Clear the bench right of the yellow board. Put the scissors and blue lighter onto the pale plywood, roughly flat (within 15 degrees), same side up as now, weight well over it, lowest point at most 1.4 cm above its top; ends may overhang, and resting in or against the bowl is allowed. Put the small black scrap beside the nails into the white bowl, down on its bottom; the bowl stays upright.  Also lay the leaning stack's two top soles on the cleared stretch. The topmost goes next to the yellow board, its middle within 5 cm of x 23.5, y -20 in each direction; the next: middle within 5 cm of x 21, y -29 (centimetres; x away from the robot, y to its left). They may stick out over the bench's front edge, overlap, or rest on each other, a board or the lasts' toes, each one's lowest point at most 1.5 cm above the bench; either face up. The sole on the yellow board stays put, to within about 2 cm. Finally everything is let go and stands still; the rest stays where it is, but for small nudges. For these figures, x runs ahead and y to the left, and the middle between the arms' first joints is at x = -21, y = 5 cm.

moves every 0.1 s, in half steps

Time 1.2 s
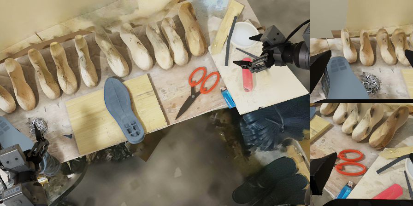C567 R560702379435560546556498583099e627679258 L404702315463523590593499538099e477702173

R490512493501486494490
R480524487503470488490
R476532485502464486493
R478536486500466485500
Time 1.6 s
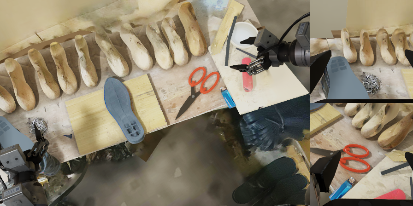C567 R556706376432564534539493592089e631674265 L404702315463523590593499538099e477702173

R477534488502466486490
R476532485502466486491
R476534485502464486493e521454560
R476532485503464484500e520450564
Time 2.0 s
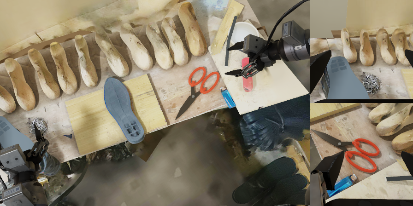C567 R551712373432571518513488598080e635667276 L404702315463523590593499538099e477702173

R478534486501466483490
R477534483502466486490
R478532486502464486493
R476532485502464486500e496456568
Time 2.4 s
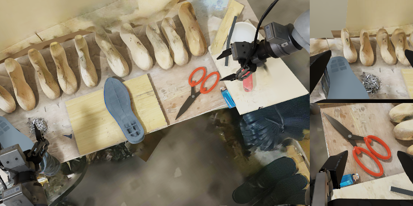C567 R545718370437578503487486598071e635660288 L404702315463523590593499538099e477702173

R477530488502466486490e491456568
R481534485501466483490
R477534483501464483493
R473530486502464486500
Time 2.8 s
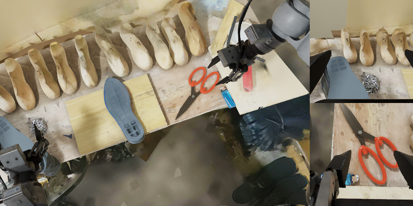C567 R541724367448585490461487591062e631656300 L404702315463523590593499538099e477702173

R472530485503464488490e466494553
R473530486503466488490e466490553
R480530487503466484493
R473530486502464486500
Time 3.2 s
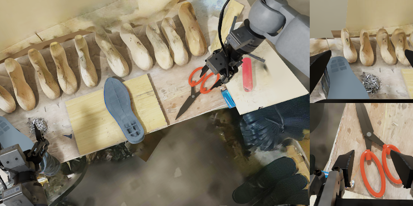C567 R536730363460590480438490578052e623657309 L404702315463523590593499538099e477702173

R469528486501466487489e451502546
R476524489501470487489e462490542
R488518492502478490492
R488516492501482494500
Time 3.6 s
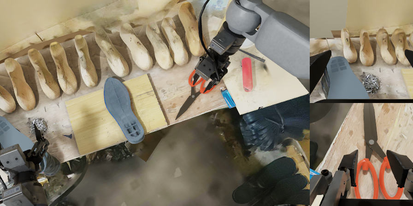C567 R532735361472592474424495565042e615657316 L404702315463523590593499538099e477702173

R490514493501484494500
R487512494501486494500e484478526
R491508496502490496500e492468527
R500510500502490495500
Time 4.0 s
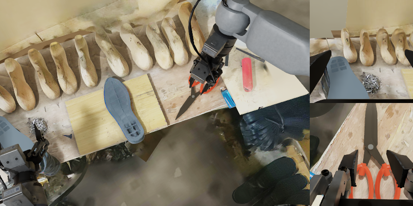C567 R530737360477593473419497558042e612655320 L404702315463523590593499538099e477702173

R497512497501488494500
R490510493501486494500e479484522
R493506497501492498500e490480517
hold
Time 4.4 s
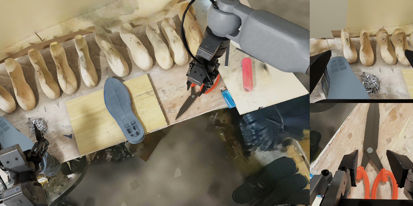C567 R528739359481594472415499552042e609653323 L404702315463523590593499538099e477702173

R505500502
R500500500
hold
R500506500
R501510498
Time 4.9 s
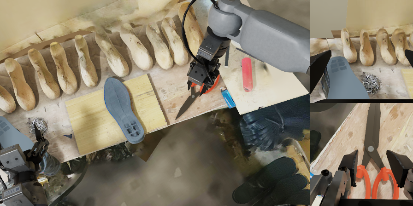C567 R529739359481594472415499553042e609652323 L404702315463523590593499538099e477702173

R503512497
R502514496e498478514
R501516498e497472516
R508512501
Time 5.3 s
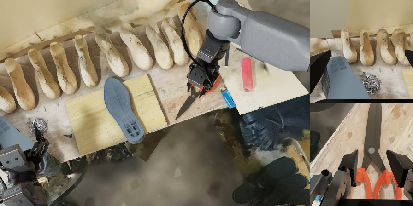C567 R529742359481594472415499552042e609650325 L404702315463523590593499538099e477702173

R504510500
R499508502
R499510502e495484511
R500510500e494480513
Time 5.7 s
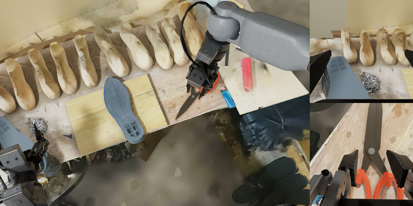C567 R528744359481594472415498553042e609649325 L404702315463523590593499538099e477702173

R506508501
R504508500
R500510500
R500510500
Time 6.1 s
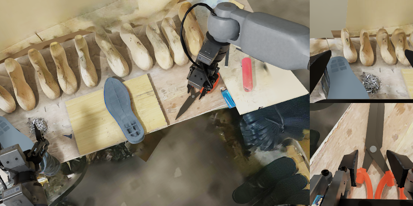C567 R529745359481594472415499553042e609647326 L404702315463523590593499538099e477702173

R501512498e493486510
R501510498e492484512
R500500500
hold
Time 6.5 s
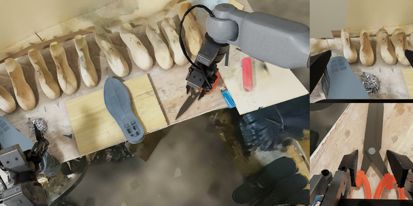C567 R528746359481594472415498552042e608645327 L404702315463523590593499538099e477702173

hold
hold
R500500500499500502467
R498500499499500502467
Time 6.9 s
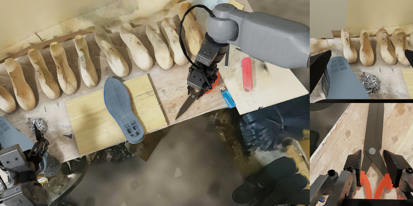C567 R528746359481594472415498552029e608645328 L404702315463523590593499538099e477702173

R500502500500500500476
R500502500500500500485
R500500500500500500485
R500500500500500500485
R500490500
R500480500
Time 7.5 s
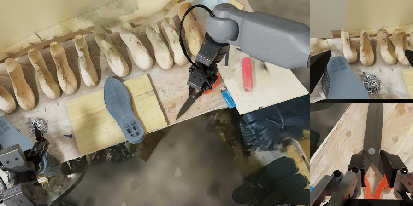C567 R529745359481594471415499552025e608645327 L404702315463523590593499538099e477702173

R499458502
R498444504
R495460506
R494484504
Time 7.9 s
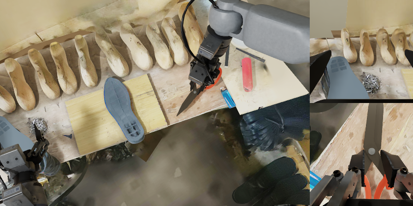C567 R529738359481594472415499552025e610642327 L404702315463523590593499538099e477702173

R496496498
R498498499
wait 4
R513480499500502500490
R529464500500504500490
R548458506502508501490
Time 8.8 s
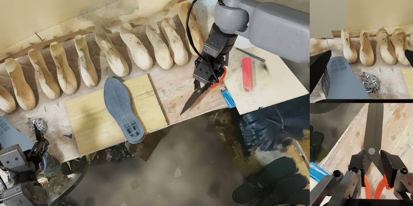C567 R533733359480594472416499554025e614640326 L404702315463523590593499538099e477702173

R555462505502508501490
R564476504500508500490
R564488500500508500490e543462478
R568496500500510500490e541462477
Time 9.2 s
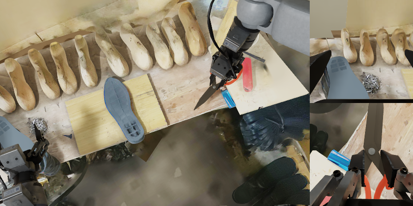C567 R545729360478594473420498559025e623633321 L404702315463523590593499538099e477702173

R572500501501508498490
R572502501501508498490
R569502498500510500490
R571502499498510499490
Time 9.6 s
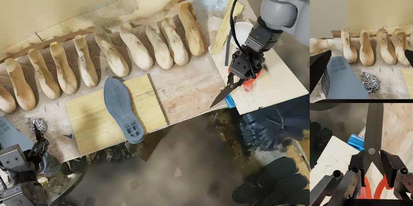C567 R559729360477594475424498564025e630627316 L404702315463523590593499538099e477702173

R572504499498508499490
R572504501501510498490
R575504503501512498490
R572502501500510500490
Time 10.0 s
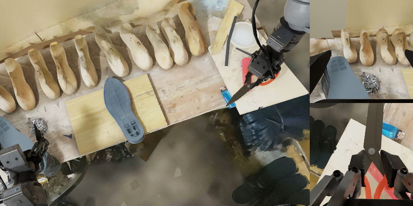C567 R572729361475594477428498569025e635623310 L404702315463523590593499538099e477702173

R574504502498510499490
R574512502499510497490
R567520501501508498490
R545516498
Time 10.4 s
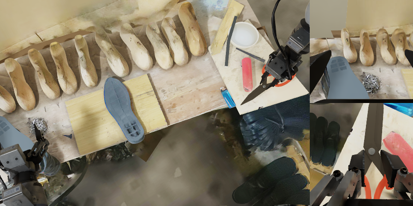C567 R585731361474594478432498573025e638620307 L404702315463523590593499538099e477702173

R529522500498504499490
R519530502
R519534497498504499490
R514522498
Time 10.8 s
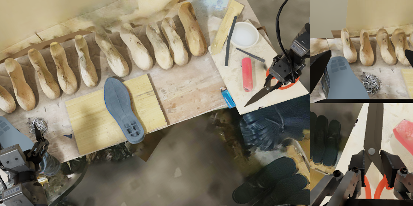C567 R589736361474594478433499575025e638621308 L404702315463523590593499538099e477702173

R509518500
R504518500
R505520498
R505518498
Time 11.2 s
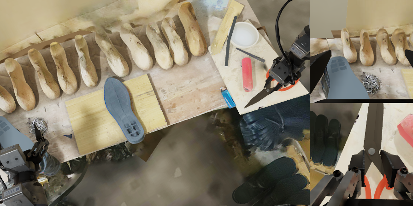C567 R590739362474594478434499575025e637622308 L404702315463523590593499538099e477702173

R503512499
R503512499
R503514499
R505514498
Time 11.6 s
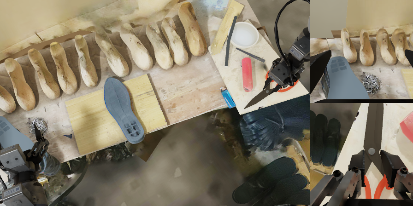C567 R590741362474594478434499575025e637623309 L404702315463523590593499538099e477702173

R503508499501500498516
R503504499501500498516
R499502497500500500514
hold
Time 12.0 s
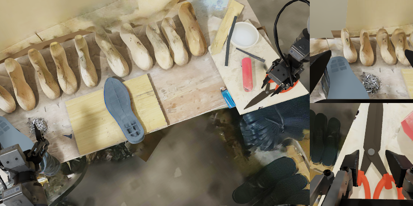C567 R590742362474594479434499575039e637622309 L404702315463523590593499538099e477702173

hold
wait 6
R498478499500506500500
R494454499500512500500
R484450502502526501500
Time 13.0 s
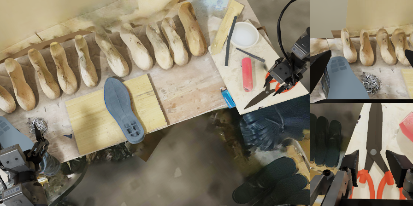C567 R590737361473594480440499580040e639620307 L404702315463523590593499538099e477702173

R471458502501534503500
R471474496499536502500
R472484499500536500500
R473494497500538500500
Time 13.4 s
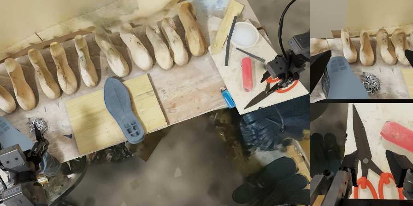C567 R584732362468594489464498593040e642615302 L404702315463523590593499538099e477702173

R473500492499538502500
R476502489499536502500
R478502490500536500500
R475502491500538500500
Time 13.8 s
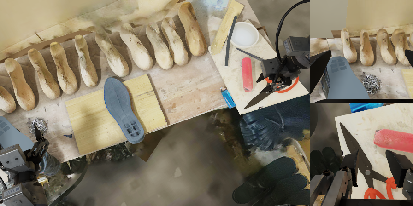C567 R580732362465594499492498600040e643611299 L404702315463523590593499538099e477702173

R474502490497536501500
R474504489497536501500
R475504491500538500500
R476504489500538500500
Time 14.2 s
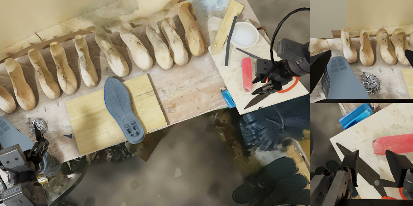C567 R575733362466593509520498598040e644609297 L404702315463523590593499538099e477702173

R474504489497536501500
R474504490497536501500
R473504492500536500500
R473504492500536500500
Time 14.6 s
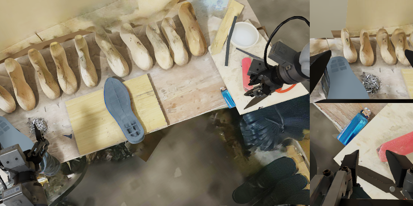C567 R571734361469593518547499588040e645609297 L404702315463523590593499538099e477702173

R471504491499536502500
R470506493499536502500
R469506491499536502500
R467508490500536500500
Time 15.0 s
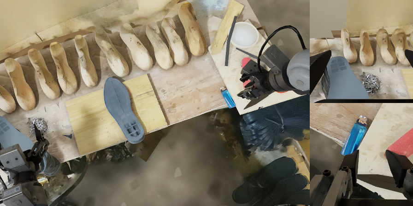C567 R567735361475593526570499571040e644610298 L404702315463523590593499538099e477702173

R467508492500536500500
R467508492501532503500
R472506494501528503500
R478506495499522502500
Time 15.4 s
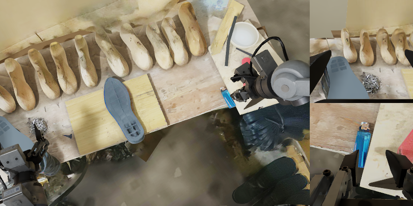C567 R563737360481593532585499553040e642614302 L404702315463523590593499538099e477702173

R480506496499518502500
R481504498500518500500
R482504496500516500500
R479502497501516503500
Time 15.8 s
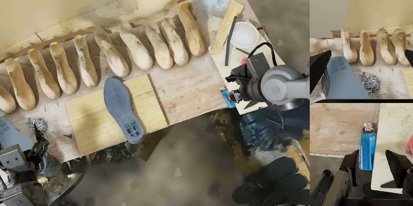C567 R561738359486593534591499541040e640617305 L404702315463523590593499538099e477702173

R482502501502516501500
R487502499500508500500
R489500500
R497498503
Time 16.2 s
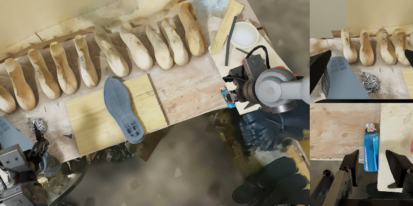C567 R559738359488593535593499536040e639619306 L404702315463523590593499538099e477702173

R497498503
R497498503
R497498503
R497498503
R497498503
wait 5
R499506502495500498500
R499512502490500498500
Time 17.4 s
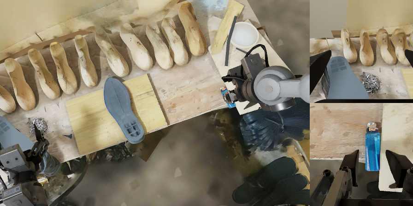C567 R559739358488594532593499537040e638620307 L404702315463523590593499538099e477702173

R499508506493500497500
R502510505493500497500
R498512504489500495500
R501510507491500496500
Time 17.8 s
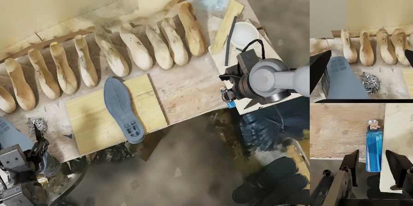C567 R558741359491596525593499537040e637622309 L404702315463523590593499538099e477702173

R500508509
R503512503496502498500
R500512500495500498500
R502514501
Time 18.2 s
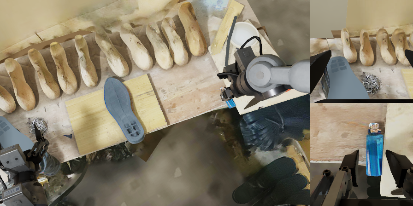C567 R558743360491597523593500537040e635624311 L404702315463523590593499538099e477702173

R504516502
R500500500
R500500500500500500500
R501504498
R503504499
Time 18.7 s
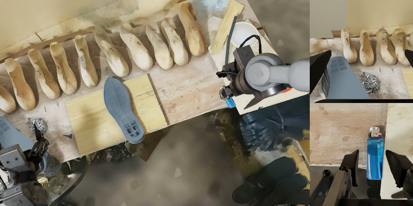C567 R557743361491597523593500537040e635624311 L404702315463523590593499538099e477702173

R503502499500500500470
R503502499500500500470
R503502499500500500478
R503502497500500500494
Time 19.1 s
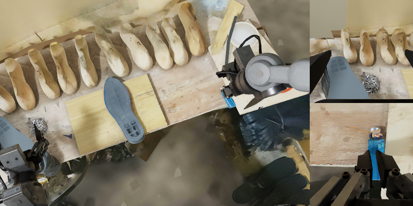C567 R557743361490597523593500538011e635624311 L404702315463523590593499538099e477702173

R505502498
R505502498
R505502498
R505492498
R505480498
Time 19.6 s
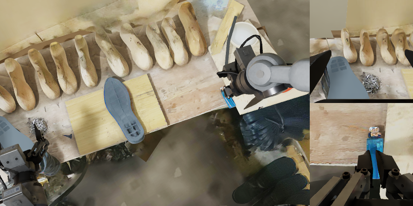C567 R558742361491597523593500537011e636623310 L404702315463523590593499538099e477702173

R501460498
R497446501
R497462503
R497486503
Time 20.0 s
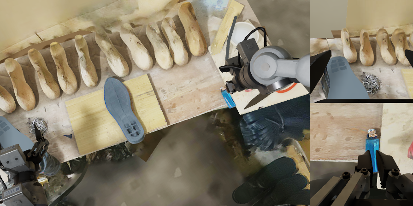C567 R558734361491597523593500537011e637621308 L404702315463523590593499538099e477702173

hold
hold
hold
R499500497499486497512
R499500497498472495512
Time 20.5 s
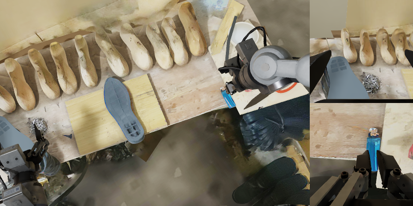C567 R557735360490597522590499544017e637621308 L404702315463523590593499538099e477702173

R502500501500466496523
R503500503499464497517
R504502500497464497526
R505502502498464495518
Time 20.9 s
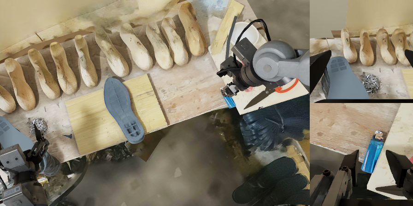C567 R556734361486597519576498565044e637619309 L404702315463523590593499538099e477702173

R510504498496462494526
R509502500497454492517e467432540
R516500503498448490525e466434537
R524500504499444488517e468438532
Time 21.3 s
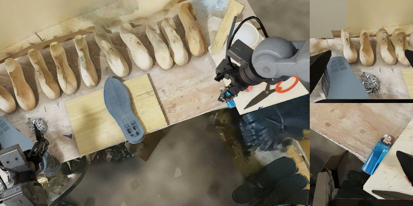C567 R554735359484598514556498583073e633612314 L404702315463523590593499538099e477702173

R528500506499448488529e471448526
R522502505497460492521
R508506501498462495514
R505506504498462495500
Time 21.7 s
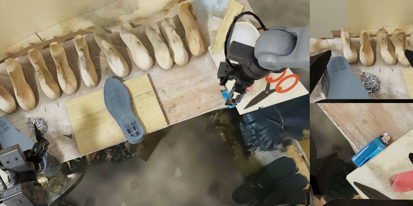C567 R556735359485599507527497596098e627604319 L404702315463523590593499538099e477702173

R504508502498462495500e452458533
R505510502500462496500e447458535
R511512500499462493500
R509514500498464495500
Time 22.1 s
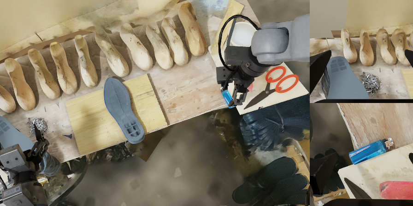C567 R555737359487599503499497600098e618597325 L404702315463523590593499538099e477702173

R506512501498462495500
R510514498498462495500
R506512501498466495500
R507510499498470495500
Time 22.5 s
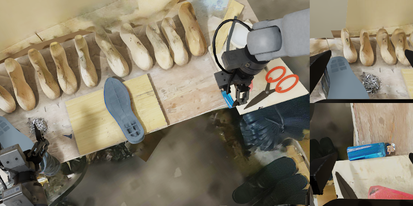C567 R555739359490599498474499596098e611594329 L404702315463523590593499538099e477702173

R504508500499476497500
R504508500499482497500
R505506498499490497500
R503502499
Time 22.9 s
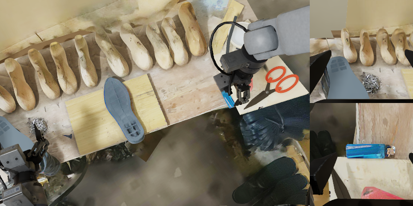C567 R555740359491600497463499593098e607594331 L404702315463523590593499538099e477702173

R503502497e508506497
Re508506497
hold
hold
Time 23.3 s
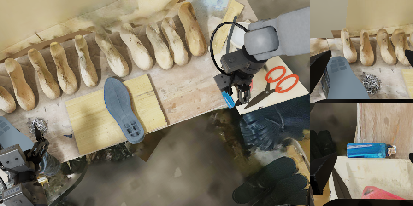C567 R556740358491600497463500593098e608595331 L404702315463523590593499538099e477702173

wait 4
R502514501
R502526501
R502530501
R499524502
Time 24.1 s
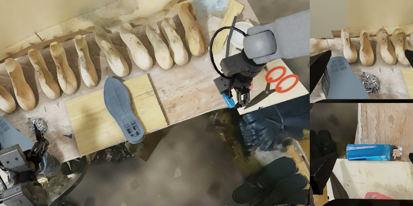C567 R557745358492600497463500593098e607597332 L404702315463523590593499538099e477702173

R499518502
R499514502
R497508503499500502468
R497502503499500502468e505506498
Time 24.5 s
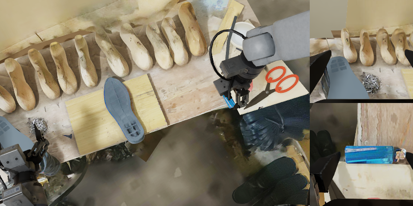C567 R556747358491600496463500593084e606599333 L404702315463523590593499538099e477702173

R497500503502500501476
R500500500500502500489
R499500497500500500489
R498500499500500500489
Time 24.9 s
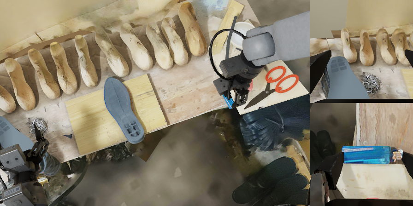C567 R556747358491600497463500593077e606599333 L404702315463523590593499538099e477702173

R498490499
R498478499
R498460499
R500452500
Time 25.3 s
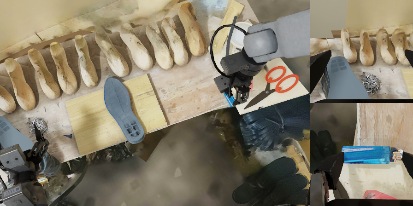C567 R556742359491600497464500593077e608597331 L404702315463523590593499538099e477702173

R498468499
R498490499
R503500497
Re508504497
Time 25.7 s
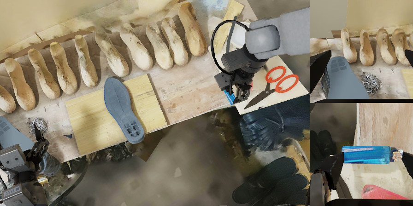C567 R556739359491600497463500593077e610595330 L404702315463523590593499538099e477702173

hold
hold
hold
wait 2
R509494519500504500490
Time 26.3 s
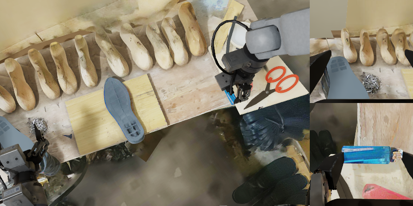C567 R557739359491600497464500593077e611595329 L404702315463523590593499538099e477702173

R518490539500506500490
R512492536
R511498534502506501490
R513502530501506503490
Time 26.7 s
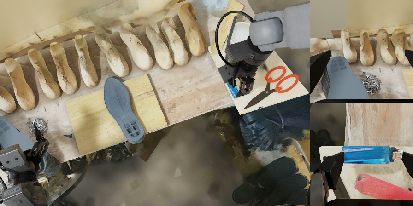C567 R559738365491600497467500594077e611596329 L404702315463523590593499538099e477702173

R518504534502506501490
R512504523
R504508515
R502512510
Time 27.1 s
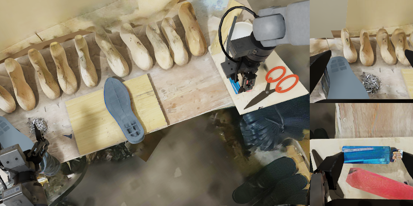C567 R562740369491600498469499595077e611597330 L404702315463523590593499538099e477702173

R502514510
R502512510500502500490
R500512509e501514503
R499514506e501516503
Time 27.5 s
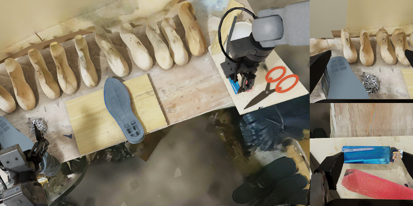C567 R562742370491600497470500595077e610599331 L404702315463523590593499538099e477702173

R500512504
R501506503500500500518
R498500504500500500518
R497498503500500500515
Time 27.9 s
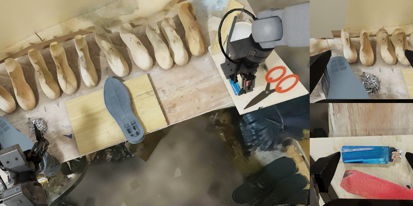C567 R562743370491600497470500595092e610600331 L404702315463523590593499538099e477702173

hold
hold
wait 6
R497478501502504501500 L499504497
R496456500502508501500 L498508495498496499500
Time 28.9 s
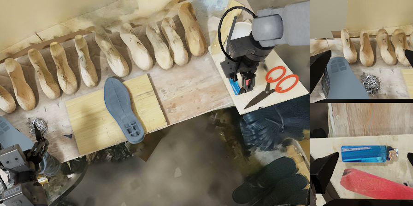C567 R562741371491600498472499596094e611599330 L403702315463523590592499538099e477701172

R485440495501514503500 L498516490497494501500e476492476
R477438492501518503500 L500520491497494501500e466488469
R461448489502528505500e538500473 L502522490496496500500
R451460487502534505500e531508479 L502524490496494498500
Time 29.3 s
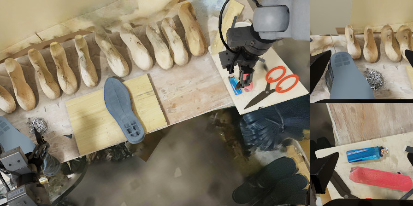C567 R557730370490599501489498599094e617596325 L403705313459524588590500543099e473700168

R442472483503536508493 L499522488496494500500
R439478488504536506493 L500524489496494500500e478492481
R444484484502536505495e496500505 L499522488496494498500e470490478
R444486484502534505500e488496508 L503524488496494500500
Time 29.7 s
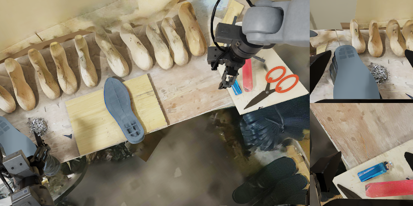C567 R546726368486599507518496598088e619598325 L402708311454526585588501547099e471699166

R446484485503534503500 L502524490496494500500
R446484485503534503500 L500524489496494498500e491496490
R446484485503534503500 L497522488496494498500e486494487
R449486486505534504500 L501524487496494500500
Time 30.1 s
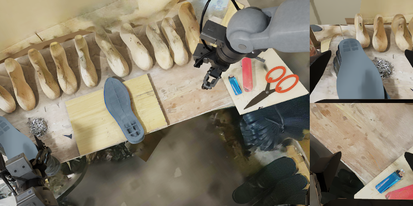C567 R536722367486598513544494590088e614595328 L401712308451528582586502551099e471698165

R447486485505534504500 L502524490496494500500
R445486482502534505500e453476521 L500524489496494500500
R443484486502534505500e441464524 L499520488497494501500e486496492
R451484491504534502500 L500520489498494499500e483494490
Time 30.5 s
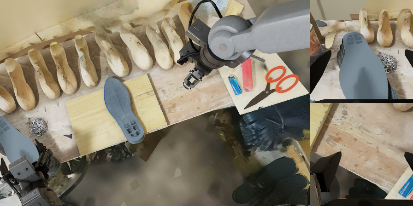C567 R526719365487597518566495575088e606592331 L401716306447530579583504555099e471698164

R453486488504534502500 L501520492496496498500
R445484486505534504500 L501518494496496498500
R446484485502534505500 L501516492497496501500
R447486485502534505500 L501514492497496501500
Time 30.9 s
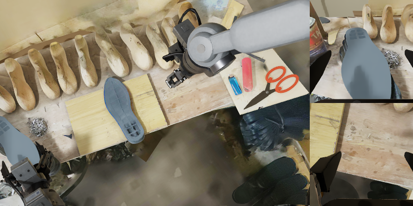C567 R516716363490597523584496554088e596591335 L401718305444531577582505557099e470698164

R447484487505536504500 L501516492e487496494
R447486485503534503500 L501514494498496499500e481496494
R465490489501518503500 L501510498
R471492496501516503500e492536512 L504504502
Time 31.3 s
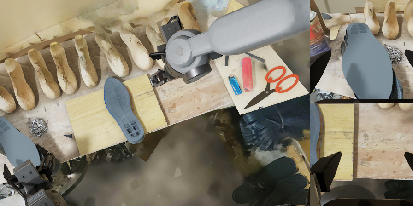C567 R508714361493596527593497536088e588591338 L401720304443532576581505559099e469697163

R473492497502522501500e496548514 L498502499
R467492492500522504500 L499504497
R476494496501514503500 L499506497498498499500
R483496499502512501500 L499506497
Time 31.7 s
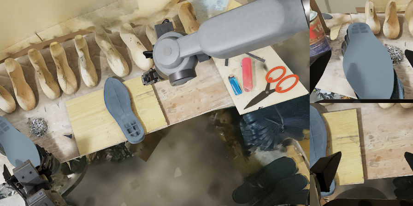C567 R503712360495596528597498524088e586597340 L401721303442532575580505559099e469697163

R486496498502510501500e506544507 L501504498e486496498
R486494498502510501500e512556508 L501504498e482496496
R485498495498512504500
R482494496501510503500 L500502500
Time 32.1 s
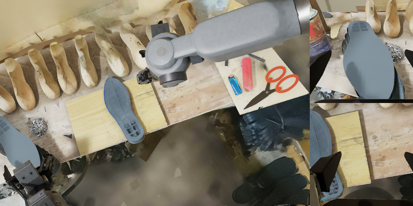C567 R501712359497595530599499516088e585604341 L401721303442533575580505560099e467697162

R486494498502510501500e496532505 L500504500499498502500
R492498499e507540503
R496502498
hold
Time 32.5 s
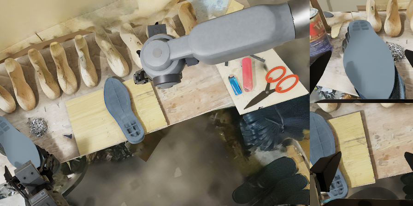C567 R499711358497595530599499513088e585609342 L401722303441533574580506560099e467697163

hold
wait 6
L491508509492500492500
L485518519486498487500
L479516523487498490500
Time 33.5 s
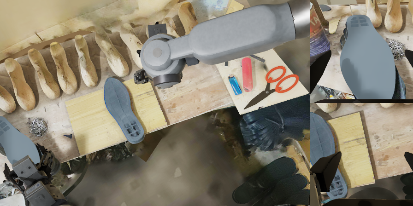C567 R499711359497595530599499513088e585609342 L399724306443540572580506560099e465699167

L483524519489498491500e467508534
L487526510492498494500e467500516
L493524506
L499524502
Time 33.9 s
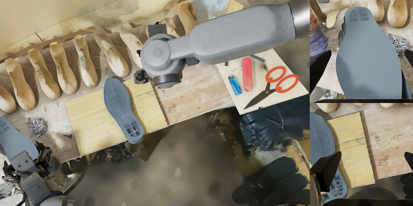C567 R499711359497595530599499513088e585609342 L397729308444545569579506561099e461700171

L498520499
L500510500500502500468
L500504500500502500468e487496494
L500502500500500500476
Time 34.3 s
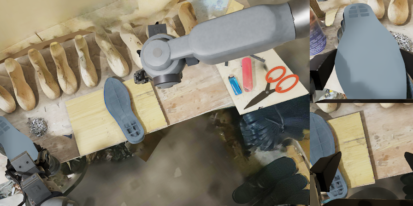C567 R499711359497595530599499513088e585609342 L397731308444545569579506560082e460699171

L502502501500500500485
L500502500500500500485
L501502498500500500485
L503488499502500501490
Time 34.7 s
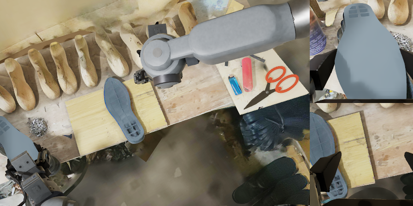C567 R499711359497595530599499513088e585609342 L397730308444545569579506561082e460699170

L504472500505502504490
L511448500511502509490
L513432499515502511490
L513456499510502507490
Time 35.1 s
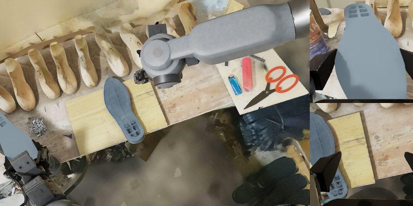C567 R499711359497595530599499513088e585609342 L398722308442538572580506560082e460698168

L503482499
hold
hold
hold
R477496497500496500500 L519500506501506498490
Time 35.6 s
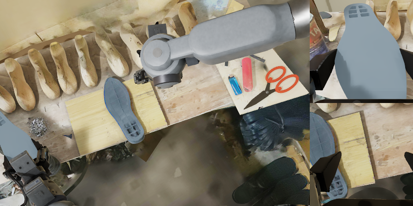C567 R499711359497595530599499513088e584609342 L399720308442536574580506560082e460698167

R454494490500494500500 L536498512501510498490
R433492488499492502500e454528510 L551498518503514497490
R431492489500492500500e453538507 L556496523505516498490
R430494486499492502500 L557498523503516499490
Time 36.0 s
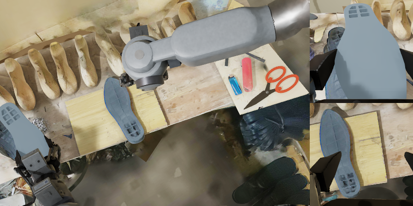C567 R487710356496595530598499519088e576613343 L409720312450535579585503552082e460697166

R425492486499492502500 L557498523503518499490
R431492489500492500500 L557498523503518497490
R429492488500492500500e443528501 L555498520503516497490
R431494489500492500500e446534498 L558500522503516497490
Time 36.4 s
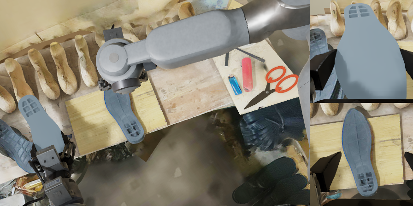C567 R473708353494595530597499525088e564616343 L420721316461534585591501541082e458696165

R428496485499492502500 L556500523504516500490
R427494487500492500500 L556500523503516499490
R429496488500492500500 L556502523503516497490
R431498489500494500500e443526490 L553500524503516497490
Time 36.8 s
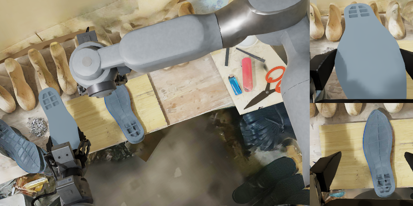C567 R459707350492595529595499531088e552619342 L431721321471532590595498531082e457696165

R431500489500494500500e445532486 L551502523503516499490
R431504487499492502500 L540500518503514499490
R441504491499494502500 L531500514503510499490
R458504497500496500500 L520500509502506501490
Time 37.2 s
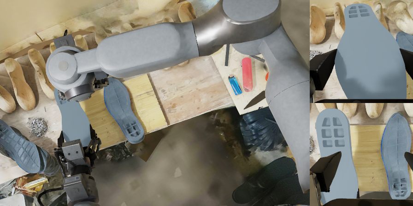C567 R447708348490595529594499535088e543623340 L439721324479531593597498523082e456696166

R465502495 L517500510500506500490
R469502495500496500500e476518489 L514498508
R474502495e482520492 L510498507501504498490
R478504495 L509498504
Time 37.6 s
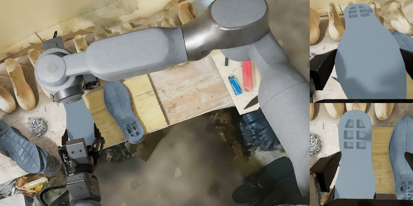C567 R441708347490595528593499537088e538625338 L442722325482531593598497520082e455697167

R484502497 L505498504
R486502498500498500500 L503498503
R486502498
R484500497
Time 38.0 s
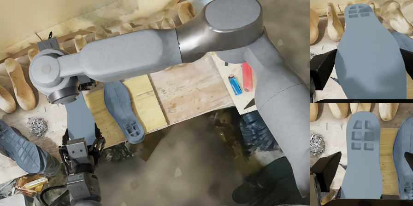C567 R439708347490595528592499538088e536626337 L442722325482531593598497519082e455697167

R484502497500498500500
R488502497
R494500499
hold
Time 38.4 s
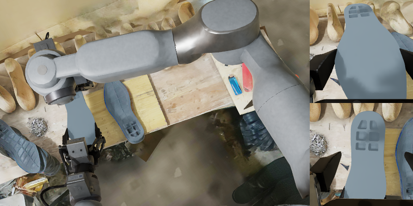C567 R437709346489595528592499539088e534626336 L442721325482531593598497519082e455697167

Re503508499
Re503508499
hold
hold
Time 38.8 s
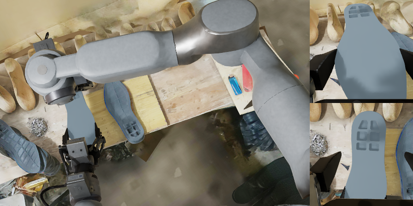C567 R437709346489595528592499539088e534627336 L442721325482531593598497519082e455697167

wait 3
R499518493501498503500
R497532488
R500536485500496500500
R501528492
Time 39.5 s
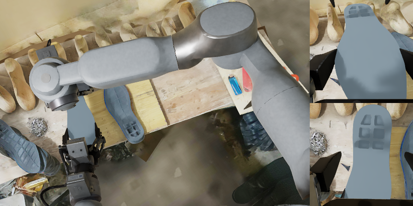C567 R436713345487595529592500540088e534629336 L442721325482531593598497519082e455697167

R500522496
R501522498
R501520498502500501500
R501514498
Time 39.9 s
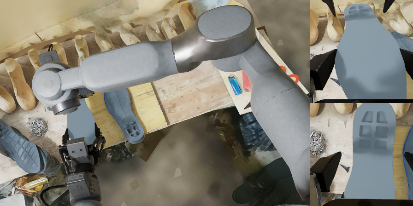C567 R436717345487595529591500541088e534631335 L442721325482531593598497519082e455697167

R502514496
R501514498
R501518498
R502512501
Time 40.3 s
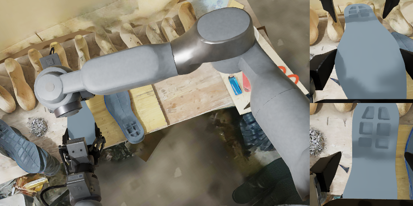C567 R436719344487595529591500541088e534632335 L442721326482531593598497519082e455697167

R502506501500500500460
R500502500499500502460
R500502500500500500467
R500502500500502500486
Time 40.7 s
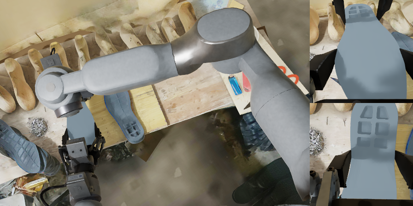C567 R436720344487595529591500541060e534632335 L442722325482531593598497520082e455697167

R500500500500500500486
R500500500500500500486
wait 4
L502500501502500501516
L502500501502500501516
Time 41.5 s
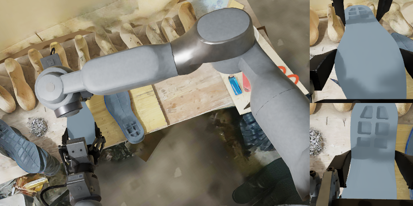C567 R436720344487595529591500541060e534632335 L442721326482530594598497519088e455697167

L501502498500500500513
L497504497
L497506497
L497506497
L497506497
R496520509 L498506475
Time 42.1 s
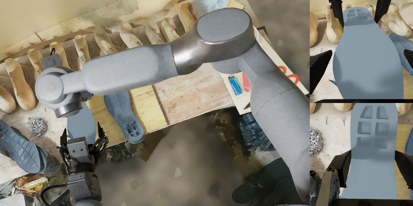C567 R436720344487595529591500541060e534633335 L443721325483530594598497519097e456696166

R492542518 L501506452
R517550525 L478504446497490501500
R541544527 L453500453497482501500
R560524527499498497490 L437500463497478501494
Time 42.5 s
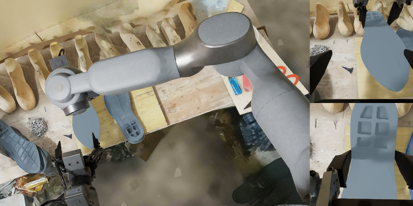C567 R440728349487595529591500541060e537636336 L437721316476531592596498526096e457694160

R569512518e568512519 L433504468498476499494
R570504514e574510520 L432504472498476499495
R568504509 L432504472497476501500
R568502510499496502490 L432504472497476501500
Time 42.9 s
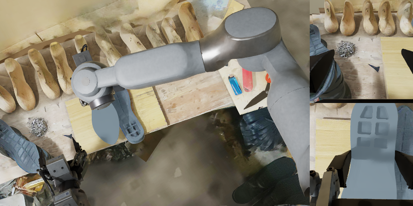C567 R454729353487595529591500542060e551636339 L424721311461531587591499542091e460694158

R568502510 L434506471497478501500
R572504510 L432508470497478501500
R569504511499496497490 L431510469497476501500e527508508
R570504514 L438510472497478501500e526510510
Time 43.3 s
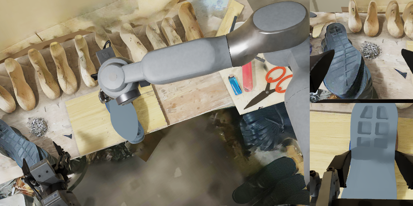C567 R468730355487595528590500544060e564635341 L412721306448531580584499555091e464695160

R570502516 L446508474497482501500
R569502513 L455508478497486501500
R569502511500496500490e573504493 L463506484498488499500
R569502511e575506490 L478506490498492499500
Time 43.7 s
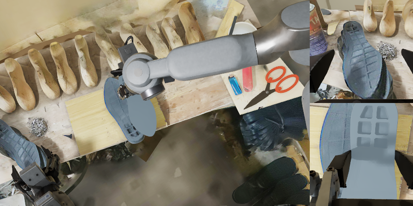C567 R481731359487595528589499545060e578634341 L405722303442532575579500562091e466696161

R569504511 L489502495
R567502512 L495504496
R570502514500498500490 L495502498
R571506512 L495502498
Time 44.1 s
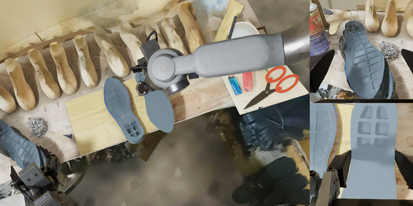C567 R495731362486595528589500546060e591633338 L404722302441532574578500562091e466696161

R571508512499496497490 L496502498
R568516510 L496502498
R563522511e554504478 L496502498
R542518503e536506483 L496502498
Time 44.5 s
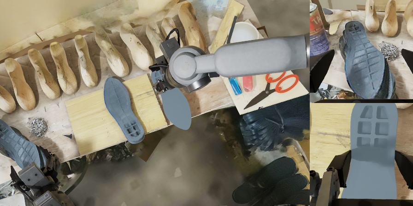C567 R507734364487595527588499547060e601632335 L404722302441532574578500562091e466696161

R525524502 L497502497
R514526504
R523532503
R518522504
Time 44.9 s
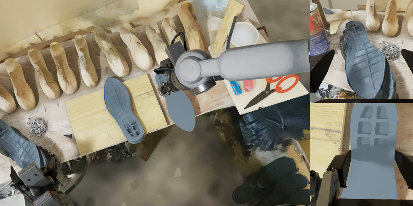C567 R510739365486595527588499548060e603633334 L404722302441532574578500563091e466696161

R511518505
R506518505
R508520501
R504518500
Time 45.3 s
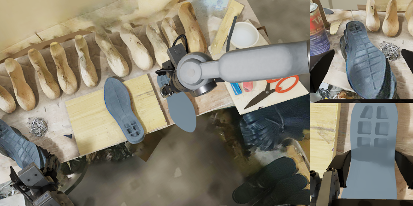C567 R511742365486595527588499547060e603634334 L404722302441532574578500563091e466696161

R504510502
R504510502
R504514502
R504516500
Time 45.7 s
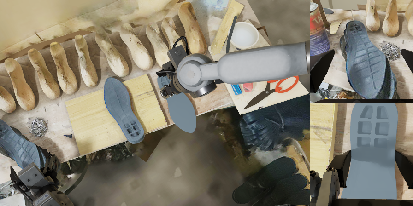C567 R511744365486595527588499547060e603635334 L404723302441532574578500563091e467696161

R504510500500500500514
R502504501500500500514
R504504500500500500512
R504502502
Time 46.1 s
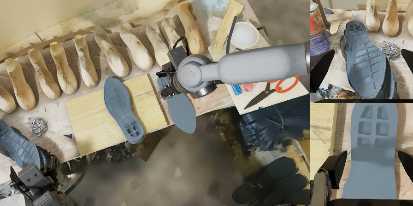C567 R511745365486595527588500547073e603635334 L404723302441532574578500563091e467696161

R504502500
R504502500
R504502500
R504502500
R504502500
R504502500
R504502500
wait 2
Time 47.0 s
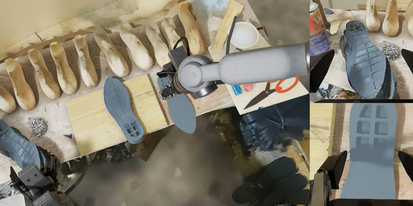C567 R512745365486595527588500547073e603635333 L404723302441532574578500563091e467697162

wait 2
R500476500 L495514506492498494500
R500452500 L491528511485496489500
R487430501 L488526517488496488500
R477424498 L488532512489496491500
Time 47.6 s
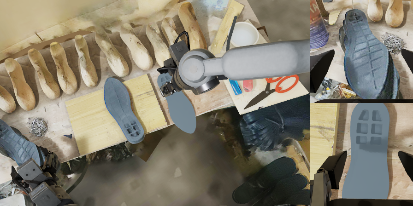C567 R512736365487595527588499547073e605632333 L402728304441543569577501564091e466699166

R465428491 L491530509494498495500e477504518
R461436489 L495524506e473498507
R469458491 L500516504
R482480496 L502514505
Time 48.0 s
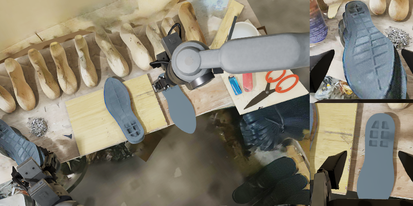C567 R507727363486595527588499547073e604629334 L401732304441545568576501565091e463699168

R494496499 L500512504
R496498500 L502508505498500499467
R496498500 L504504506498502499467e488498503
R496498500 L502498505500502500475e487498501
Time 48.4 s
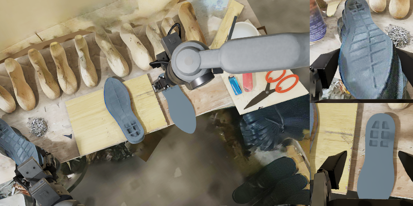C567 R507726363486595527588499547073e604629334 L401734304442546567576501565074e463699168

R496498500 L501500503500500500485
L503500503500500500485
L503500503500500500485
L505486504504500502490
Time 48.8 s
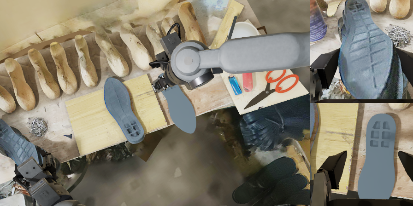C567 R506726363486595527588499547073e603629335 L401733304441545567576502565074e462699168

L507470503506502505490
L509464504508502506490
L509468504506502505490
L507474503505500504490
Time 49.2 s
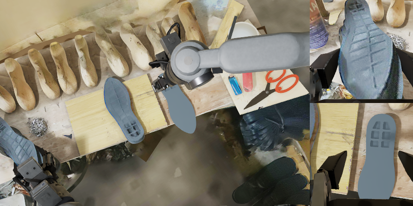C567 R506726363486595527588499547073e603629335 L402728304440540569576502565074e462698167

L505478502505500504490
Re496488505 L507480503
Re496486505 L507482503504502502490
L505480502505502502490
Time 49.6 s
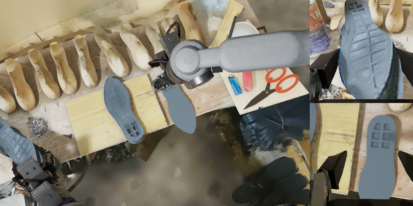C567 R506726363486595527588500548073e603628335 L402725304439538570576501565074e462698166

R503502497 L505482502
L505488504
L505494504
L503496503
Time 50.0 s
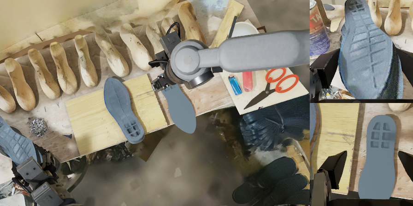C567 R506726363486595527588500547073e603627335 L403723304439537571576501565074e462698165

L503496503
L503496503
L503496503
L503496503
L503498503
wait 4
R479492497500500500507 L512496508502504501490
R457484494500502500507 L523494512502508501490
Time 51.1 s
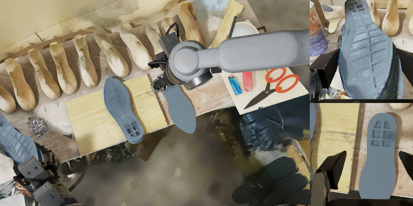C567 R505726362487595527588499547077e601628336 L404723305441536572577501563074e462697165

R434474490500504500505 L534492517502512501490
R431472493 L539490520502514501490
R431470493502504501500 L544492520502516501490
R433472494 L542492519502516501490
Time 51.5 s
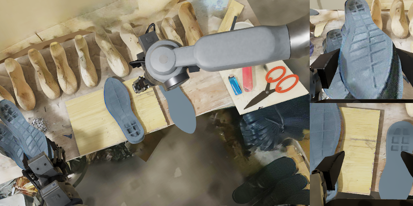C567 R492721360488595527590498544080e589628340 L412721310448535578583501555074e460697164

R431472493501504503500 L541494521502516501490
R431472493 L541496521504516502490
R433472492500504500508 L541496521504516502490
R432470491500504500508 L541500521502514501490
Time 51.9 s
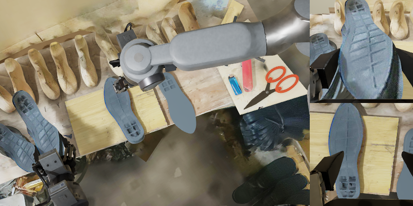C567 R479716357489596527591499542084e577628342 L421720314457533584589500546074e458696163

R430470495501504503506 L541500521502514501490
R430472495501506503500 L541502521503516499490
R432476491 L539504520500516500490
R430478491500504500500 L539504522500514500490
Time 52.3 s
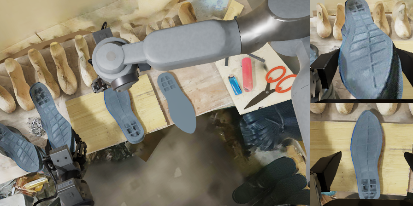C567 R466711355489595528592499539087e564628343 L429720318466532589593500536074e455695164

R431480493500506500500 L540504522502514501490
R428482494 L539504520502516501490
R429486492502506501500 L536506518502514501490
R430490491502506501500 L530504516502512501490e501502507
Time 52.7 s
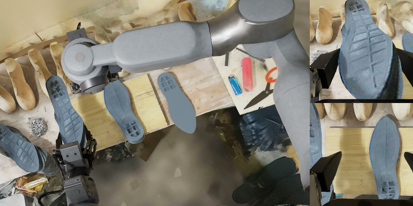C567 R453708353491595529593498536087e550627341 L437721322475530592597500526074e453695165

R432496490 L527504512501510498490e505504504
R443498494499504502500 L518504508501506498490
R455500498 L510504507500504500490
R464502497500504500500 L510502507
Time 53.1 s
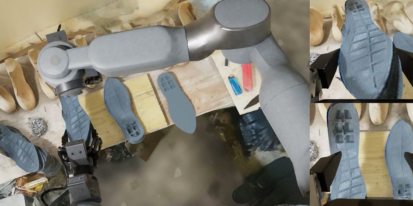C567 R443708351491595529594499534087e539628338 L441721324480530593598500522074e454696166

R469504495 L508502506500504500490
R474504495 L507502503
R479502497500502500500 L505502502
R484502497 L504502502500502500490
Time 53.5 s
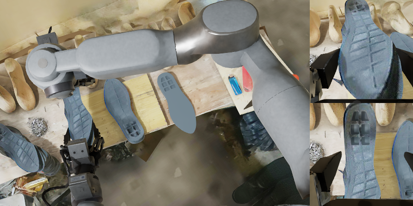C567 R438708350491595530594498533087e534628336 L442721325481530594598500520074e453696167

R486502496
R486504498497502501500
R482504496
R483502494
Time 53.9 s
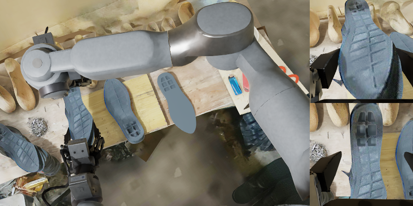C567 R436709350492595529595499532087e532629335 L442721325482530594598500519074e453696167

R489500495
R495500498
hold
R496500498
R497500497
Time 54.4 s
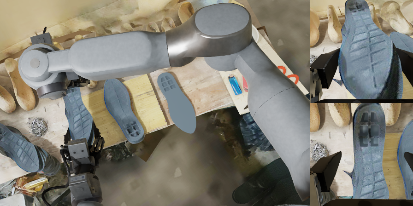C567 R435709350491595529595499532087e531629335 L442721325482530594598500519074e453696167

hold
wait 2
R498518495504498502500
R496532494505496502500
R500536489
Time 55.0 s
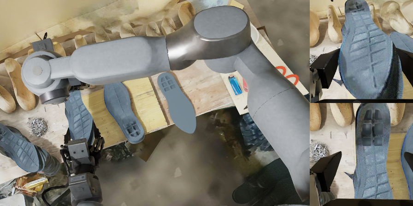C567 R434712349490595530594500533087e531630334 L442721325482530594598500519074e453696167

R502528495
R501522498
R502522501
R501520503
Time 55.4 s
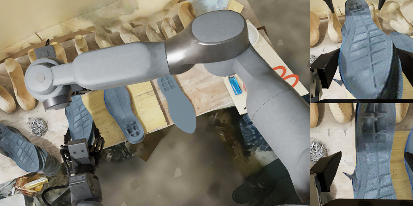C567 R434717348489595530594500534087e531633334 L442721325482530594598500519074e453696167

R501512503
R503512503
R501514503
R504518502
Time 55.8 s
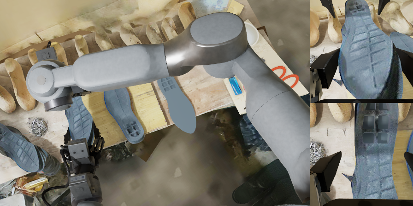C567 R434719348489595530594500534087e531634333 L442721325482530594598500519074e453696167

R502512501
R501504503502500501460
R501500503502500501460
R504502502500500500462
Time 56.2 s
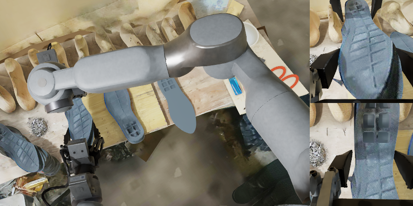C567 R434720348489595531594500534056e531634333 L442721325482530594598500519074e453696167

R503502503500500500481
R501500503500500500487 L504500500
R501500503500500500487 L504500502
R501500503500500500487
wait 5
L503500499500500500526
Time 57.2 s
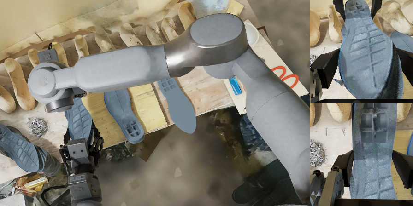C567 R434720348489595530594500534054e531634333 L442721325482530594598500519075e453696167

L503500499500500500526
L501500498500500500522
L498500499500500500507
hold
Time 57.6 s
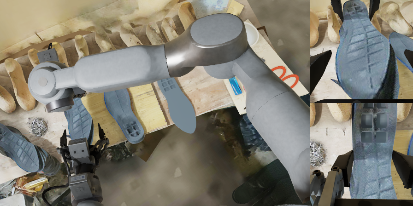C567 R434720348489595530594500534054e531634333 L443721325482530594598499519098e453696166

L496502498
L496502498
L496502498
R498522510 L499502473
R496544520 L502502451
R519550522 L490506434500492500500
R541542521 L477502435500486500500
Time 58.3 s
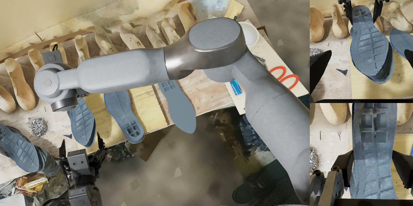C567 R436727352489594531594500534054e532637333 L442721316479529593598499522098e454692159

R561524521 L464504434500484500500
R569512511 L458502437502482501500
R570504505 L455504438499480502500
R568502504498496499490 L458504437499482502500
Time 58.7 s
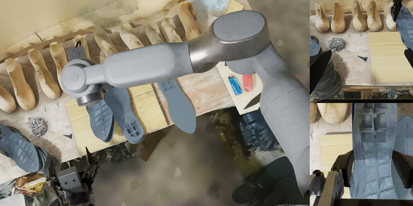C567 R450729356490595531594500533054e545637338 L434721304468528590594499534098e457687150

R570502505 L455502438502482501500
R569502507e573502513 L455506438502482501500e526476461
R569502507e572502510 L458506437500482500500
R568504504 L456504437500480500500
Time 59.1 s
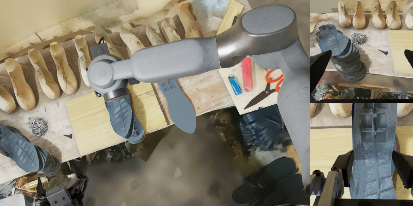C567 R464730359490595531594499534054e559636340 L425722292456527586589499545098e461683142

R567502506 L455502438500480500500
R570504505 L455504438500482500500
R570504505 L460504443500484500500
R570504505498496499490 L465504447500486500500
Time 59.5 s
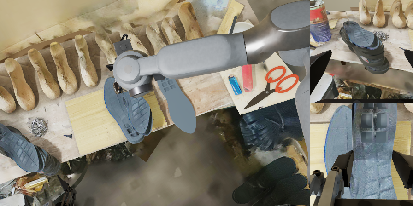C567 R478730362490595530594499534054e573635341 L417722281447526580583498556098e464678137

R570504505 L472504459500488500500
R571502508 L477504468499490502500e518490488
R568502509 L487502481
R568502509e571502483 L494504489
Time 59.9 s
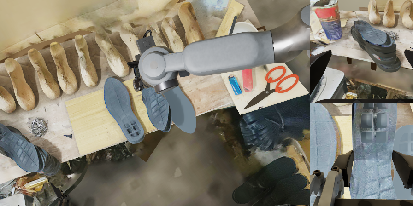C567 R493731365490595530594499535054e587632340 L414722276442525578580498560098e467677135

R569502507e573504480 L496502494
R570502505 L498502495
R567500508 L498502495
R568502509498498499490 L497504497
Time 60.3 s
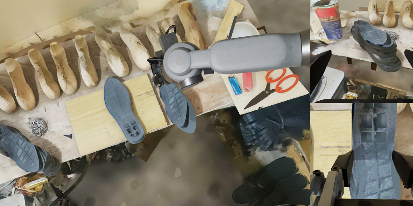C567 R507731368490595530594499535054e600631335 L414722276442525578580498560098e467677135

R571504508 L497502497
R571504508 L497502497
R571504508e563494467 L497502497
R571506508e559494465 L497502497
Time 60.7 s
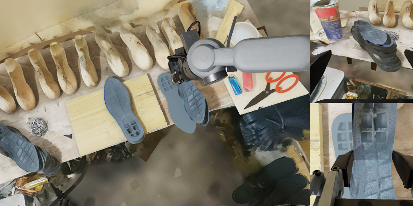C567 R522732370490595530593498536054e612629330 L414722276442525578580498560098e467677135

R567512508 L497502497
R559516509497498501490 L497502497
R541514501 L499502497
R530524502
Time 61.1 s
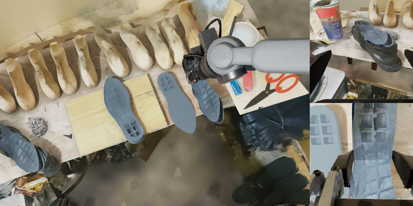C567 R532734372489595529593499537054e619627325 L414722276442525578580499560098e467677135

R519532502
R522536499
R515522500
R509518500
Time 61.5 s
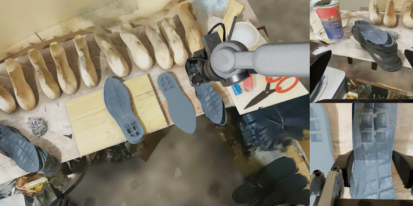C567 R535739372489595528593499537054e620628325 L414722276442525577580499560098e467677135

R504518500
R505522498
R501518498
R501512498
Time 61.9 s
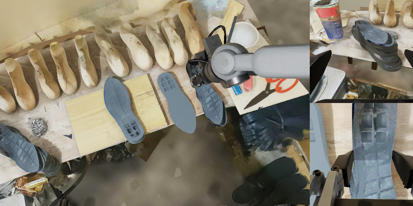C567 R536742373490595528593499537054e619629325 L414722276442525577580499560098e467677135

R499512497
R499516497
R502516496
R501510498500500500516
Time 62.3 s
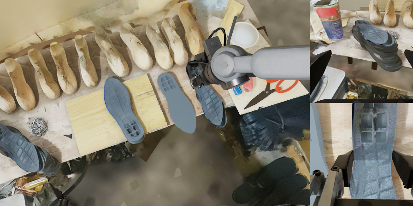C567 R536744373490595529593499537054e619630325 L414722276442525577580499560098e467677135

R499504497500500500516
R497502497500500500513
R499502497
R497502497
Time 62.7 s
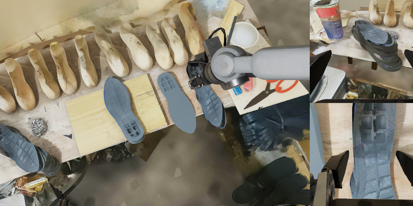C567 R536745373490595529593499536068e619630325 L414722276442525577580499560098e467677135

R498502495
R498502495
R498502495
R498502495
R498502495
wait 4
R496478498
R495454498500498500500
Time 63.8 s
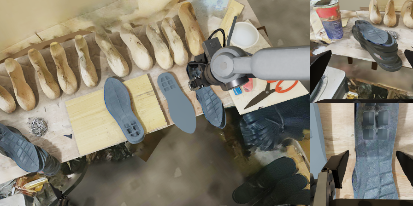C567 R536743372490595528593499537068e619629325 L414722276442525577580499560098e467677135

R485434500502494501500
R477430497502492501500
R458446486499486502500
R445462482501482503500
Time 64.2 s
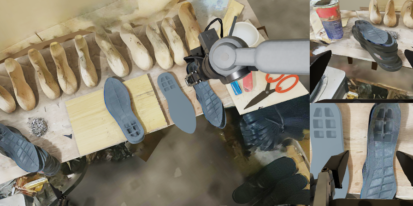C567 R530732370488595527590499543068e620627325 L414722276442525577580499560098e467677135

R436482476502478501490
R433492473500476500490
R433498473500478500493
R434498475500478500500
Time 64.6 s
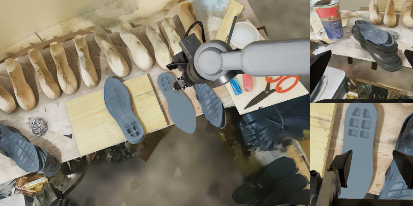C567 R517730364483595525582499557059e613628329 L414722276442525577580499560098e467677135

R435500473500478500493
R436500476500478500493
R436502476500478500495
R436500476502478501500
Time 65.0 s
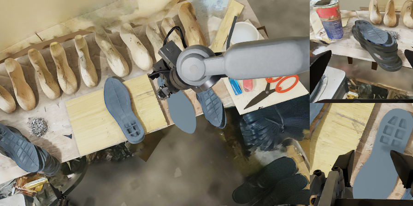C567 R503731358479595522572499569053e605630334 L414722276442525577580499560098e467677135

R436500476500478500494e447486527
R437502474500478500494e441480529
R439500479503478499495
R440502478501478498500
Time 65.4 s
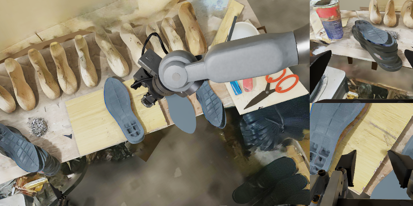C567 R490731352476595518560500580047e594629338 L414722276442525577580499560098e467677135

R438500477501478498493
R437500479502478501494e436476520
R438502477500478500500e433470518
R442502483501478498500
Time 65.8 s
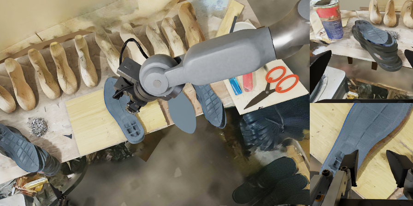C567 R476731345473595514546500589041e581626342 L414722276442525577580499560098e467677135

R440502482503478499493
R438502481503478499493e431478508
R438500477500478500495e424470508
R437498483503478499500
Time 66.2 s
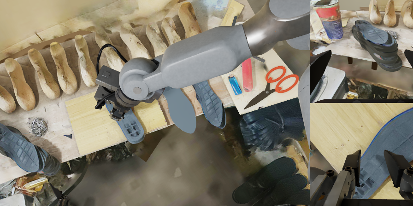C567 R463731339471595509531500595035e567623343 L414722276442525577580499560098e467677135

R439502484503480499492
R436504480500480500492
R438504481500480500494e424472494
R438508481503480499500e417466489
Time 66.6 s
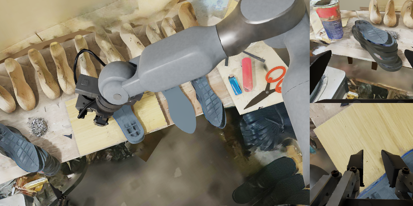C567 R450732333470595504516500599027e554621342 L414722276442525577580499560098e467677135

R438510486503478499500
R440514487503478499500
R446518489503482499500
R454520486501486498500e429482477
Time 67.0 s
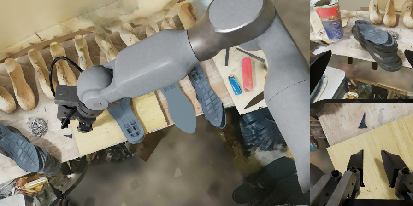C567 R438735327469595500500500600027e540619339 L414722276442525577580499560098e467677135

R467518492501490498500e437474479
R472512503504490500500
R478512505503492499500
R480512500500494500500
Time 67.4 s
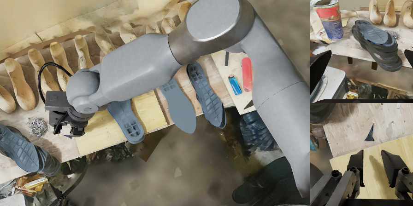C567 R432738325470595498493500600027e531617336 L414722276442525577580499560098e467677135

R485510500500496500500e469486486
R490508502e473482486
R490504507503496499500
R489504506
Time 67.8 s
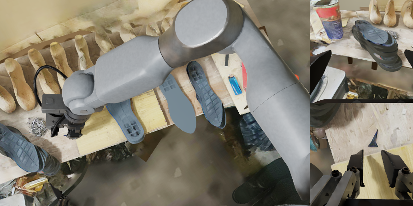C567 R429739324470595497491500600027e526616333 L414722276442525577580499560098e467677135

R488504503502496501500
R489506500
R495504502
R498502504e491494496
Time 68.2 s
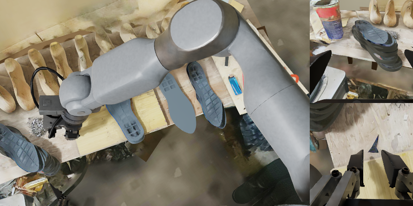C567 R428740324469595497489500599027e524616332 L414722276442525577580499560098e467677135

R500500504e493494497
R499498506
R499498506
R499498506
R500498504
R500498504
R500498504
R500500504
R500500504
hold
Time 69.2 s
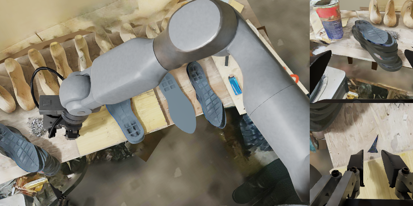C567 R428740324470595497489499599027e524616332 L414722276442525577580499560098e467677135

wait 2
R497504501500494504500
R494508499499490508500
R497510501499492506500
R498512504500496504500
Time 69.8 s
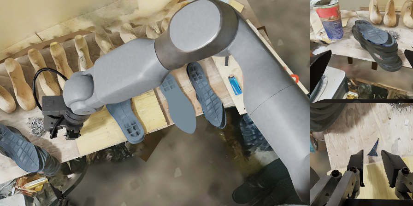C567 R426741324465594495483499599027e524616332 L414722276442525577580499560098e467677135

R496512500498496504500
R497512501498496504500
R498514504
R498514499e507524503
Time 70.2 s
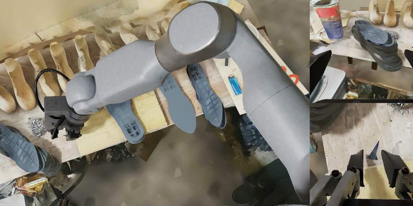C567 R426744324464593494481499598027e524618332 L414722276442525577580499560098e467677135

R500514500e507524503
R497510497
R497508501
R497508501
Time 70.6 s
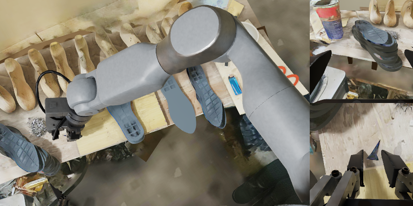C567 R425745324464593494481499598027e525621332 L414722276442525577580499560098e467677135

R500510500
R500500500
R500500500
hold
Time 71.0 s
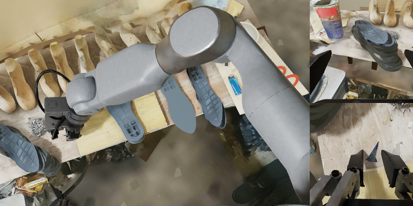C567 R425745324463593494481499598027e525622332 L414722276442525577580499560098e467677135

hold
R501504498
R501506498
R501506498500500500473
R503506499500500500473
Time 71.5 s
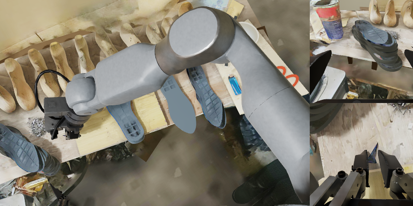C567 R425746324463593494481499598014e524622332 L414722276442525577580499560098e467677135

R503504499500500500483
R504504502500500500490
R504504502500500500490
R504504502500500500490
R504492500
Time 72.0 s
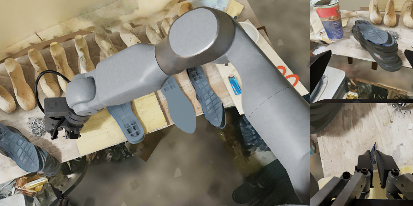C567 R425746324463593494481499598010e525621332 L414722276442525577580499560098e467677135

R504482500
R502460501
R497444501
R496460500e516484509
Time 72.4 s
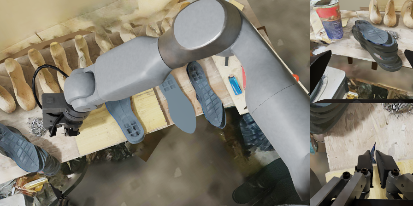C567 R425739325463593494481499598010e526617333 L414722276442525577580499560098e467677135

R498484499e511502505
R502500496
hold
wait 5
R519488511500504500490
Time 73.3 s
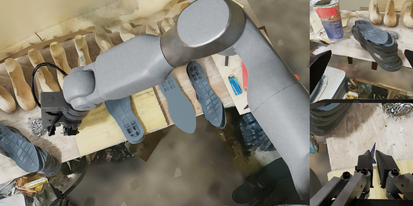C567 R426737325463593494482499598010e529617335 L414722276442525577580499560098e467677135

R536478523500506500490
R551468534500508500490
R554466531500508500490
R559472531500508500490
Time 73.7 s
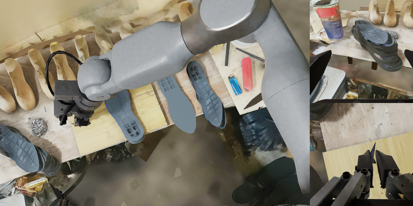C567 R435732331463593496487499599010e538612339 L414722276442525577580499560098e467677135

R561478530500508500490
R566488529500508500490
R566490529500508500490e544462509
R566494529498510499490e540460505
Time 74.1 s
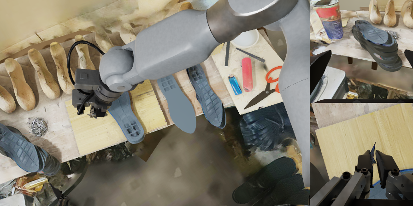C567 R448729337462593498494499600010e549607341 L414722276442525577580499560098e467677135

R568496535501510498490
R570498535501510498490
R568498530500508500490
R567496532500508500490
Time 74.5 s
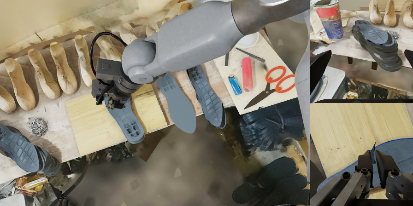C567 R461729344463593501500499600010e560603342 L414722276442525577580499560098e467677135

R569498533500510500490e548478500
R567496532500510500490e547476497
R569498533500510500490
R567498532500510500490
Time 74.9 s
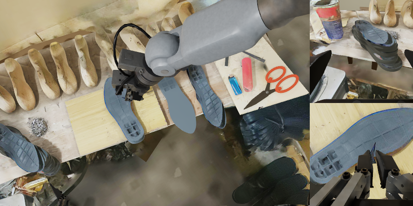C567 R475728351463593504508499600010e570599342 L414722276442525577580499560098e467677135

R568498530500508500490
R565496531500508500490
R566496534500510500490
R566496534500510500490
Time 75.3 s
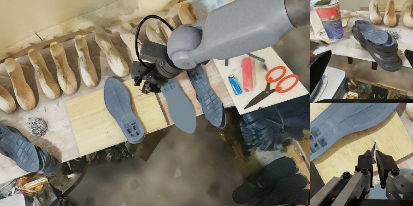C567 R488727358463593506514499599010e582598341 L414722276442525577580499560098e467677135

R566498534500510500490
R566498534500510500490
R563498535500510500490
R563496537500510500490
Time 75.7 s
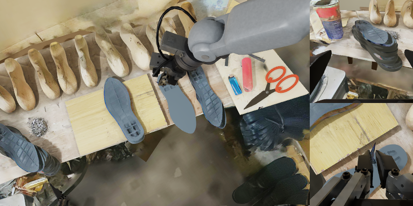C567 R501727364464593509520499598010e592597338 L414722276442525577580499560098e467677135

R564496537500510500490
R565496542500510500490
R565498542500510500490
R564498544500510500490
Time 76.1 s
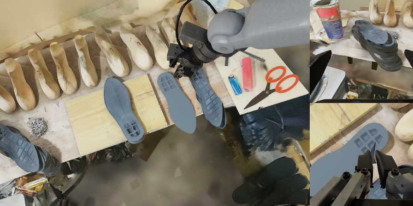C567 R514727372465593510526499596010e601597335 L414722276442525577580499560098e467677135

R566498545500510500490
R565498546502512501490
R565498546502512501490
R564498544500510500490
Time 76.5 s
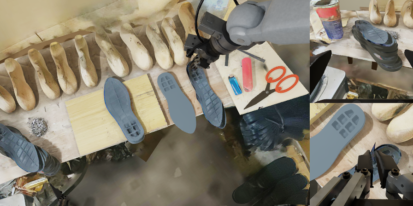C567 R526727379465593513533499594010e608597332 L414722276442525577580499560098e467677135

R562496547500510500490
R561496549500510500490
R563498550502512501490
R562498552503512499490e528512486
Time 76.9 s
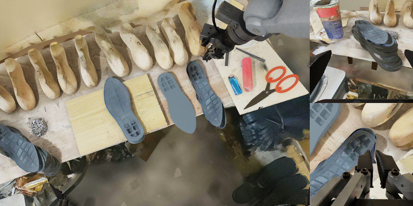C567 R538726388466593515540499592010e613598329 L414722276442525577580499560098e467677135

R563500550501510498490
R559498550500510500490
R560498553502510501490
R565500551500512500490
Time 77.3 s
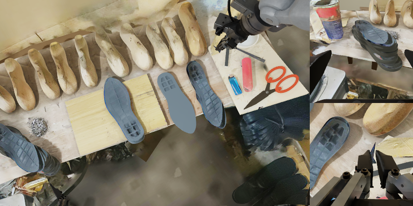C567 R550726397467593517545499589010e616600328 L414722276442525577580499560098e467677135

R565502551500512500490
R564500553500510500490
R565500551501510498490
R564500553503512499490e507518499
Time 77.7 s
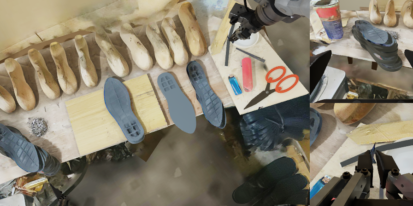C567 R562726407469593519552499586010e616602328 L414722276442525577580499560098e467677135

R561500549502510501490e504522500
R559510548500510500490
R555518549501510498490
R534514533501506498490
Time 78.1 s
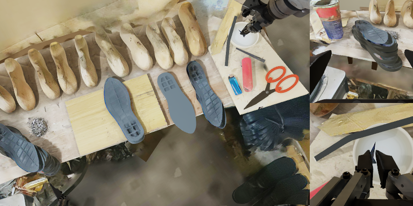C567 R573729415470593521557500582010e615606329 L414722276442525577580499560098e467677135

R520522520
R509530515
R511534509500502500490e490528509
R509520509e498520504
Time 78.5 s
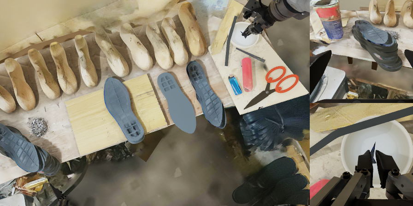C567 R575734417471593521558500582010e612610331 L414722276442525577580499560098e467677135

R504516506
R504516506
R500516504
R498514504
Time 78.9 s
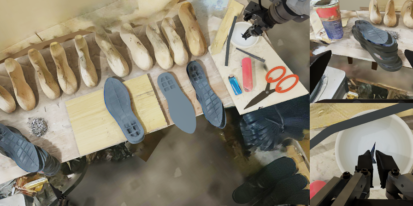C567 R576738417471593522558499581010e611612332 L414722276442525577580499560098e467677135

R498508504
R498508504
R498510505
R497512503
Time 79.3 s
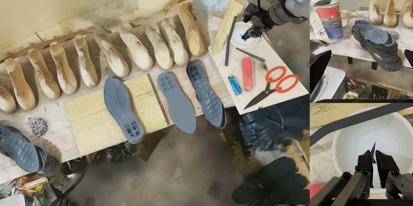C567 R576740417471593522558499581010e610614333 L414722276442525577580499560098e467677135

R499506502500500500514
R498500504502500501513
R497498503502500501511
R497498503
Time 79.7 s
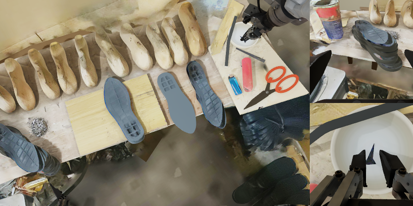C567 R576741418471593522558499581022e610614333 L414722276442525577580499560098e467677135

hold
R497498501
R497498501
R497498501
R497498501
R497498501
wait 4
R502478501
R503458499
R503444497
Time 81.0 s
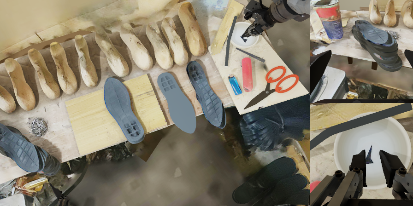C567 R576735418471593523559499581022e613611331 L414722276442525577580499560098e467677135

R502440490
R506438483
R507440479
R509448475e552492457
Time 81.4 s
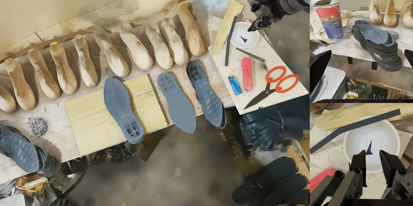C567 R579723415471593523558498581022e621606325 L414722276442525577580499560098e467677135

R509450475e550498457
R499468487
R493486497
R498502495
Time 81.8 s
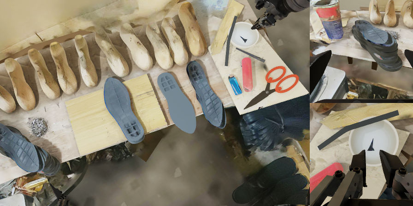C567 R579718413470593523558499581022e626605320 L414722276442525577580499560098e467677135

hold
hold
hold
hold
hold
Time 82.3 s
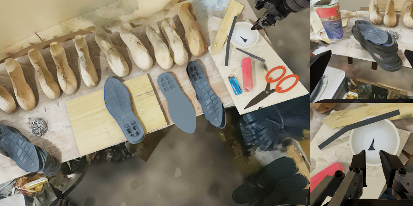C567 R579718413470593522558499581022e626605320 L414722276442525577580499560098e467677135

hold
hold
hold
hold
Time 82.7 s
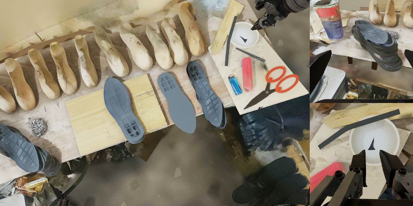C567 R579718413470593522558499581022e626605320 L414722276442525577580499560098e467677135

hold
hold
hold
hold
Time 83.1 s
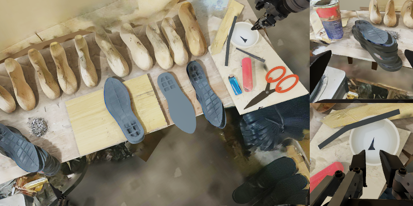C567 R579718413470593522558499581022e626605320 L414722276442525577580499560098e467677135

hold
hold
hold
hold
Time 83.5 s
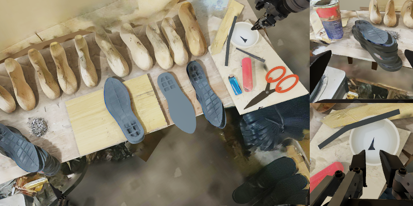C567 R579718413470593522558499581022e626605320 L414722276442525577580499560098e467677135

done
